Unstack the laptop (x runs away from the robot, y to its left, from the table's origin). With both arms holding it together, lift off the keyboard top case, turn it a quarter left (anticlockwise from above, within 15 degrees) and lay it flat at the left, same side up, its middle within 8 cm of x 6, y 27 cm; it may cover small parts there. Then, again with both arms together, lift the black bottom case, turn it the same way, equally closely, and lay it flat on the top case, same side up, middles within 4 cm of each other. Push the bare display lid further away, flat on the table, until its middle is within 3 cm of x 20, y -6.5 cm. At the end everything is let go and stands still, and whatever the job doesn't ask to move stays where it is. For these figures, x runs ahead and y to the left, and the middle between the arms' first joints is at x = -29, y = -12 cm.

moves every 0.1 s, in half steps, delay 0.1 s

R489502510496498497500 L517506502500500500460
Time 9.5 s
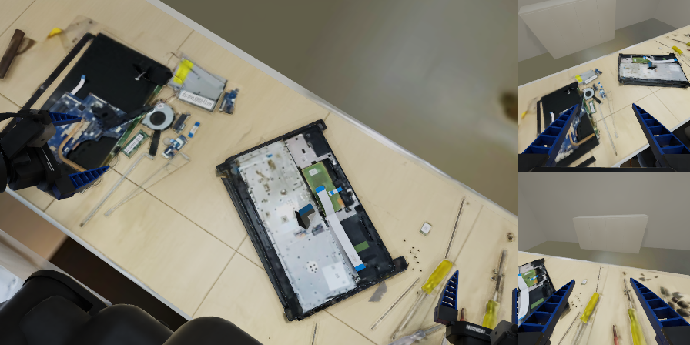C571 R603727278527525593596503472102e536719169 L429702332567559545554503416102e374695247

R480502517491496496500 L532512506500500500460
R448500539483488493500e522498502 L574528508502508504460e486480512
R427502554476484488500e529498512 L607540514505514509460e482474534
R409500559474480484500 L623552505508532520465
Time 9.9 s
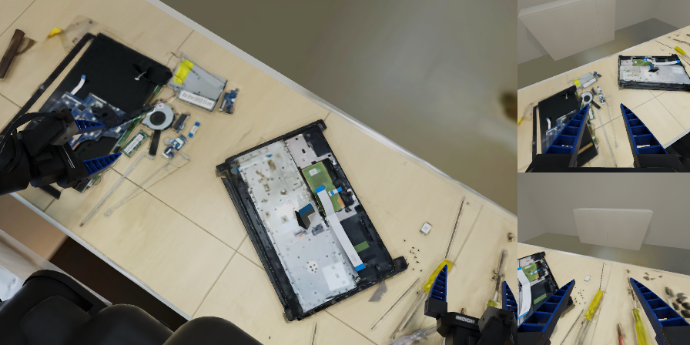C571 R596729283523536590597495477102e538720171 L442707335566561544551506414043e373693253

R407498556474480484500 L625546506514546527481
R405498548475482486500 L626540508516552530495
R402496545475482486500e533502546 L624540507515552533500e519442655
R399498540475482486500e546498548 L624540507517550532500
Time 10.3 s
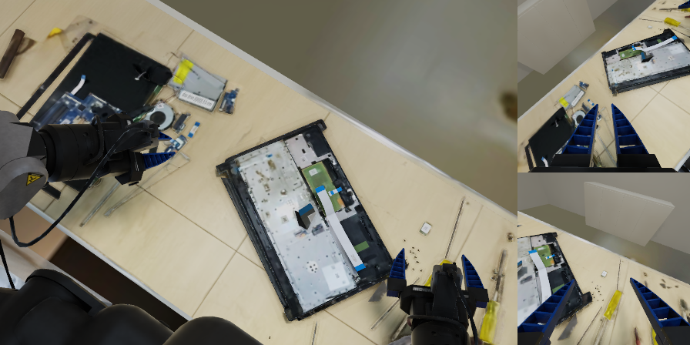C571 R578731292518553583598483490102e542721180 L467716337565571528516523404024e375685277

R399498535474480484500 L623540505517550532500
R396500530474480484500 L623538505517550532500
R395500528475480486500e599460577 L622534508517550532500
R392502523475480486500e715364595 L627532505517552532500
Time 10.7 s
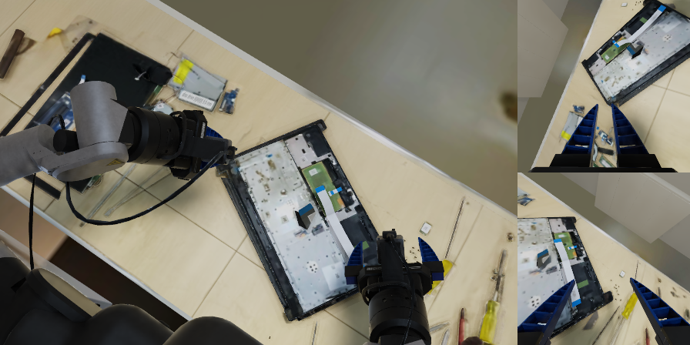C571 R557732298513567573597475505102e555714195 L490725338554583516477533408024e393678305

R407506513470478477500 L637528502519552531500
R412514504466478475500e651248692 L635526499518550529500
R419516500464480471500e560260708 L628530498516550530500e673478545
R420518499465482469500e486294700 L627532496516550530500e673462524
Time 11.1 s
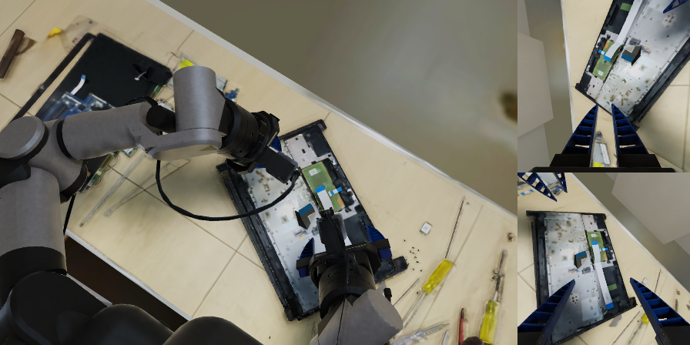C571 R536735299508579561593472524102e578687220 L516733338539592508438533428024e426680318

R417516501465482469500e432336680 L624532500519548531500
R412520504476482472500e401390647 L622540495516544530500
R410520509491484478500 L619544494514538527500
R431534498501490486500 L594546494507520514500
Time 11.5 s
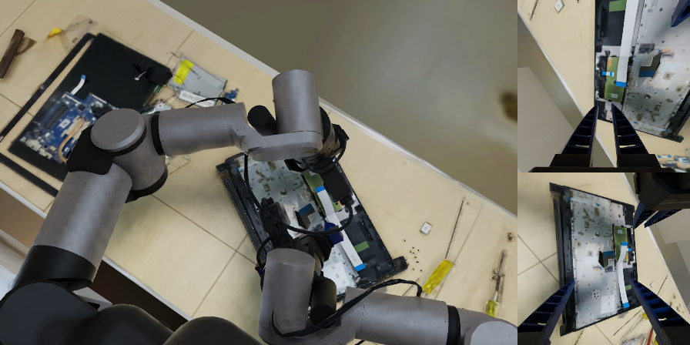C571 R518740299517586548584462539102e568664248 L540741337522597509413523457024e458675315

R447536498513496491500 L571544494e590488448
R477534494508498494500 L532540501e548492470
R488526495 L514526501
R498512501 L502514504
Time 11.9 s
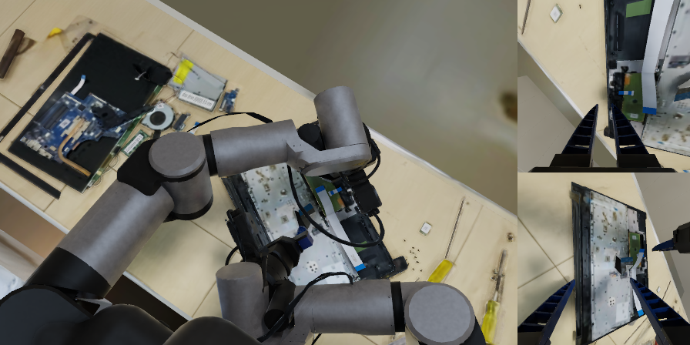C571 R512746298519583553581457539102e558664255 L549749337520597509412522459024e474674308

R499506498 L502504499
hold
hold
R498502501 L498502501
R496504500 L496502502499500503500
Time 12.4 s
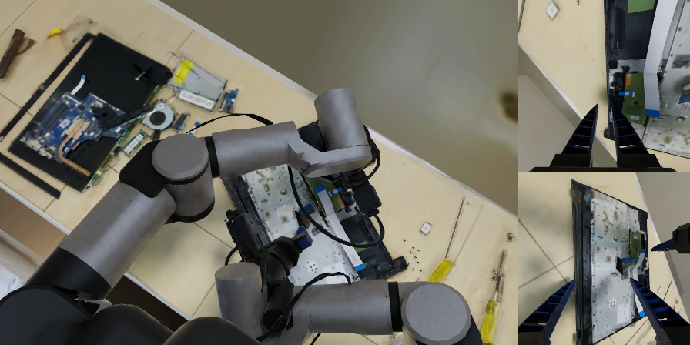C571 R512747298519583552581457539102e557665255 L550750336521597509412523459024e475674307

R495504498 L495504503
R495504498 L496502500
R496504500 L497502499499498503500
R496504500 L494506501
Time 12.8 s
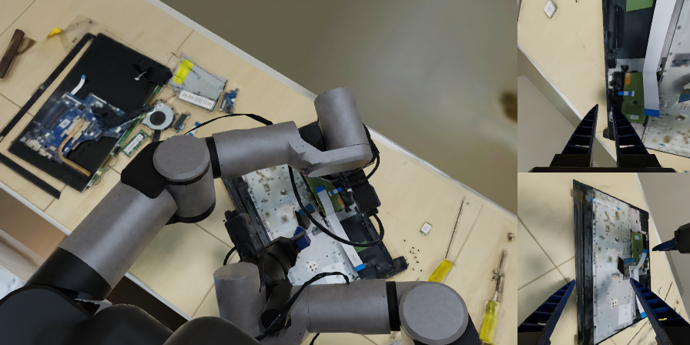C571 R511747298519583552581457539102e557666255 L549750337519598509412521458024e475674307

R497506499 L496506500
R496506497500498500500 L496506500499500503500
R496506497 L494504501e504488500
R497506499 L497504499e503488501
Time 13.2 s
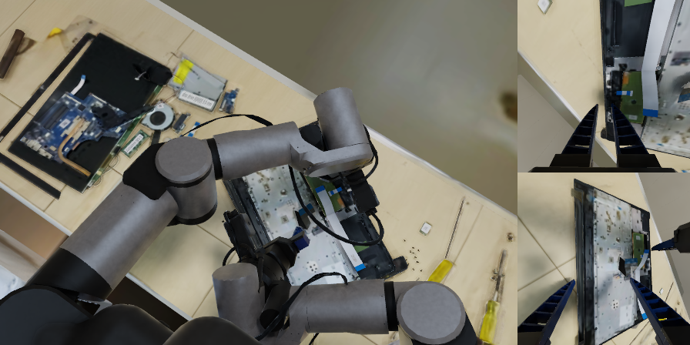C571 R510748298519583553581457539102e556666255 L548752336517598508412519457024e476674306

R497506499 L498502505
R497508499 L499506503
R497506499 L499504503
R497506499 L498506501
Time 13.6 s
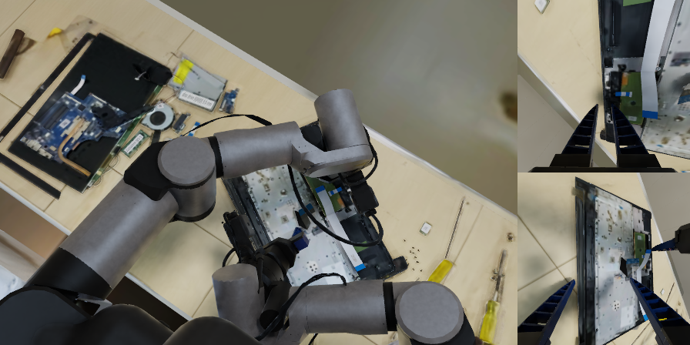C571 R510749298519583552581457539102e556667255 L548752337517598509411519458024e476673306

R498506501 L500508500
R498508501 L500510500
R497506499e503514496 L500508500
R499506498e502516495 L498508501
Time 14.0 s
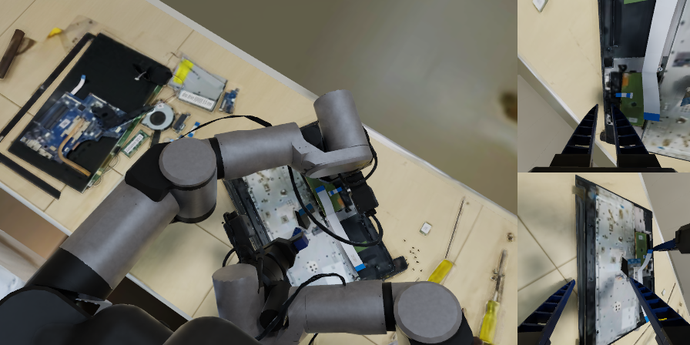C571 R510750298519583553581456540102e556668255 L548753337517598509411519458024e476673306

R497508499 L498508501
R498508501 L499508498
R498504501 L500506500
R499506498 L500508500
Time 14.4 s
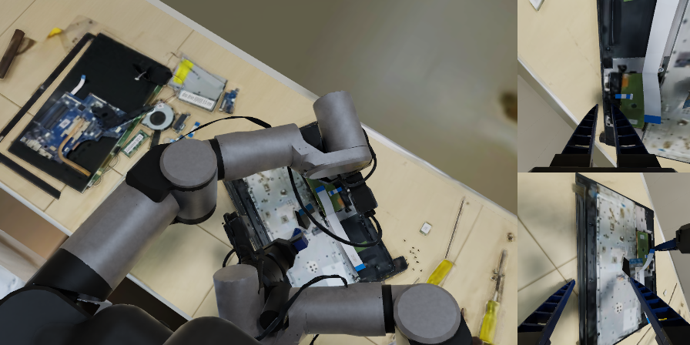C571 R510751298519583553581457539102e556670255 L548754337517598509411519458024e477674306

R499506498 L498508501
R499508498 L498510501e503494501
R497506499 L498506501e503492501
R497506499 L497506504
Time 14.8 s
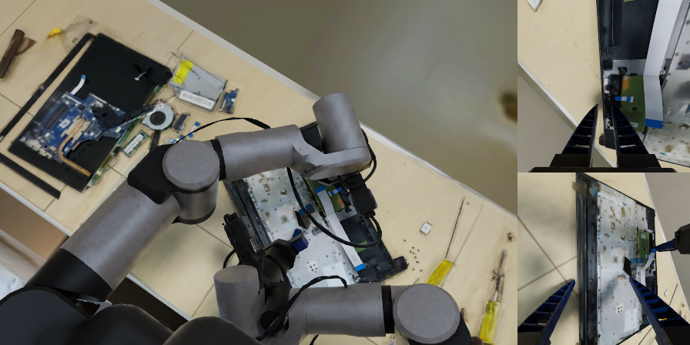C571 R510752298519583553581457539102e556670255 L548755336517598508411519458024e477673305

R500500500 L500500500
R500500500
hold
hold
R497502499 L500504500500500500476
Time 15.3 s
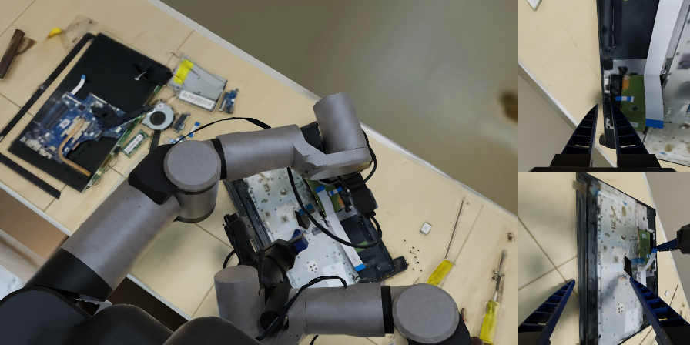C571 R510753298519583553581457539102e556671254 L548755337517598509412519458024e477673305

R497504499 L500508500500500500476
R497506499 L500506500500500500489
R497508499e502518495
R497506499e502516495
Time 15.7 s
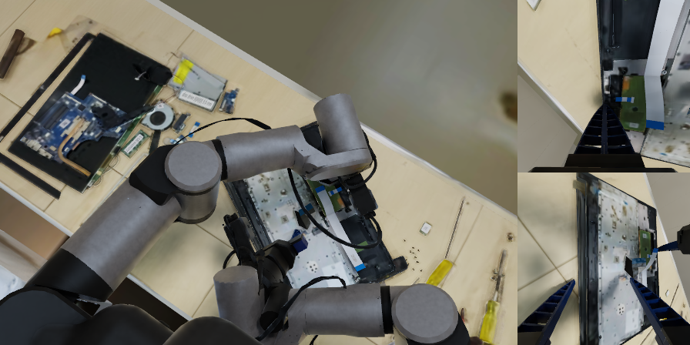C571 R510754298519583553581457540102e556671254 L548756336517598509411519458000e477673305

R497504499
L492498497
L486494494
L478496493
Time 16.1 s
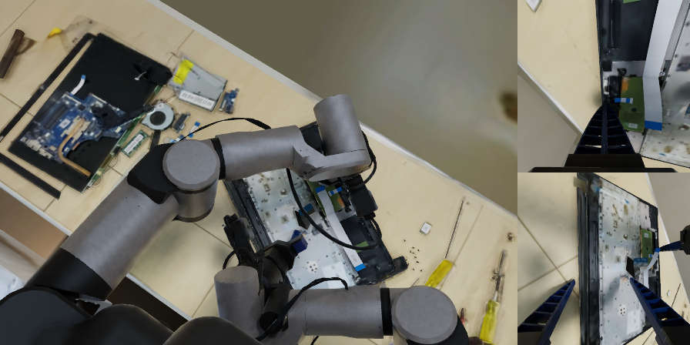C571 R510754298519583552581457539102e556673254 L547755336517598509412519458000e475673307

L476500492
L477502492
L480502492
L486502496
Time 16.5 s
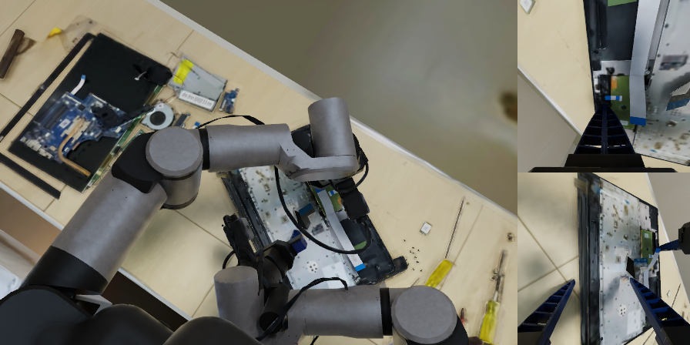C571 R510754298519583552581457540102e556673254 L543755334517598509412519458000e470673311

L490500498
L494500501
L496500502
hold
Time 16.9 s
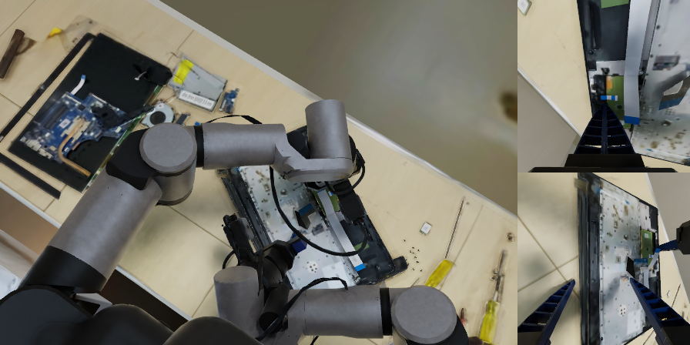C571 R510754298519583552581457540102e556673254 L542755333517598509411519458000e468673312

hold
hold
R485494501495500507460
R470488502490502515460
R465488507486504521460
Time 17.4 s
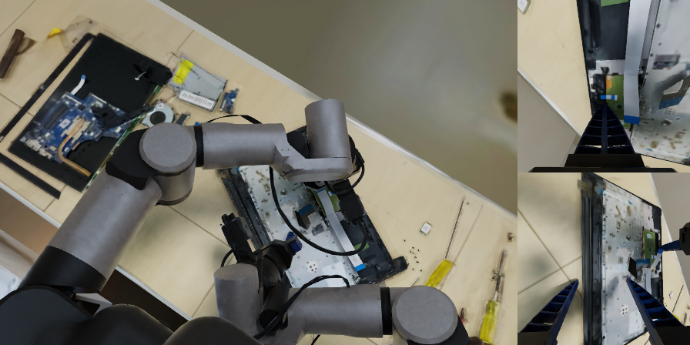C571 R506753298515586549583463541070e557672254 L542755334517598509411519458000e468673312

R469492510485502524460
R478500509485504524468
R482506505486504521484
R490510503490504515500
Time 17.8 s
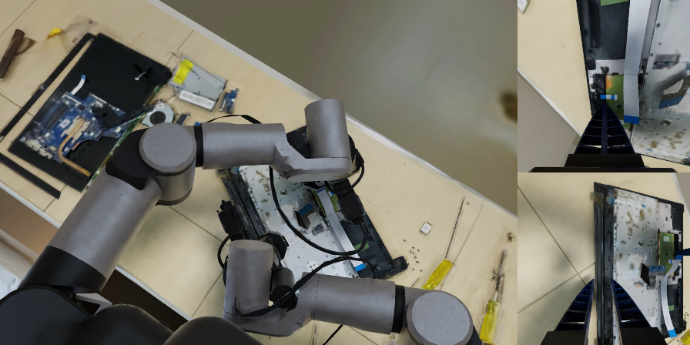C571 R500753299501592539588481544027e559672253 L542755334517598509411519458000e468673312

R496510502494502510500
R500506500497502506500
hold
hold
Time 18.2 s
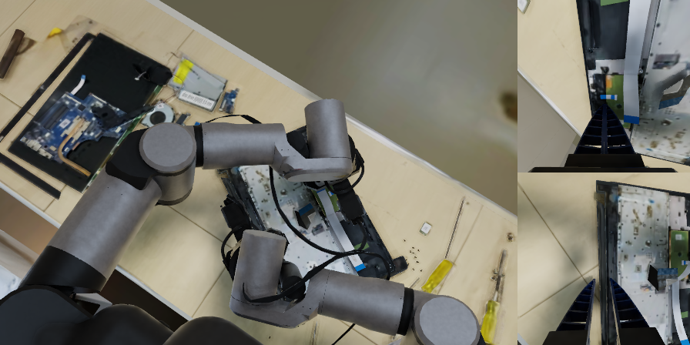C571 R500754299497593537589486543027e560673251 L542755334517598509411519458000e468673312

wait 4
R501504502
R503508501
R503510501
R502510499
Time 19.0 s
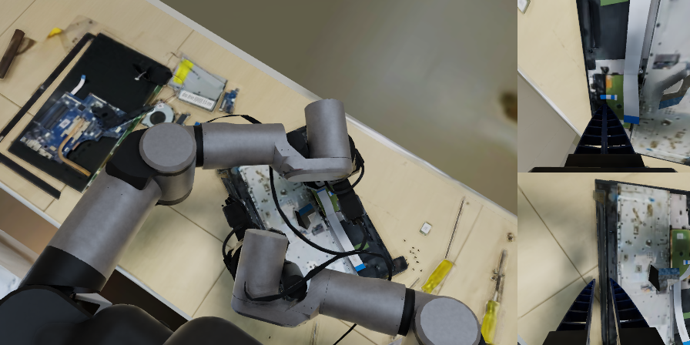C571 R500755299497593536589487543027e561673251 L542755334517598509411519458000e468673312

R500508500
R500506500
R498506501
R497508499
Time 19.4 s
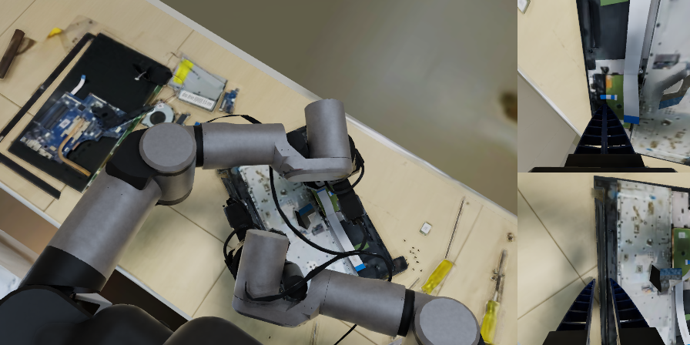C571 R500756299497593537590486542027e561674251 L542755334517598509411519458000e468673312

R500500500
R500500500
R500498500
hold
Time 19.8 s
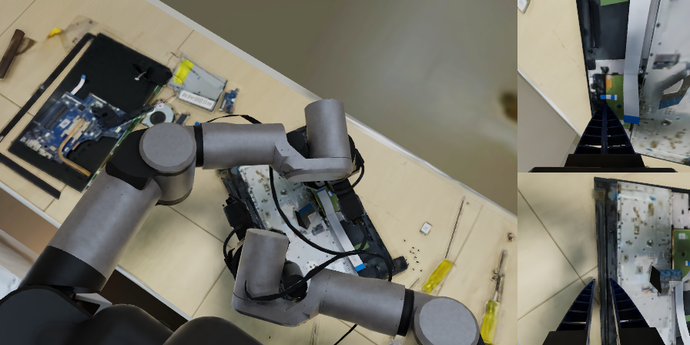C571 R500756300497593536590487543026e560674251 L542755334517598509411519458000e468673312

R497500499 L499496498500500500520
R495500498 L497492499498500501520
R488500495 L496490500497500504515
R485500492 L497488499
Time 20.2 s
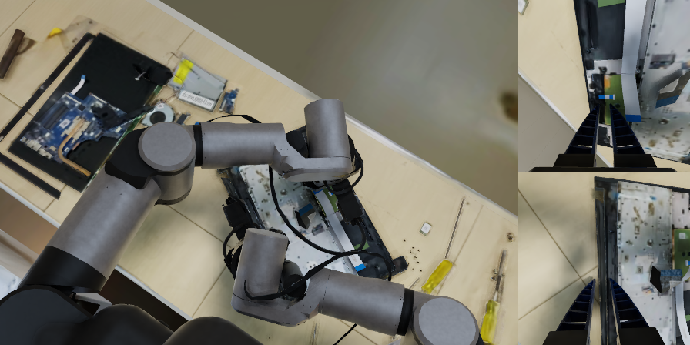C571 R499756299497593536590487542026e560674251 L541754334515599508411517458020e468672312

R478500489 L497490495497500504500
R473500487 L492492493495500507500
R464500483 L490494494496500509500
R460498480 L489496492496500509500
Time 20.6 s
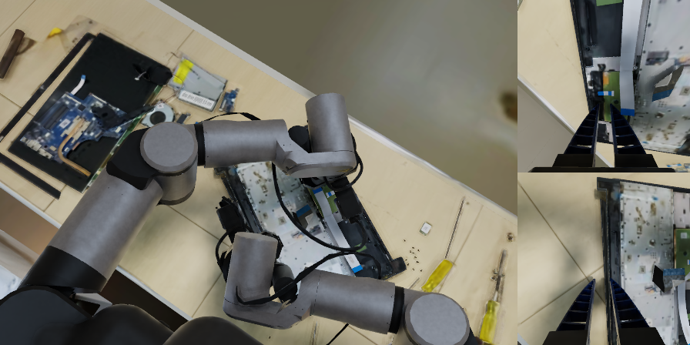C571 R495756298497593537590486542027e557675253 L539753333511599505410512457020e470671311

R460498480 L489498492494500510500
R460500480 L487498493494498510500e523484488
R464500483 L492498493496498509500e521482489
R467500484 L491498500498500510500
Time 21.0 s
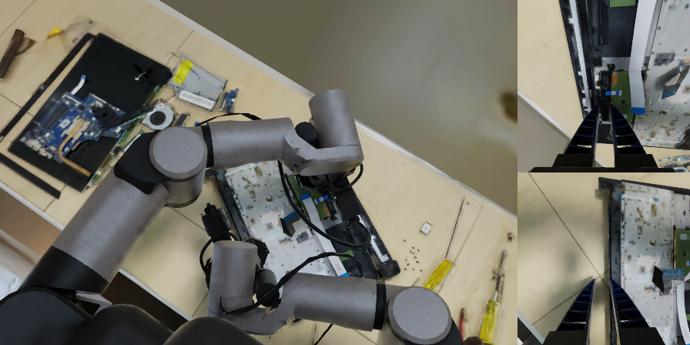C571 R489756294497593537590486542027e552676255 L536753331503600501410504457020e473670310

R473498487 L494498497498500505500
R481500490 L496498497499500503500
R488500495
R493500495
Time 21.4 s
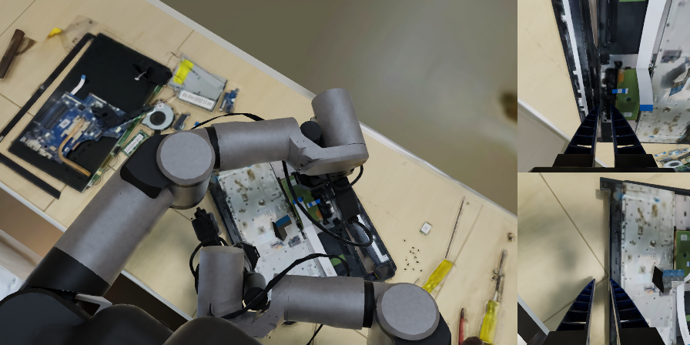C571 R486756293497593537590486542027e550677255 L534753331500600500410500457020e475669308

R494500497
R495500496
R496500497
R496500497
R496500497
R496500497
R496500497
R496500497
R496500497
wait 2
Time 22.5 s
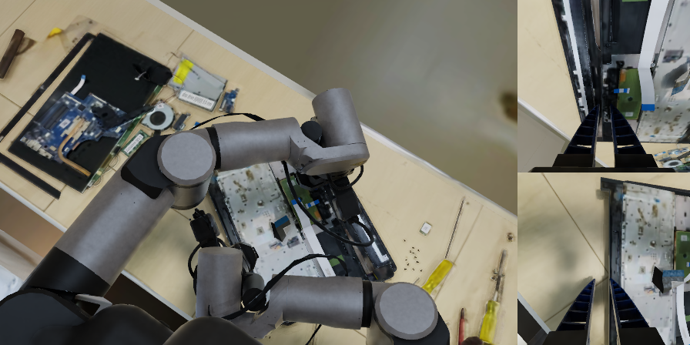C571 R485756293497593537589486543027e549677256 L534753331500600500410500457020e475669308

hold
hold
R502490499501502497540 L502500499
R503478501502502495540 L502502499
R516478505503502489540 L503504496
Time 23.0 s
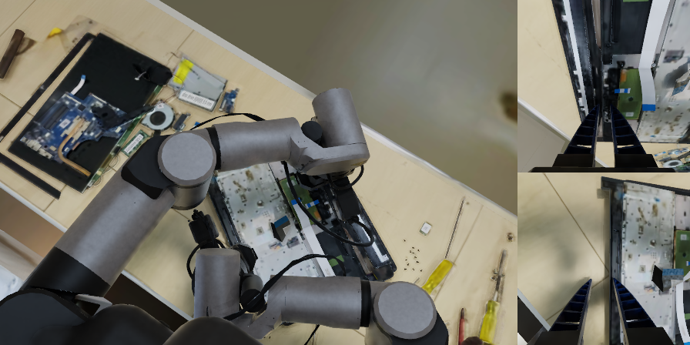C571 R485754292499593537589485542059e549676256 L535753331500600500410500457020e475669308

R529484507504502486540 L503506496500502500500
R542494507502504483531 L504506495
R551502507501504481516e497472508 L505508497500502500500
R551510507501504486500e503474505 L504508495
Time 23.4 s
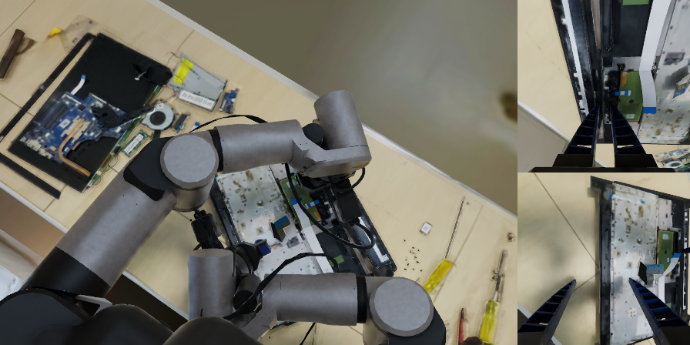C571 R492753292509592538588475541101e548673257 L536754330500600500409500458020e476669307

R551514511502504487500 L503508496e507490496
R540514508503504492500 L502506499500502500500e505488497
R527512508 L499500507
R516506505
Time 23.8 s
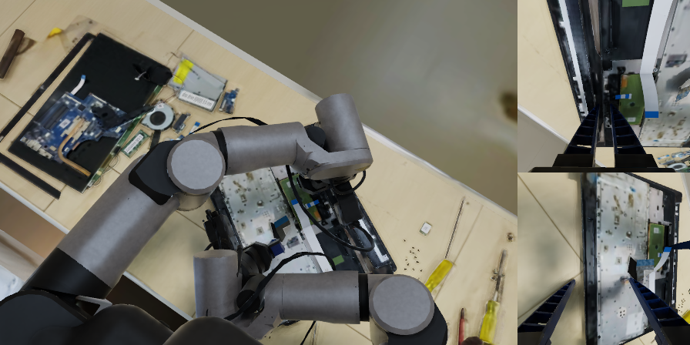C571 R498756293514591539587470540101e548671258 L536755329500600500409500459020e477668306

R511502503
R506500503
R506500503
R506500503
R506498503
R506498503
R505498504
R505500504
R506500503
R505498504
R505498504
R505498504
R505500504
R505500504
R505498504
R505498504
R504500503
R504500503
R504498503
R505498504
R505500504
R504500503
R504500503
R504498503
R504498503 L500504500
R504500503 L503506501
R504500503 L501506502
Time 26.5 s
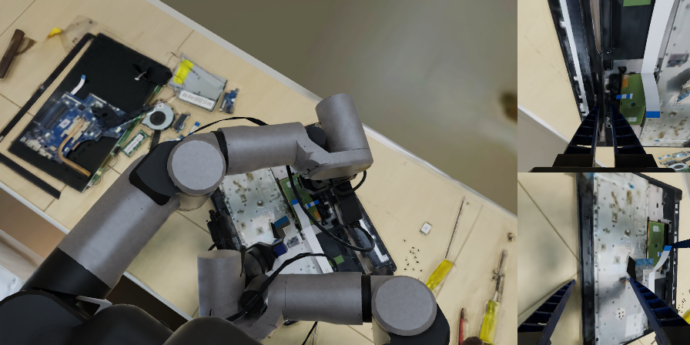C571 R499756293514591539587470539101e549671257 L537755329500600500409500460020e478668306

R504498503 L498506501
R504498503 L498508501
R504500503 L498506501
R504500503 L496506502
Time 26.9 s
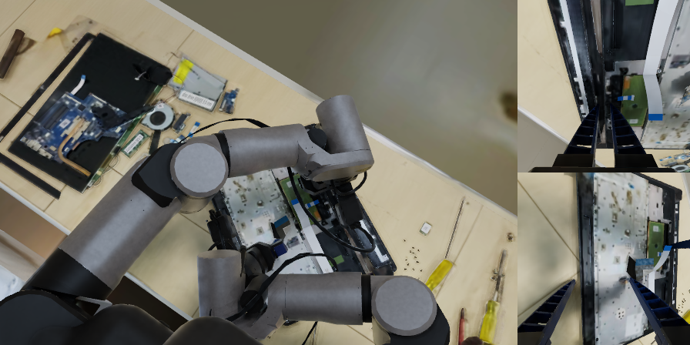C571 R499756293514591539587470539101e549671257 L537756329500600500409500459020e478669305

R504498503 L497508504
R504498503 L497510504
R504500503 L496508502
R504500503 L500500500
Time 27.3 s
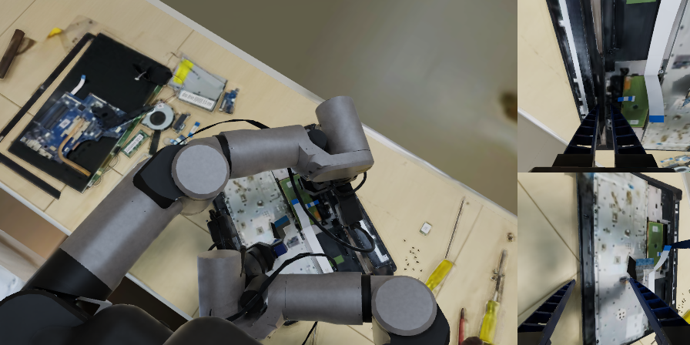C571 R499756293514591539587470539101e549671257 L537757329500600500409500459020e478669305

R504498503
R504498503 L500498500
R504500503
R504500503 L498500501500500500480
R504498503 L498502501500500500480
R504498503 L498502501500500500491
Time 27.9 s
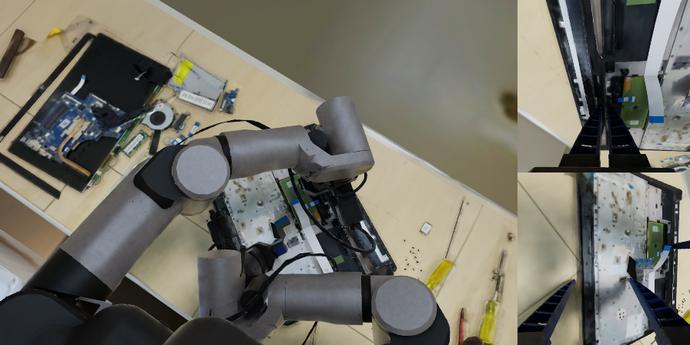C571 R499756293514591539587470539101e549671257 L537757329500600500409500460003e478669305

R504500503
R504500503
R504498503
R504498503 L493498499
R504500503 L487496498
R504500503 L482498496
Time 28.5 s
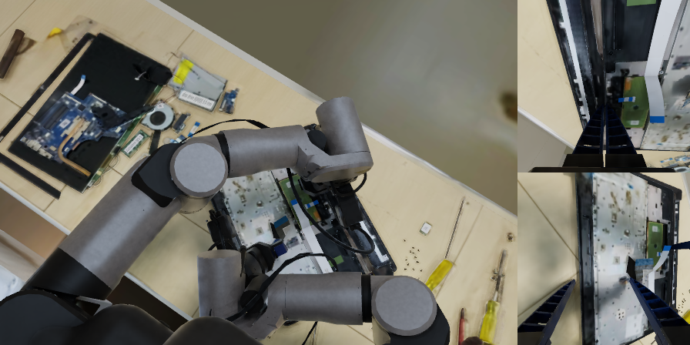C571 R499756293514591539587470539101e549671257 L536756328501600500409501459003e477669306

R504500503 L482500496
R504498503 L485502497
R504498503 L487502498
R505498504 L492502497e497488504
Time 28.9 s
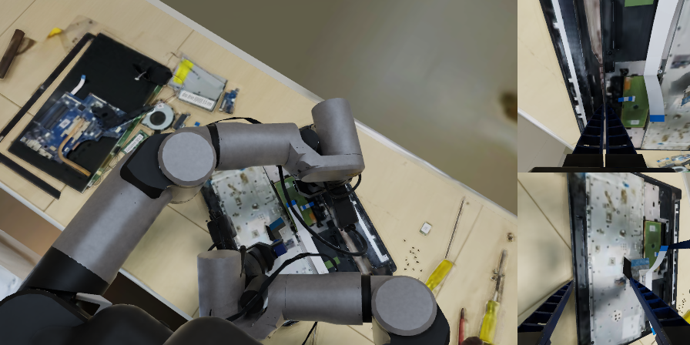C571 R499756293514591539587470540103e549671257 L534756328501600500409501459003e474667309

R506500503 L493502499e503490501
R507498505 L494500501
R507498505 L496500500
R507498505 L496500500
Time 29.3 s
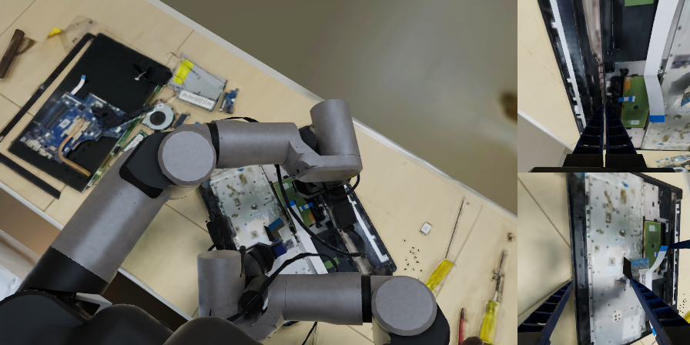C571 R499756293514591538587470540103e549671257 L534756328501600500409501459003e473666310

R507498505 L496500500
R507498505 L496500500
R507498505 L496500500
R506494503 L496494500
R506488503 L496490500
R506480503 L496480500
R507472505 L497474499
R507470505 L499472498
R507472505e501464506 L498472496
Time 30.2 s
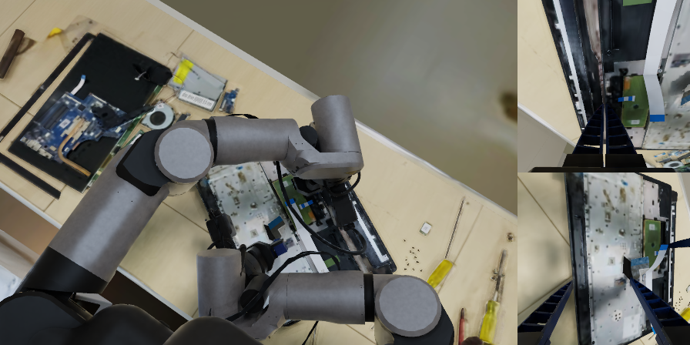C571 R499752293514591538587470540103e550669258 L533752328501600500409501459003e473664310

R505478506e501466506 L496480497
R506482508 L497484499
R506490503 L498492496
R506494503 L498496496e504488498
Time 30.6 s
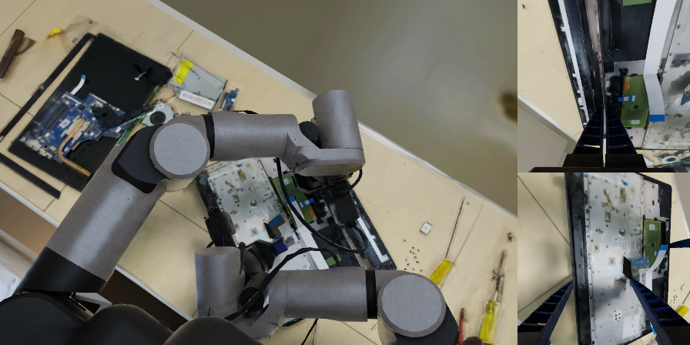C571 R499749293514591538587470540103e550665258 L533749328501600501409501459003e472662311

R506496503 L498498496e504490498
R505498506
R507498505
R507498505
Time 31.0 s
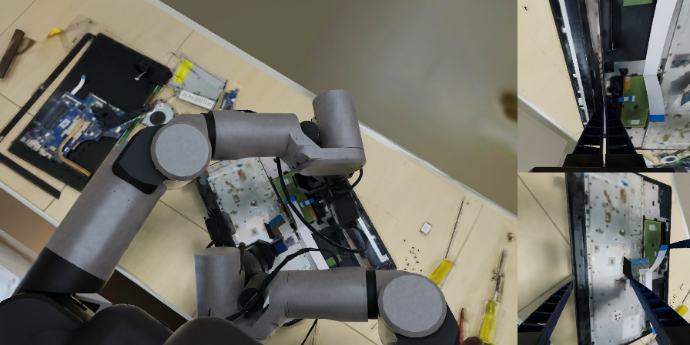C571 R499749293514591538587470540103e550665258 L534749328501600500409501459003e472660311

R505498506
R505498506
R504498507502500499500 L489500506500496500498
R500498509503498501500 L480500513500492500498
R491496514506496503500 L456498532499482503498
R486496516509494504500 L440498545499474503498
R481494519510490506500 L420498558498466501498
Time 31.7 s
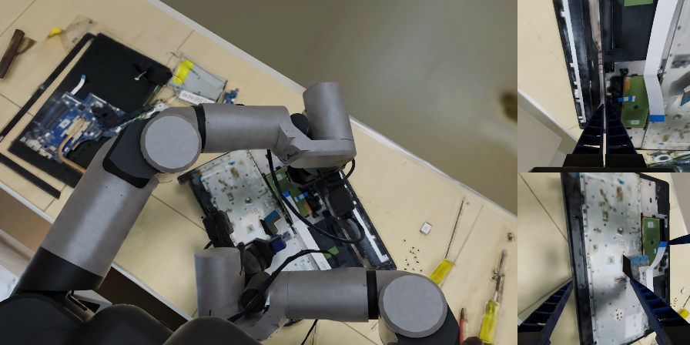C571 R496748295510590542586471542103e550665258 L526748334501600501414501448003e466659315

R480492522512488505500 L410496561498464501498
R480490526512488505500 L402494563498462501498
R482490525512488505500 L405494559498462501498
R484492529512490505500 L401496557498462501498
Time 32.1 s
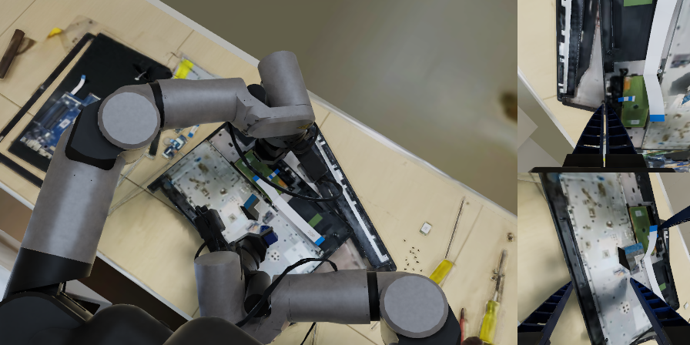C571 R491747299502587549583471547103e551666258 L508747347501600501431501427003e452656320

R483496532510488506500 L402498554500462500498
R485498535511488508500e516530487 L400500550500460500498
R486498537513490507500e518540484 L401502548498462501498
R484500538511492508500 L398502542498462501498
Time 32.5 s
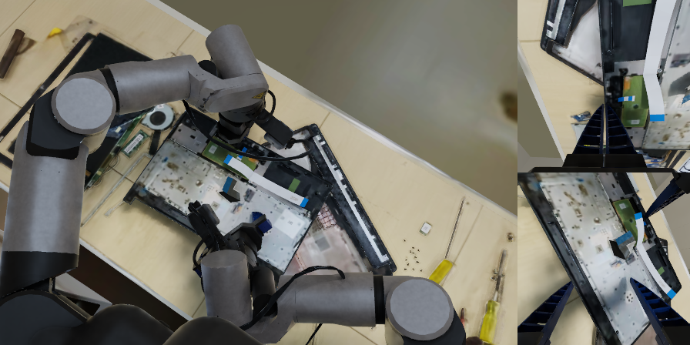C571 R488746305493583556580471553103e553668256 L488746358501600501454501411003e437655323

R484498542511490508500 L398502542498460501498
R484498547511488508500 L401502539500460500498
R487498548511488508500e510534485 L401502536500460500498e438508494
R484498551513490507500e508540485 L400500533500462500498e440508493
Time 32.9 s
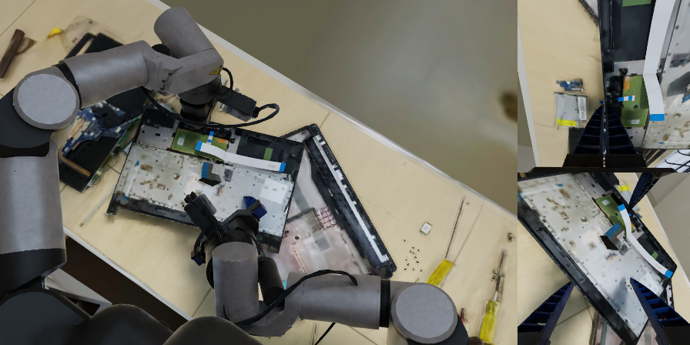C571 R484746314484578561575470559103e555672255 L468747367500600501481501402003e425654322

R482498552511492508500 L400500530499462498498
R480496556511490508500 L401500527499460498498
R479494559511488508500 L403500526500460500498
R477496560511488508500 L406500523500460500498
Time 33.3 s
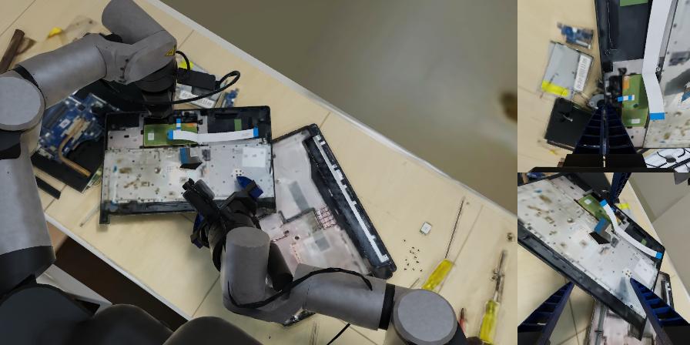C571 R480746325475572565572470562103e554677253 L448747372500600500508500400003e415654321

R474496561511488508500e485516501 L406500520500460500498
R473498564511488508500e479520502 L406502515500460500498
R471502565512490510500 L408506514500460500498
R473508560511490508500 L420512511500466500498
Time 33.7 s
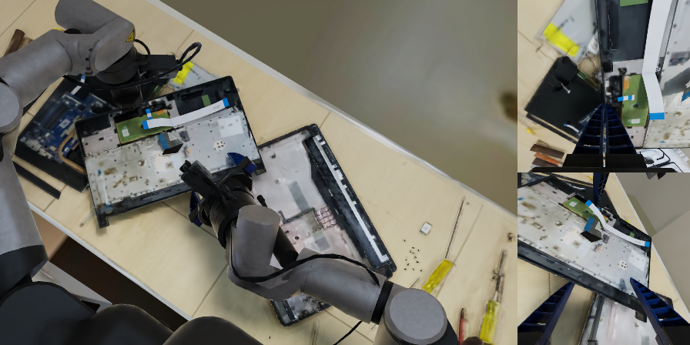C571 R476747337466565568568468565103e551679254 L429747376500600500536500407003e408655318

R473514552508490507500 L430516510503470501498
R479520541505492506500 L446518506503476501498
R481522533505494504500 L456518503503480501498
R486522521 L471518502501488502498
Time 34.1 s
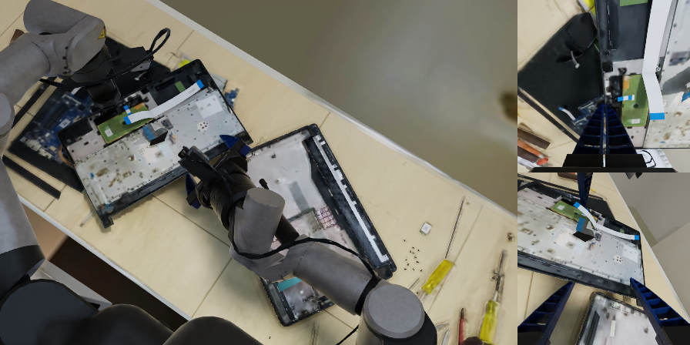C571 R472750346460561569566467568103e545682255 L418751377499600502552502415003e405656317

R489520513501498502500 L480516501501492502498e494516497
R491514505 L495512503e495514498
R494510501 L501510502
R493504499 L502504504
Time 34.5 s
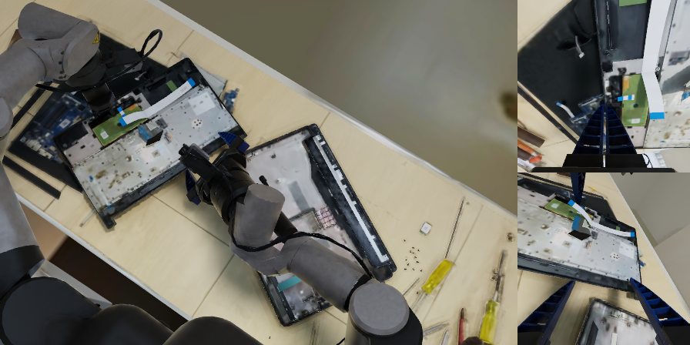C571 R471754348460560569565466568103e542683255 L415754377498600502555503417003e404658317

R492500497 L499500507
R492498497 L497500511
R492498497 L496500514
R492500497 L492502515
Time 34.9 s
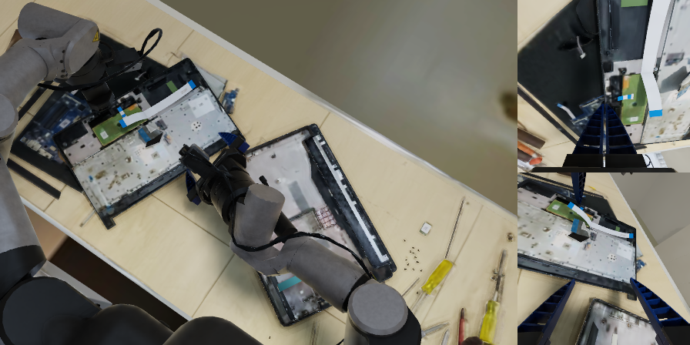C571 R471754348459560569565466568103e542683255 L414754378498600502555502416003e406660318

R492500497 L491504516
R492500497 L491506514
R495498498 L495508512
R494498497 L497506506
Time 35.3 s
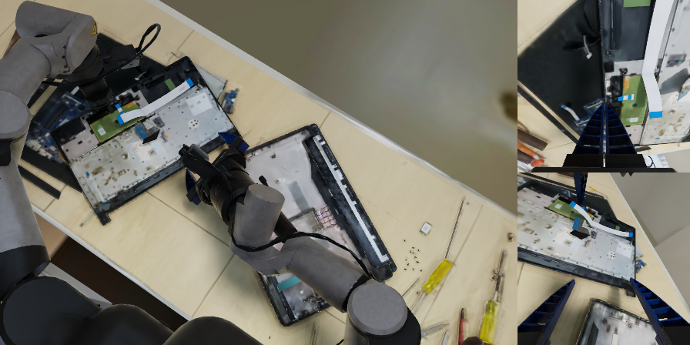C571 R471754348459560569565466568103e542683255 L412755381498600502555502416003e408662318

R494500497 L499502503
R495500498
R496500500
R495500498
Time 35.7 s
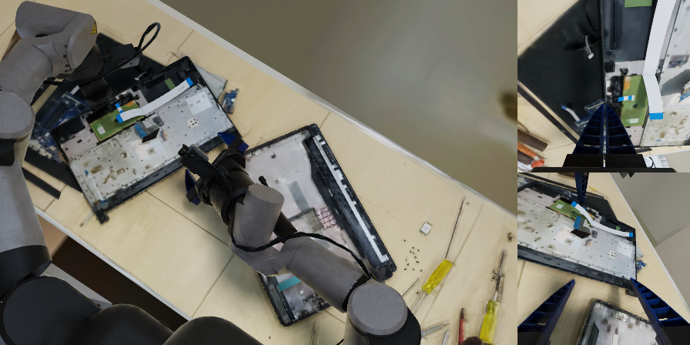C571 R471754349459560569565466568103e542683255 L412755381498600502555502416003e409663319

R494500497
R492500497
R492498497
R494498497
R494500497
R495500498
R495500498
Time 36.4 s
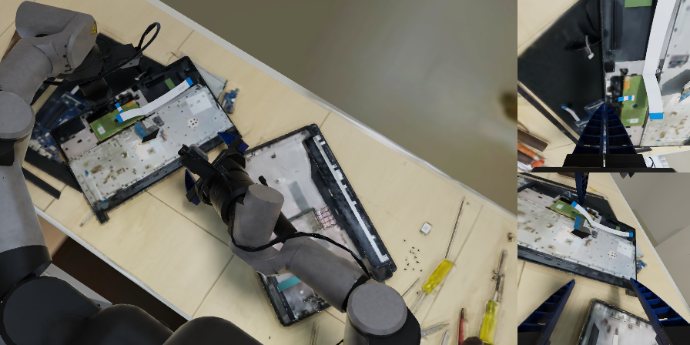C571 R471754349459560569565467568103e542683255 L412755381498600502555503416003e409663319

R495500498
R495500498
R495500498
R494498497
R494498497
R494500497
R496500497
R495500498
R495500498
R496500497
R495500498
R495500498
R495500498
R495500498
R495500498
R496500497501500502460 L500502500500500500524
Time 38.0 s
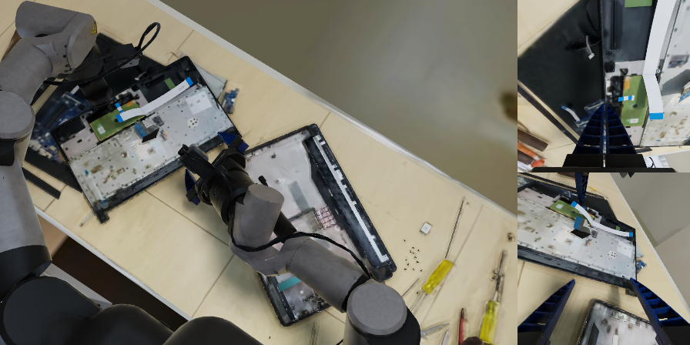C571 R471754348459560569565467568103e542684255 L412755381498600502555503416003e409663319

R496500497501500502460 L500502500500500500524
R496500497500500500460 L501500497500500500518
R497498499500500500460 L503500496
R496498497500500500471 L502500495
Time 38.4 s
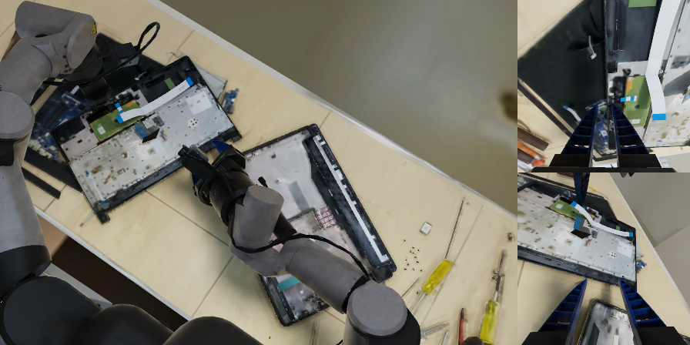C571 R471754348459560569565466568042e542684255 L412755382498600503555504417026e409663319

R495498498500498500487 L502500495
R496498500 L502502495
L501502497
hold
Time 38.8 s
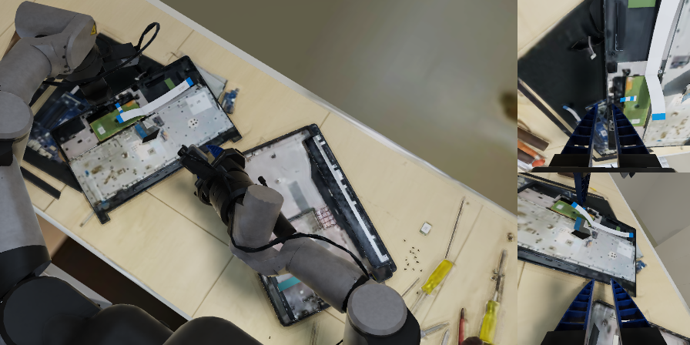C571 R471754349459560569565466568030e542684255 L412755382498600503555504417026e408663319

R496500497 L502500495
R499494494 L504486495
R502488490 L509472495
R515476476498502501500 L541452492497530499500
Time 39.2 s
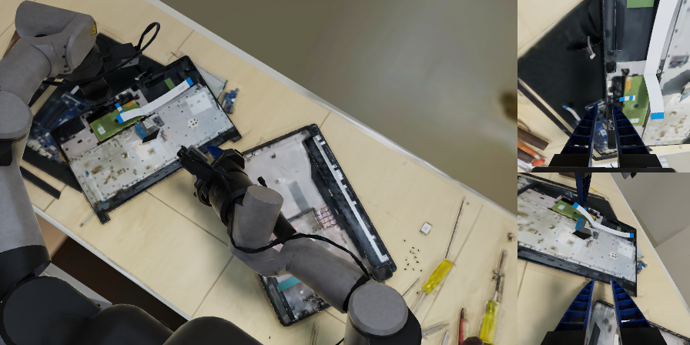C571 R471753347459560569565466568030e544683255 L413753381498600503555503417026e408661318

R521466462496504500500 L570438490497560499500
R525470453486508496500 L595444488499580498500
R523474449478512493500 L603456489499586498500
R523476449477512492500 L607470484497588499500
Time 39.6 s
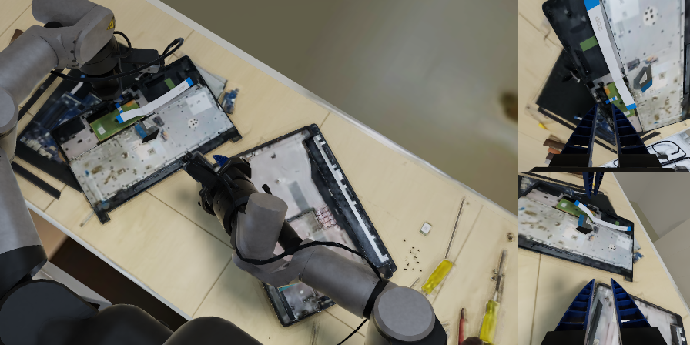C571 R476748338465568565568471567030e550678255 L429744379499600502506502400026e410656319

R522480448477512492500 L611476484497590499500
R524484447476514492500 L611482484497590499500
R525484448476514492500 L612484486499590498500
R525488448477514492500 L611488484500590500500
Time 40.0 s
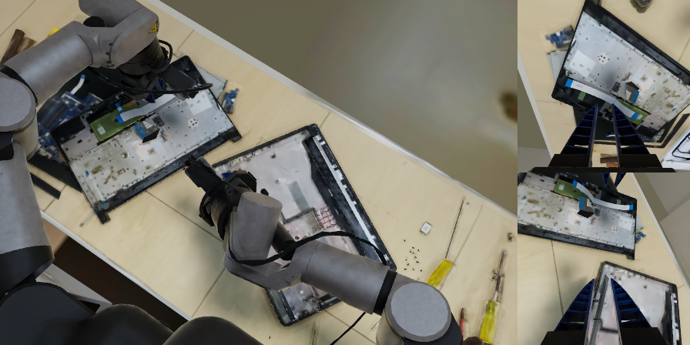C571 R481746327476581554574479564030e552671256 L450741376500600501443501418026e418655321

R525490448477514492500e502486504 L609490483498588501500
R524494447477514492500e501490502 L611494482502588499500
R524496447476514492500 L609496488510586497500
R525498444476514492500 L610498485515588494500
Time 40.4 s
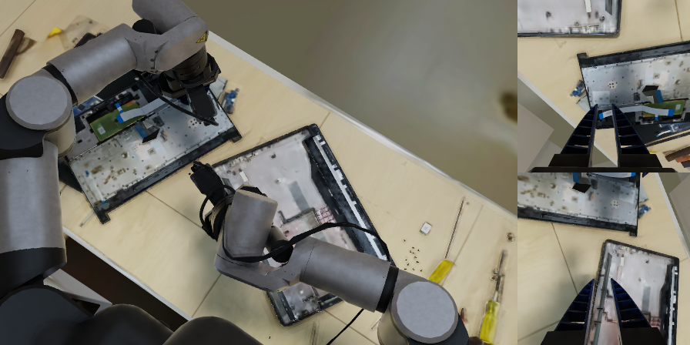C571 R487746315486591540579485559030e552668257 L472740374501600504405502469026e429657323

R525498448477514492500 L611500484517588493500
R524500447477514492500 L609504483519588492500
R524502447476514492500e493462508 L609506483519586492500
R524506447476514492500e489458510 L608510482519586492500e531530499
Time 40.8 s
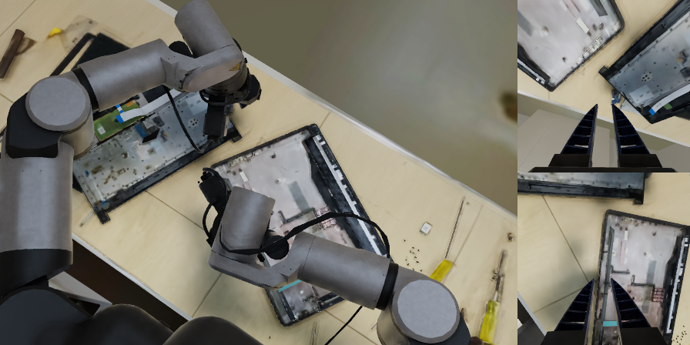C571 R491746303494597524584492553030e551664258 L494741371512598513406507533026e435659323

R532506454478514489500 L608514482519586492500e537538497
R530512450477514490500 L605524481519586492500
R525516448475514491500 L600528484519584492500
R519520458483510493500e489478506 L578534486512556496500
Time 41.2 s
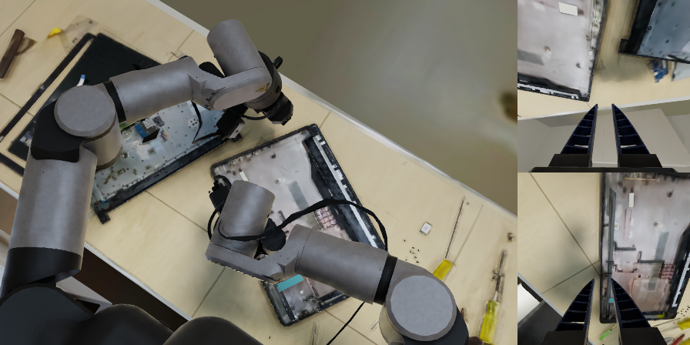C571 R498748293503600507589494546030e549660259 L516746368527595515446501584026e443666322

R513524468491506496500e495470503 L560534489505528497500
R513516486 L532528492502512499500
R508514494 L513522495
R501506497 L502510499
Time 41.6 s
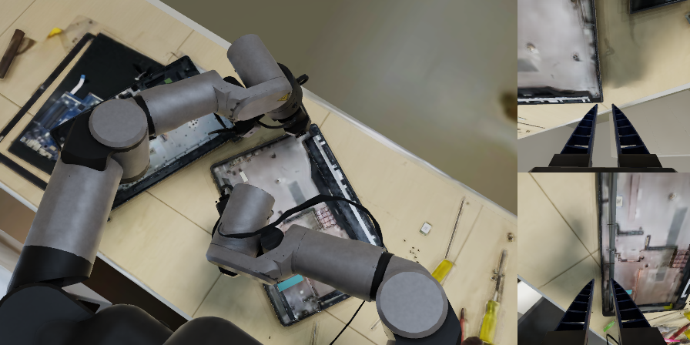C571 R499752289505600503590494543030e548657260 L524752367530594515457500590026e451670320

R501504497e498488501
Re498486501
hold
hold
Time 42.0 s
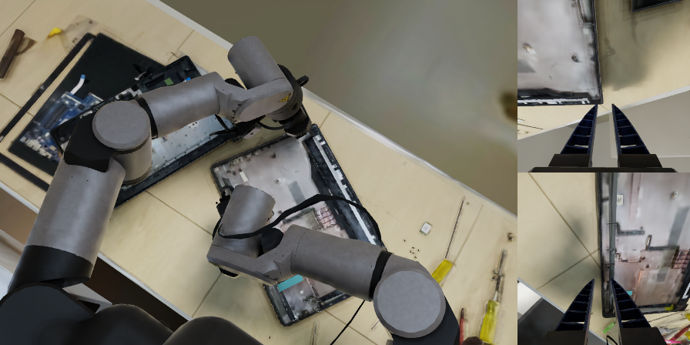C571 R499752289505600503590494544030e548656260 L524752367530594514457500590026e452671319

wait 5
R500506500 L501506502
R499512498 L499512503
R499520498 L500522500
R497526499 L499528498498498501500
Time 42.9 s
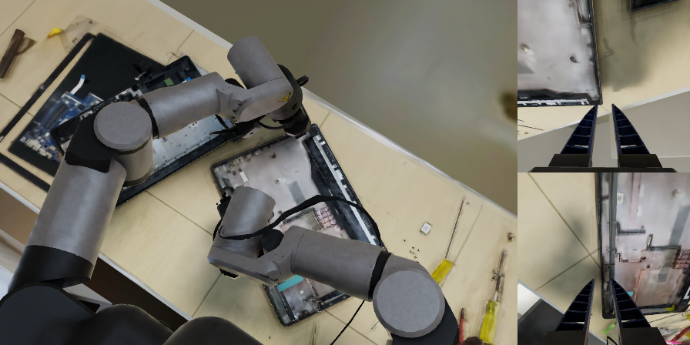C571 R499754288505600503590494543030e547657260 L524754368530594514457500590026e453672319

R499526498e490500503 L499528498
R499522498e492498502 L500524500
R503516501 L499520498
R499512503 L499516498
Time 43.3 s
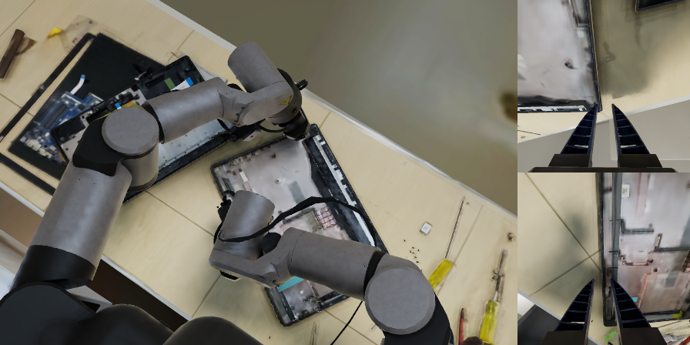C571 R499758288505600503590494543030e546658260 L524758367529595514457500590026e454674318

R498508501 L500510500
R498506501 L500508500
R498504501 L501506497
L501504497
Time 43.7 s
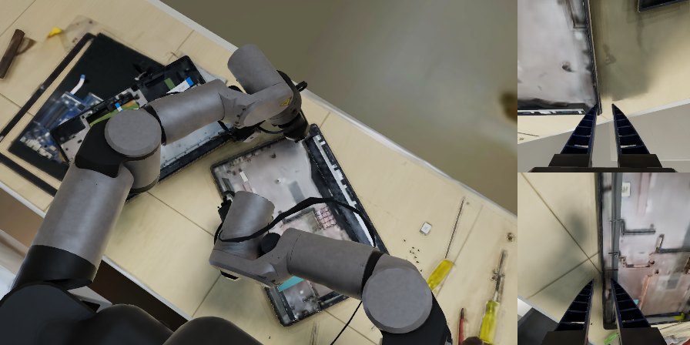C571 R499759288505600503590494543030e546658260 L524759368529595514457500590026e455675318

hold
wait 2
R500500500500498500471 L500502500500500500474
R500500500500498500471 L500502500500500500474
R500500500500500500484 L500502500500500500486
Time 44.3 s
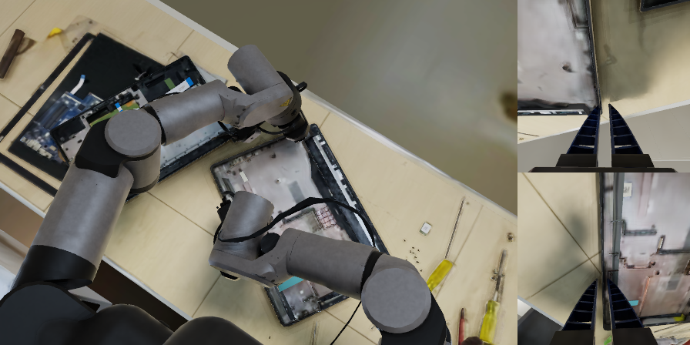C571 R499760288505600503590494544003e546659260 L524759367529595514456500590003e455675318

hold
hold
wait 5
R499494498 L500494500
R499488498 L500488500
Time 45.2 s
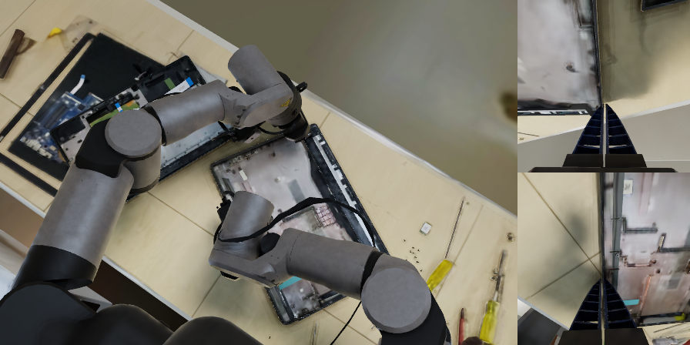C571 R499759288505600503590494544003e546658260 L524759367529595514456500590003e454674318

R500476500 L498476501
R501466502 L500464504
R502462504 L500460504
R504462503 L500460504
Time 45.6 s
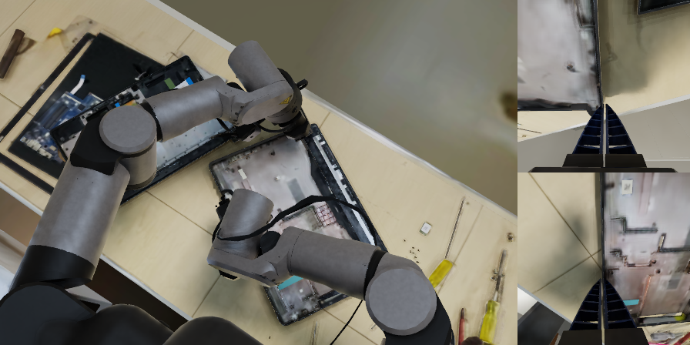C571 R499754288505600503590494544003e547656260 L524754367529595513456501590003e453672319

R503470501 L500468504
R504478503 L500474504
R503488501e497478499 L499486503
R503492501e497480499 L501490502
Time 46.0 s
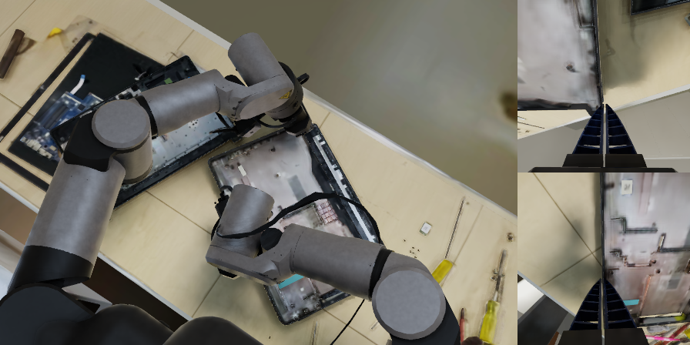C571 R499750288505600503590495544003e547653260 L524750367529595513457500590003e452670320

R505496502 L502494504
R504498503 L500494504
L500496504
L500494504
L500494504
L500494504
L499496503
L501496502
L501496502
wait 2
R498500501500496500497 L488498504502496499498
R496500500502492499497 L475498509502492499498
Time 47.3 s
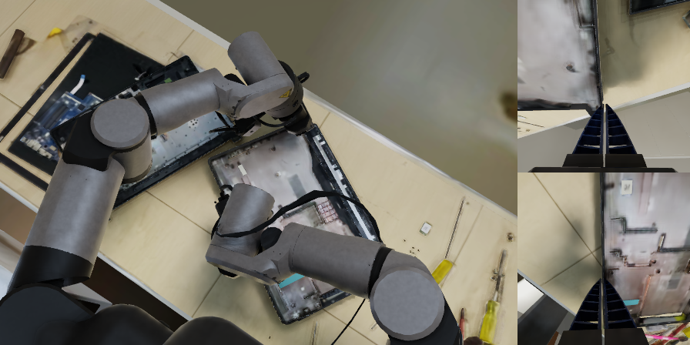C571 R499750288505600503589494545003e546651260 L524749367530594514455500590003e449669320

R487498500503484496497 L442500515500484500498
R480496501504476495497 L415502520498478501498
R476494506506470495497 L390500522499472503498
R476492506507468492497 L380496520501468502498
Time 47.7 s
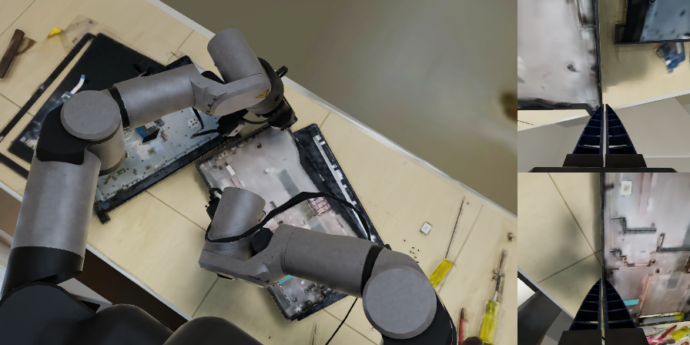C571 R497749289508599507581490557004e543649261 L509748371527594518442501581003e437667322

R474492507507466492497e467480506 L375496516501468502498
R475492509508464494497 L376498513501468502498e402490490
R478492514509464495497 L379498510501468502498e407492483
R478494514509466495496 L379498507498466501498
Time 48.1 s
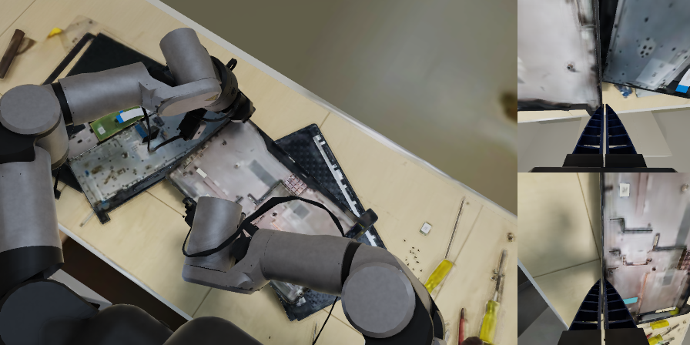C571 R493747292510598515564483575004e538647262 L485747374522594525424500565003e417662321

R480496517509466495496 L381500502498466501498
R480498517509466495496 L383502501500468500498
R482500521509466495496 L384502495501468502498
R481500524509464495496e499514503 L385504493501466502498
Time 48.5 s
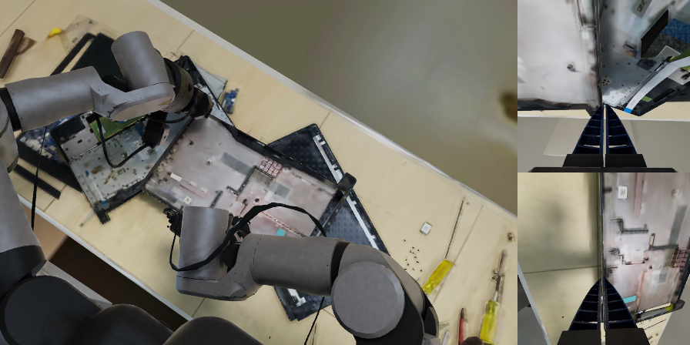C571 R489746296509597524544475586005e536646262 L462747374516594529411501545003e402658316

R482502525510466497496e505518502 L388504489501466502498
R478502523509468500495 L388504485499468503498
R478502527509466500495 L390504481499468503498
R481500533509466500495 L392502480499466503498
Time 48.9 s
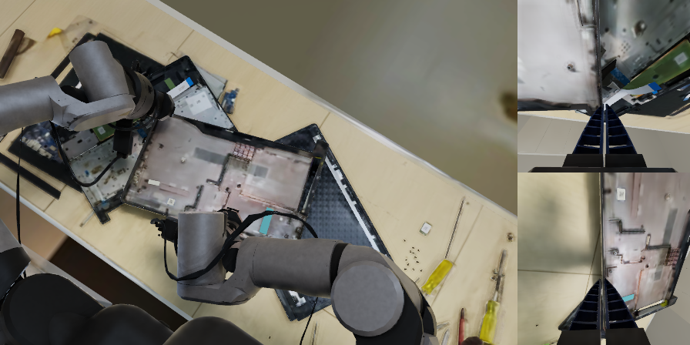C571 R486746302503595532520468592006e537648262 L441747371508594532403501522003e392651309

R483500536509466500495 L398502479499466503498
R483500541512466501495e515520499 L400502478499466503498
R481502542510468502495e518524500 L405502473499466503498
R479502541508468503495 L405502471499466503498
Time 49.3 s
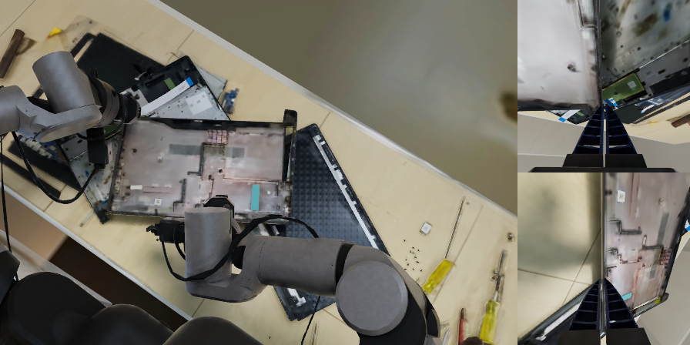C571 R482746311495592539497461592006e538649262 L422747367500595532400501498003e386645303

R480504547511468503494 L410502471501466502498
R479510550512468505494 L411504468504466503498
R478520552514468506494 L416508465506468503498
R476528553517468507494 L420512463506468503498
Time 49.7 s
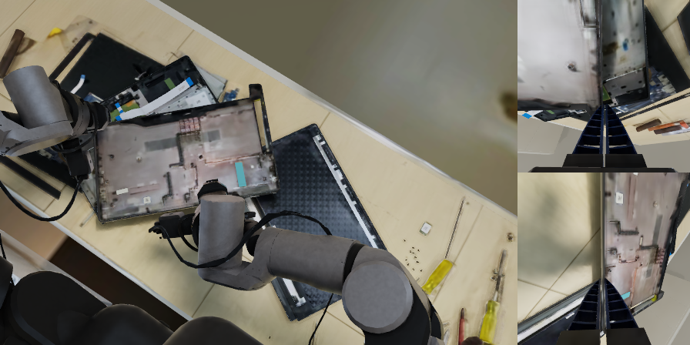C571 R478748321482587545476452584007e540654262 L406748361492594534404502473003e382639297

R476534553517468507494e512558496 L425516460505468506498
R474538554516468509494e508566494 L429516460506466508498
R474536550513472511494 L440512464506470508498
R476532544512476510494 L447510467505474506498
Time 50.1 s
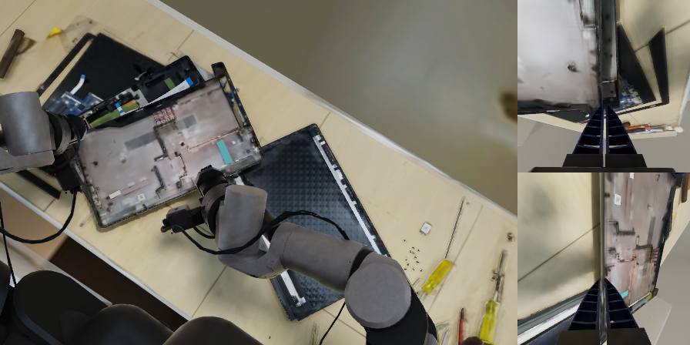C571 R472754332465580549460441570007e541663261 L394750354481591536412501452003e381637294

R481524537511482508494 L459508474505480504498
R485520531508486507494e488540495 L467508477503484505498e505494502
R488512524511492508494e503546489 L474504493500492504498e505496506
R488506520515500512494 L477502508
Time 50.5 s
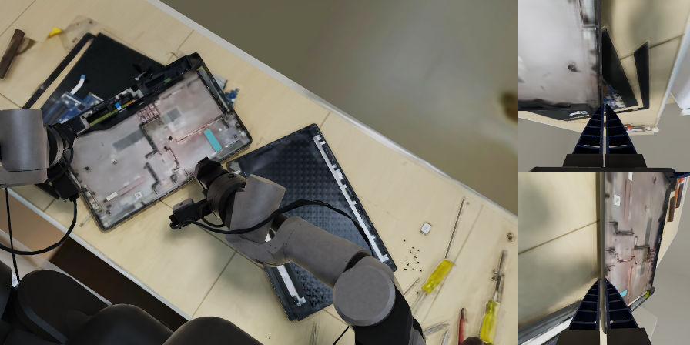C571 R469758339456574550456433560007e540671260 L388752351476590536418501443003e381636294

R487502514514502513494 L478504514
R490502512510502511493 L481508512
R492500511506502508493 L484506508498498501498
R495500507503502505493 L487506505
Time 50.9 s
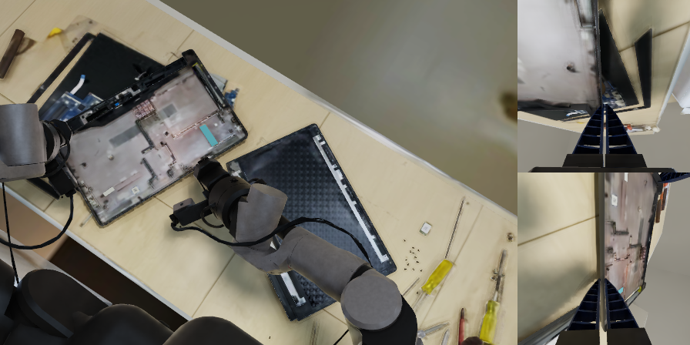C571 R467758342452567556461426554007e541678258 L386753354476590536418501443003e381637295

R497500504 L488502502
L490500498
L490500498
L490500498
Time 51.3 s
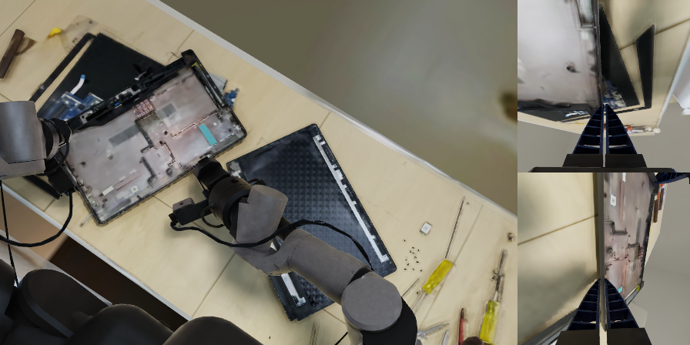C571 R466758342451566557462425554007e541679257 L386753354476590535418501443003e381637295

L490500498
L490500498
L492500497
L492500497
L493500499
R501500502502500499514 L493500499500498500516
R501500502502500499508 L493500499500498500516
R499502498500500500506 L496500497500500500512
R496500497 L505500497
R496500497 L505500497
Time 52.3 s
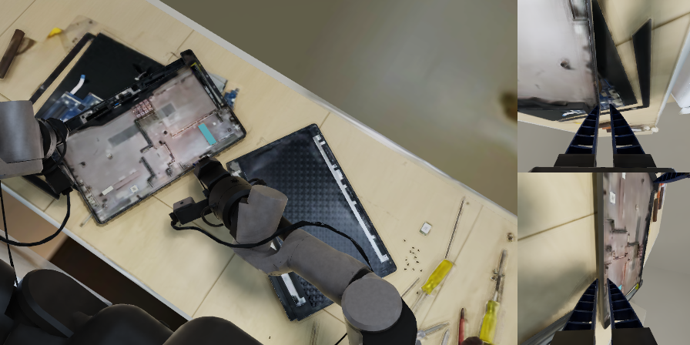C571 R467758343452566558461425553016e542680257 L384753354475590536418500442017e381637295

R496500497 L505502497
R495500496 L506502499
R495500496 L505502497
R495500496 L505500497
R507492487 L505498497
R517482477 L505494497
R555470458497500499500 L506486499
R579462440495500498500 L507478501
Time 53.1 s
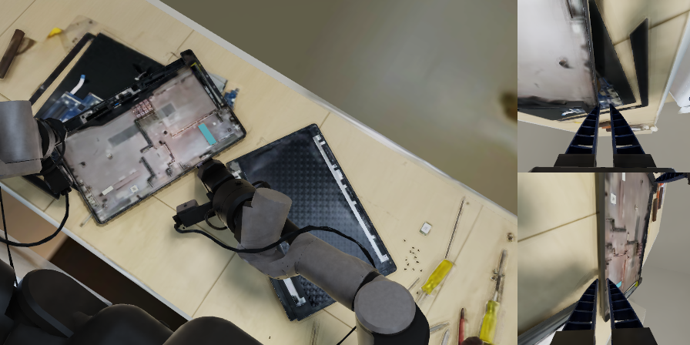C571 R472754338452566557461425554016e550677255 L383752354475590535418500442018e381636294

R600466436490504494500 L508474503
R599470434484504491500 L510474502
R602474437482504487500 L508474503
R609476440483504484500e564438462 L509474504
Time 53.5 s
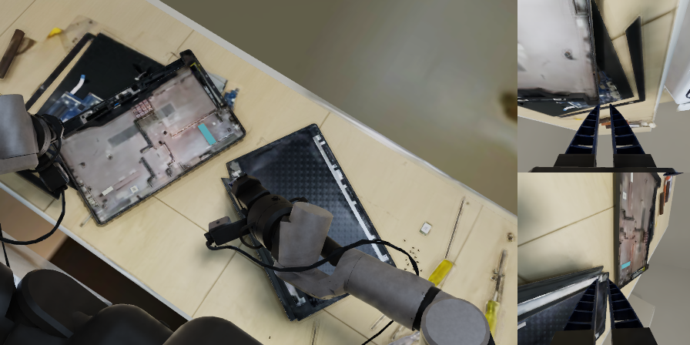C571 R493749326458575552460434563016e567667248 L383747354475590535418500442018e382633292

R609482440483506484500e558448456 L507474505
R607484441482508487500 L509474504
R607486441482506487500 L507474505
R611488444481506485500 L508474507
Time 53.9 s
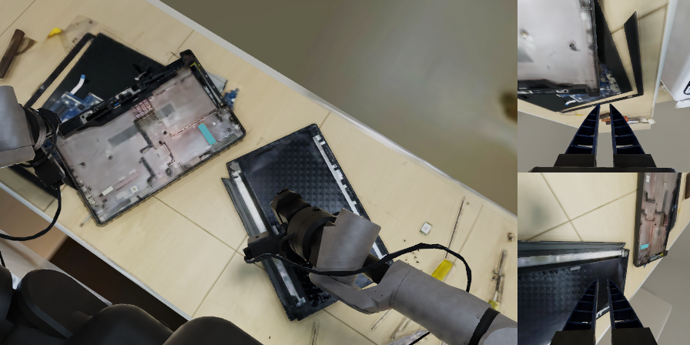C571 R515746314468585542457447573016e577655240 L383742355475590535418500442018e382630290

R611492444481506485500 L506474508
R611494444483506484500e536480445 L507474510
R612498443483508484500e535492443 L506474511
R608502443481510490500 L504472512
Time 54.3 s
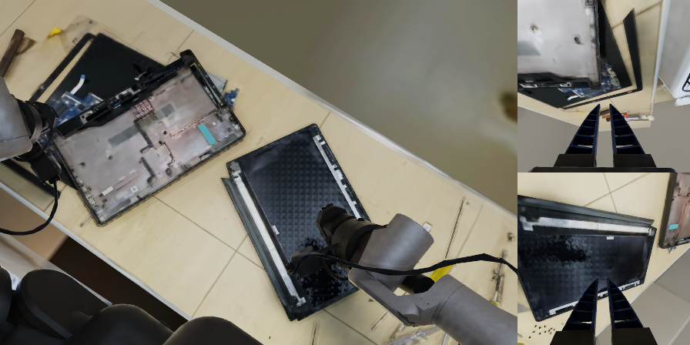C571 R539745302481593532455463581016e584648230 L383737356475590535418500442018e382627289

R609506445481508490500 L502474512
R614512447482508487500 L503474514
R593520453485506490500 L505480513
R573524462490504494500 L505482513
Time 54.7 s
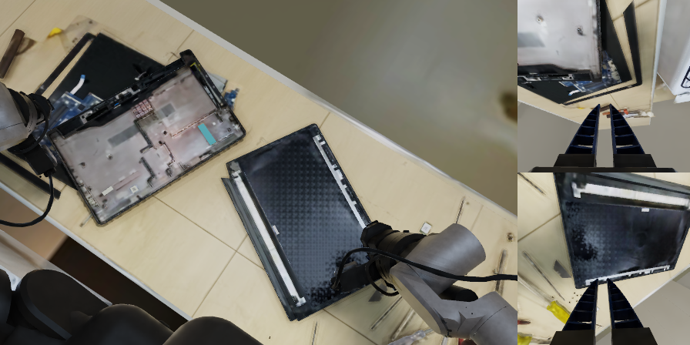C571 R560747292489597521457476587016e588647222 L383732358475590535418500442018e382625287

R542524476496502497500e512520480 L506488508
R521524484e507522487 L505492506
R501514493 L506496503
R498506496 L506496503
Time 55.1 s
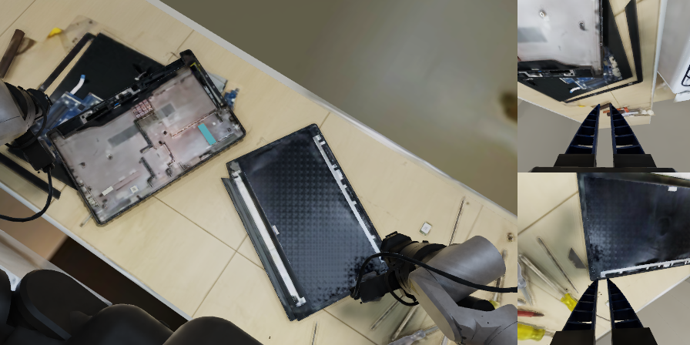C571 R566751289491598520458478588016e590649219 L383731359475590535418500442018e382625287

L505498502
L505498502
L505498502
L505498502
L505498502
L505500502
L505500502
L505500502
L505500502
L505500502
L505500502
L505500502
L504500500
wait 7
R503504501500500500540
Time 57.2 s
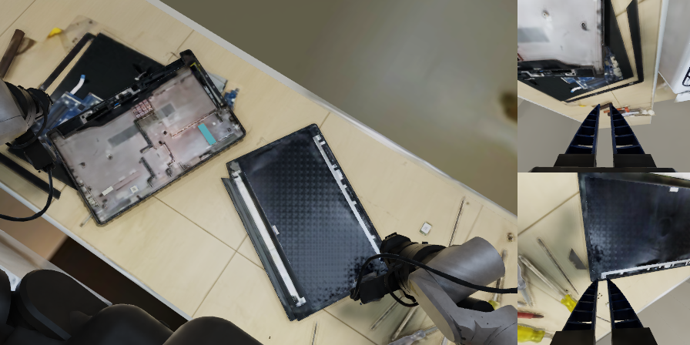C571 R566751289491598520457478588016e590649219 L383731359476590535418500442018e382625287

R508508503500500500540
R511514503498498501540
R509520504498498501522
R504522503500500500510
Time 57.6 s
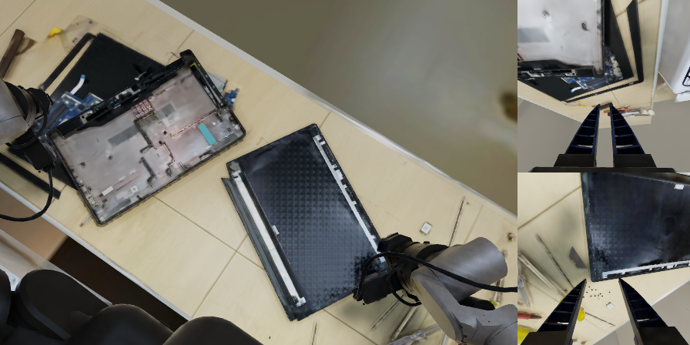C571 R567753289490598519456479587068e590651219 L383731359476590535418500443018e382625287

R502524499
R500524500
R500522500
R500516500
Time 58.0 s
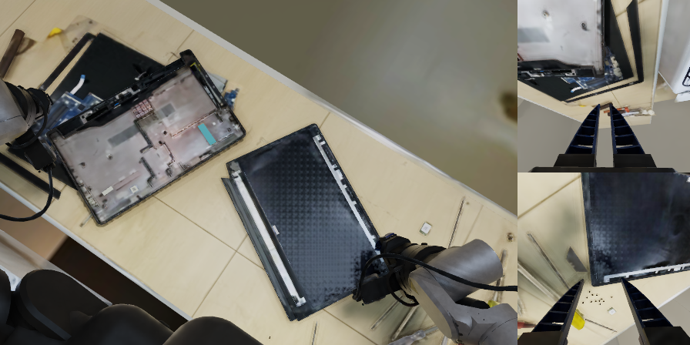C571 R567758289490598519456478587070e589653221 L383731359476590535418500443018e382625287

R502512499
R499508507
R495504512
R492500520
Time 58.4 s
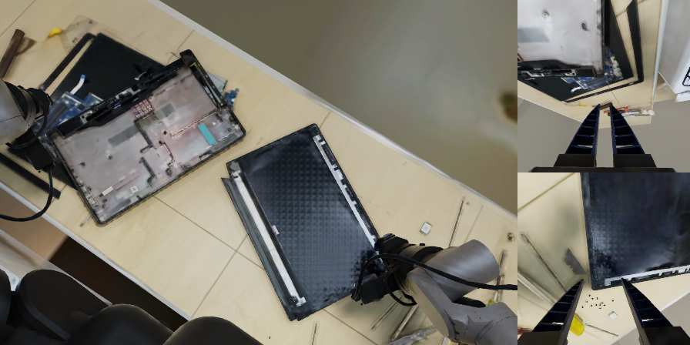C571 R567760290490598519456479587070e589655222 L383731359476590535418500443018e382625287

R495498525500498500500
R499496537500492500500
R503498539500488500500
R503496544502486499500
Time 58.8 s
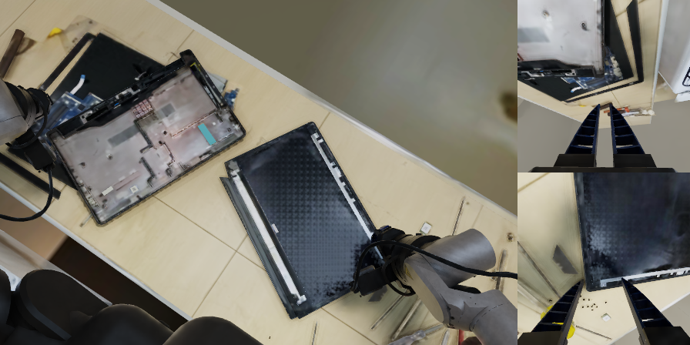C571 R567760296489598518451479584070e587656226 L383731359476590535418500443018e382625287

R503496544500488500500
R502498542500488500500
R501498540500488500500
R498498530501492502500
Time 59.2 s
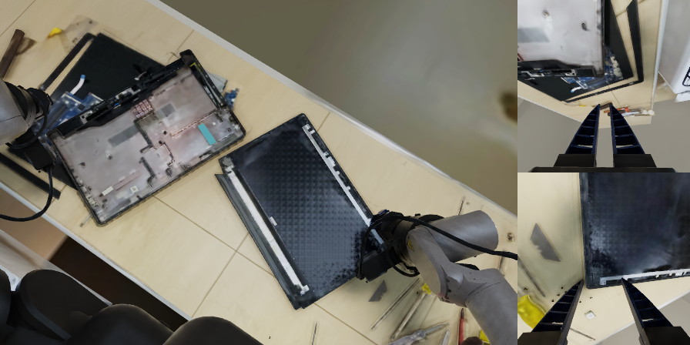C571 R567760303488598517442480579070e583659232 L383731359476590535418500443018e382625287

R498498526501494502500e490518515
R499500514
R497500508
R496486497
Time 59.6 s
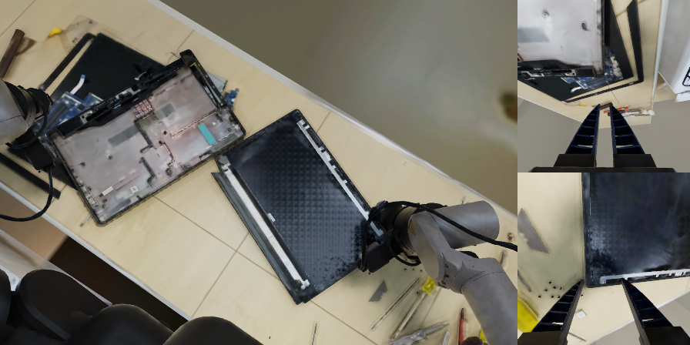C571 R567760307487598517440479577070e582660233 L383731359476590535418500443018e382625287

R495474494
R470456482502528504500
R446446470502556508500
R429456463502560508500
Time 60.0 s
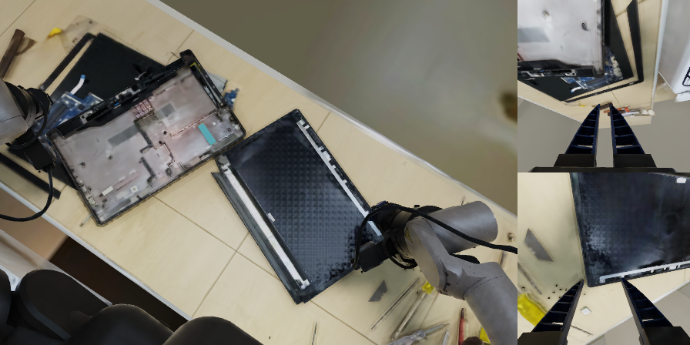C571 R561753303488597520459477588070e584656231 L383731359476590535418500443018e382625287

R449474477501538506500
R444480475501540506500e504492491
R464484483502536504500e505500493
R442486476502540508500
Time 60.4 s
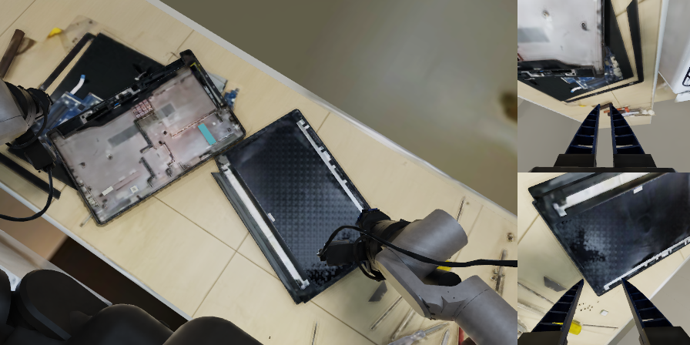C571 R551748298490597524488475596070e585652229 L383731359476590535418500443018e382625287

R461492482501534506500
R445490477499538507500
R461490487500534504500
R440492480501536506500
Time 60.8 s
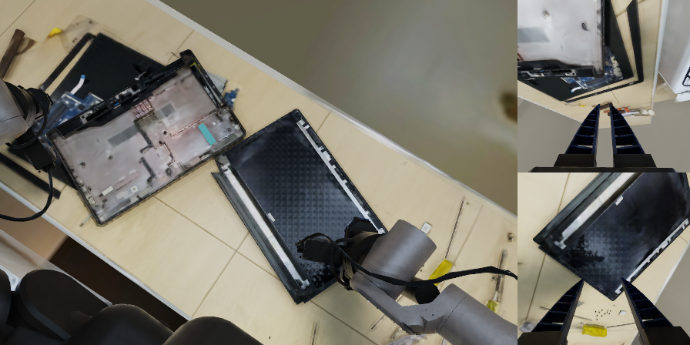C571 R542747294493596526517475595070e584652230 L383731359476590535418500443018e382625287

R461496487502534504500
R434494478502540508500
R424496472501566511500
R399502463502572512500e456544557
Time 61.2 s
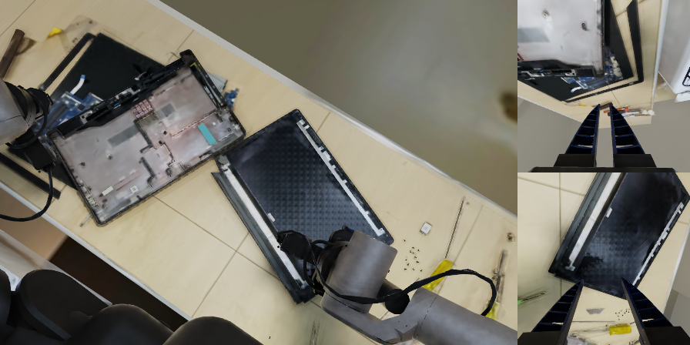C571 R531746290499596529554476581070e580655236 L383731359476590535418500443018e382625287

R416510470500556509500e454540554
R428516475500540509500
R461516487502520504500
R479516491e481492519
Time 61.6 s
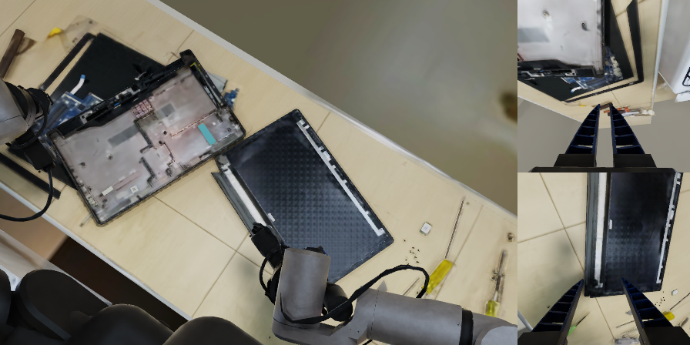C571 R518749285503595530577479560070e573660244 L383731359476590535418500443018e382625287

R495510496e490484512
hold
hold
hold
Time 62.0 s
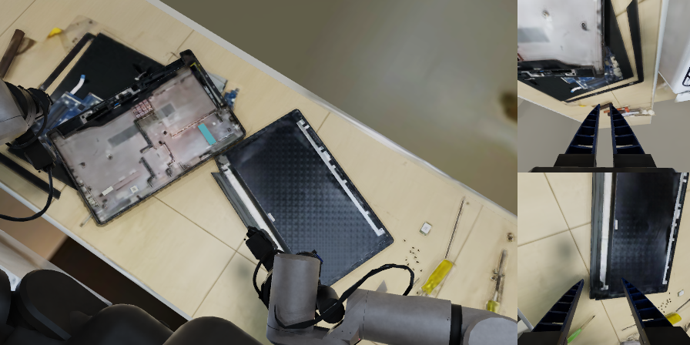C571 R517750284503595530577479560070e571660246 L383731359476590535418500443018e382625287

R497504504500504500500
R494508505500508500500
R492514506500510500500
R489520506500510500500e480502517
R495524503499506498500e482502514
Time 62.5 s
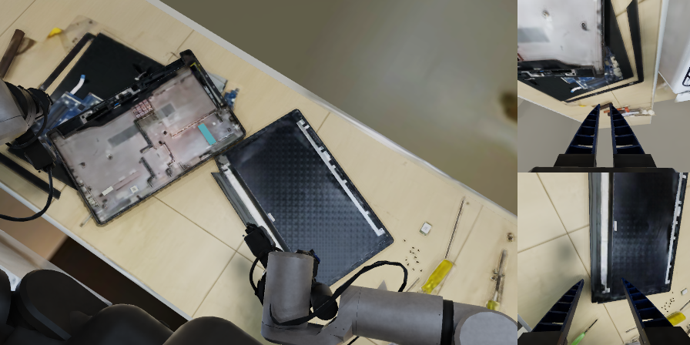C571 R515753285505595529581479554070e569661247 L383731359476590535418500443018e382625287

R499524503
R501524502
R499522498
R500518500
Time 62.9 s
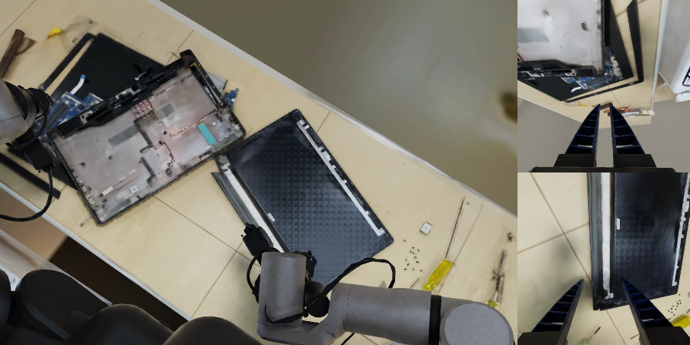C571 R515757286506595529581478554070e567663249 L383731359476590535418500443018e382625287

R500514500
R506508503
R511504508
R523502513500500500500
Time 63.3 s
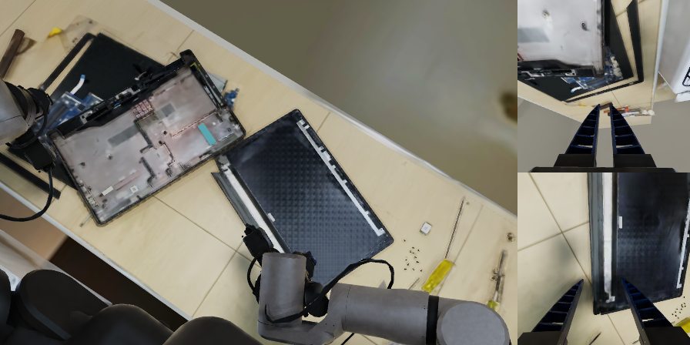C571 R516759287506595530581478555070e568663248 L383731359476590535418500443018e382625287

R530502514498498501500
R541500514498494501500
R550500519500490500500
R554500521502490499500
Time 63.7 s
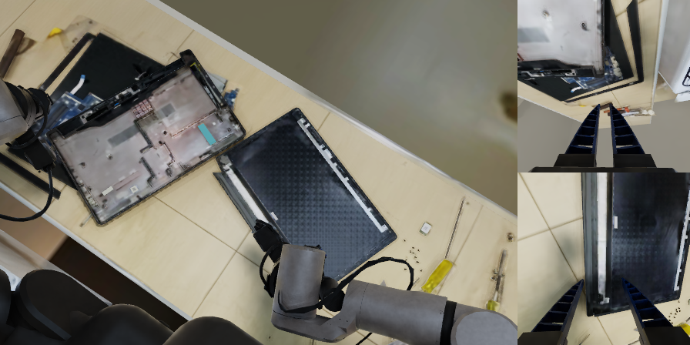C571 R522759290503596529577479560070e572662245 L383731359476590535418500443018e382625287

R554500521502490499500
R551500520500490500500
R552500522500490500500
R546498523500492500500
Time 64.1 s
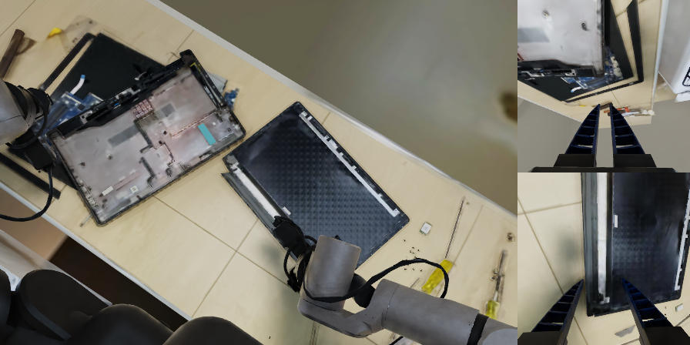C571 R532759294500596529571479567070e577659240 L383731359476590535418500443018e382625287

R542498521500492500500
R531498515e511504487
R524500512502498499500e508506489
R509500504
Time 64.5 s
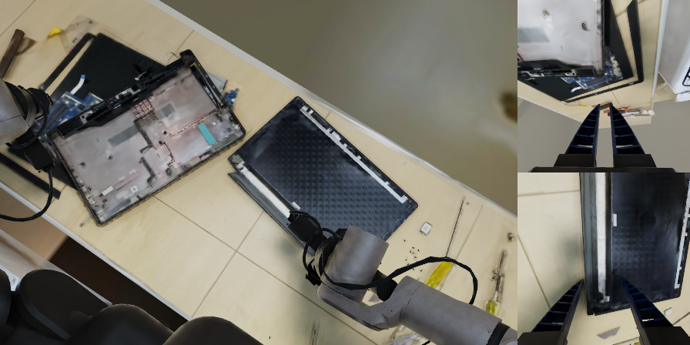C571 R538759297499596530568479570070e579658238 L383731359476590535418500443018e382625287

R505500502
hold
hold
R498488496
R495478491
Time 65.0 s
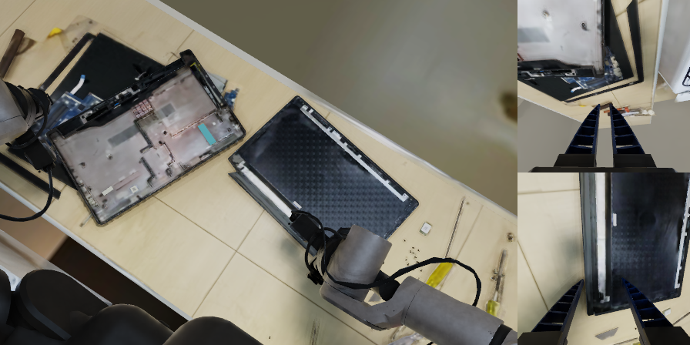C571 R538759296499596530568479570070e580657237 L383731359476590535418500443018e382625287

R493450479
R495428469
R504416469
R512416467
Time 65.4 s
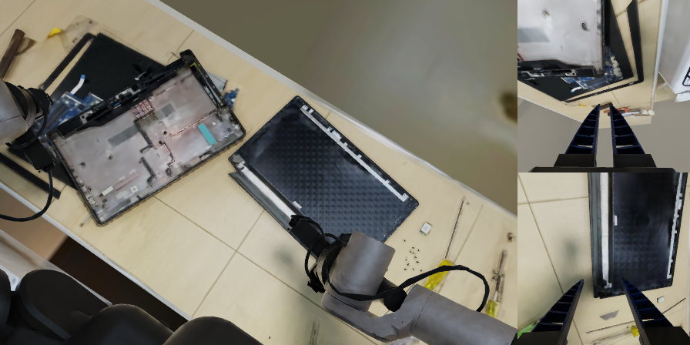C571 R537747290499596529568480570070e583651233 L383731359476590535418500443018e382625287

R517430473
R516444478e517478464
R511462487e512492476
R506478490
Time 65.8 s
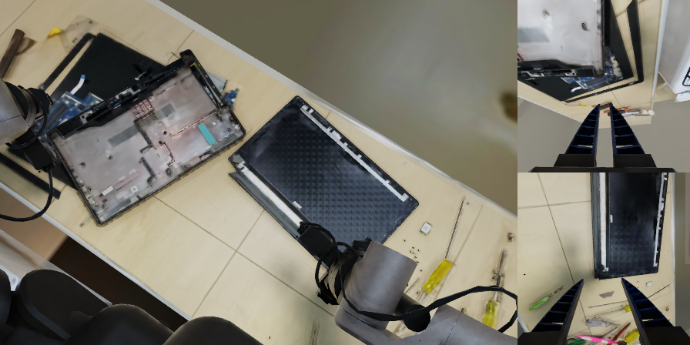C571 R540735286499595530568479570070e586644226 L383731359476590535418500443018e382625287

R502490495
R501496497
hold
hold
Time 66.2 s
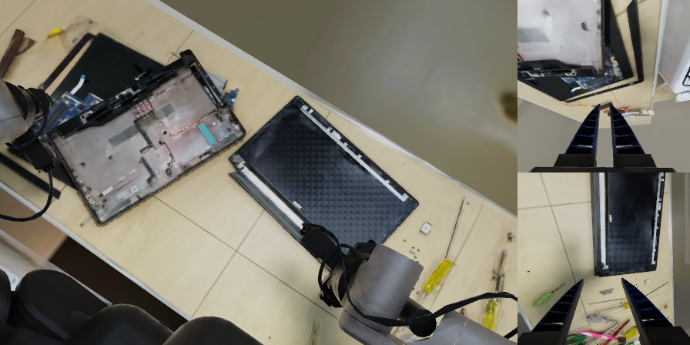C571 R540735285499595530568479570070e587644225 L383731359476590535418500443018e382625287

hold
hold
hold
hold
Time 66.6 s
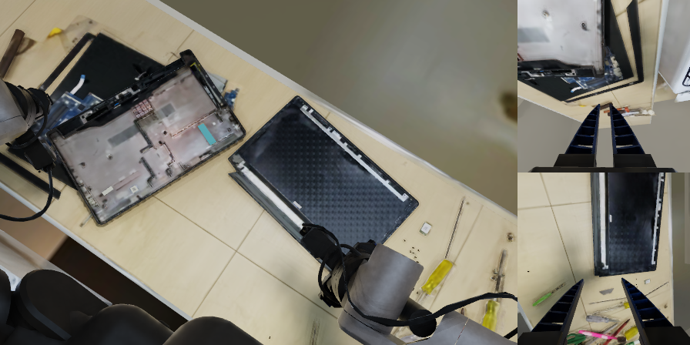C571 R540734285499595530568479570070e587644224 L383731359476590535418500443018e382625287

hold
hold
hold
hold
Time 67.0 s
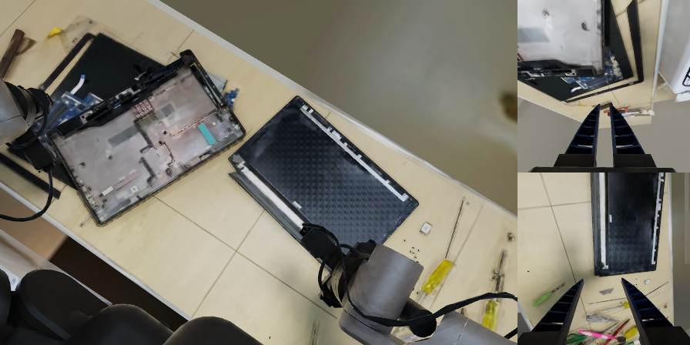C571 R540734285499595530568479570070e587644224 L383731359476590535418500443018e382625287

hold
hold
hold
hold
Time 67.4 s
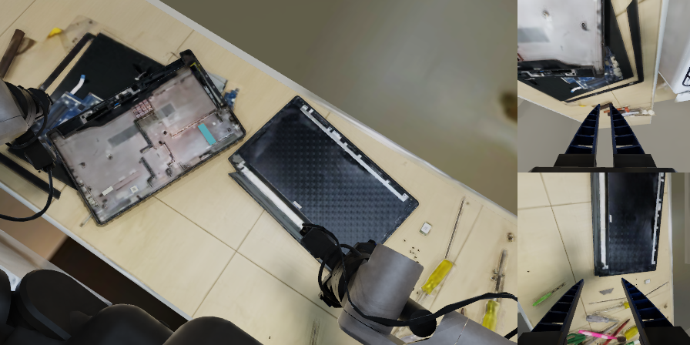C571 R540734285499595530568479570070e587644224 L383731359476590535418500443018e382625287

done
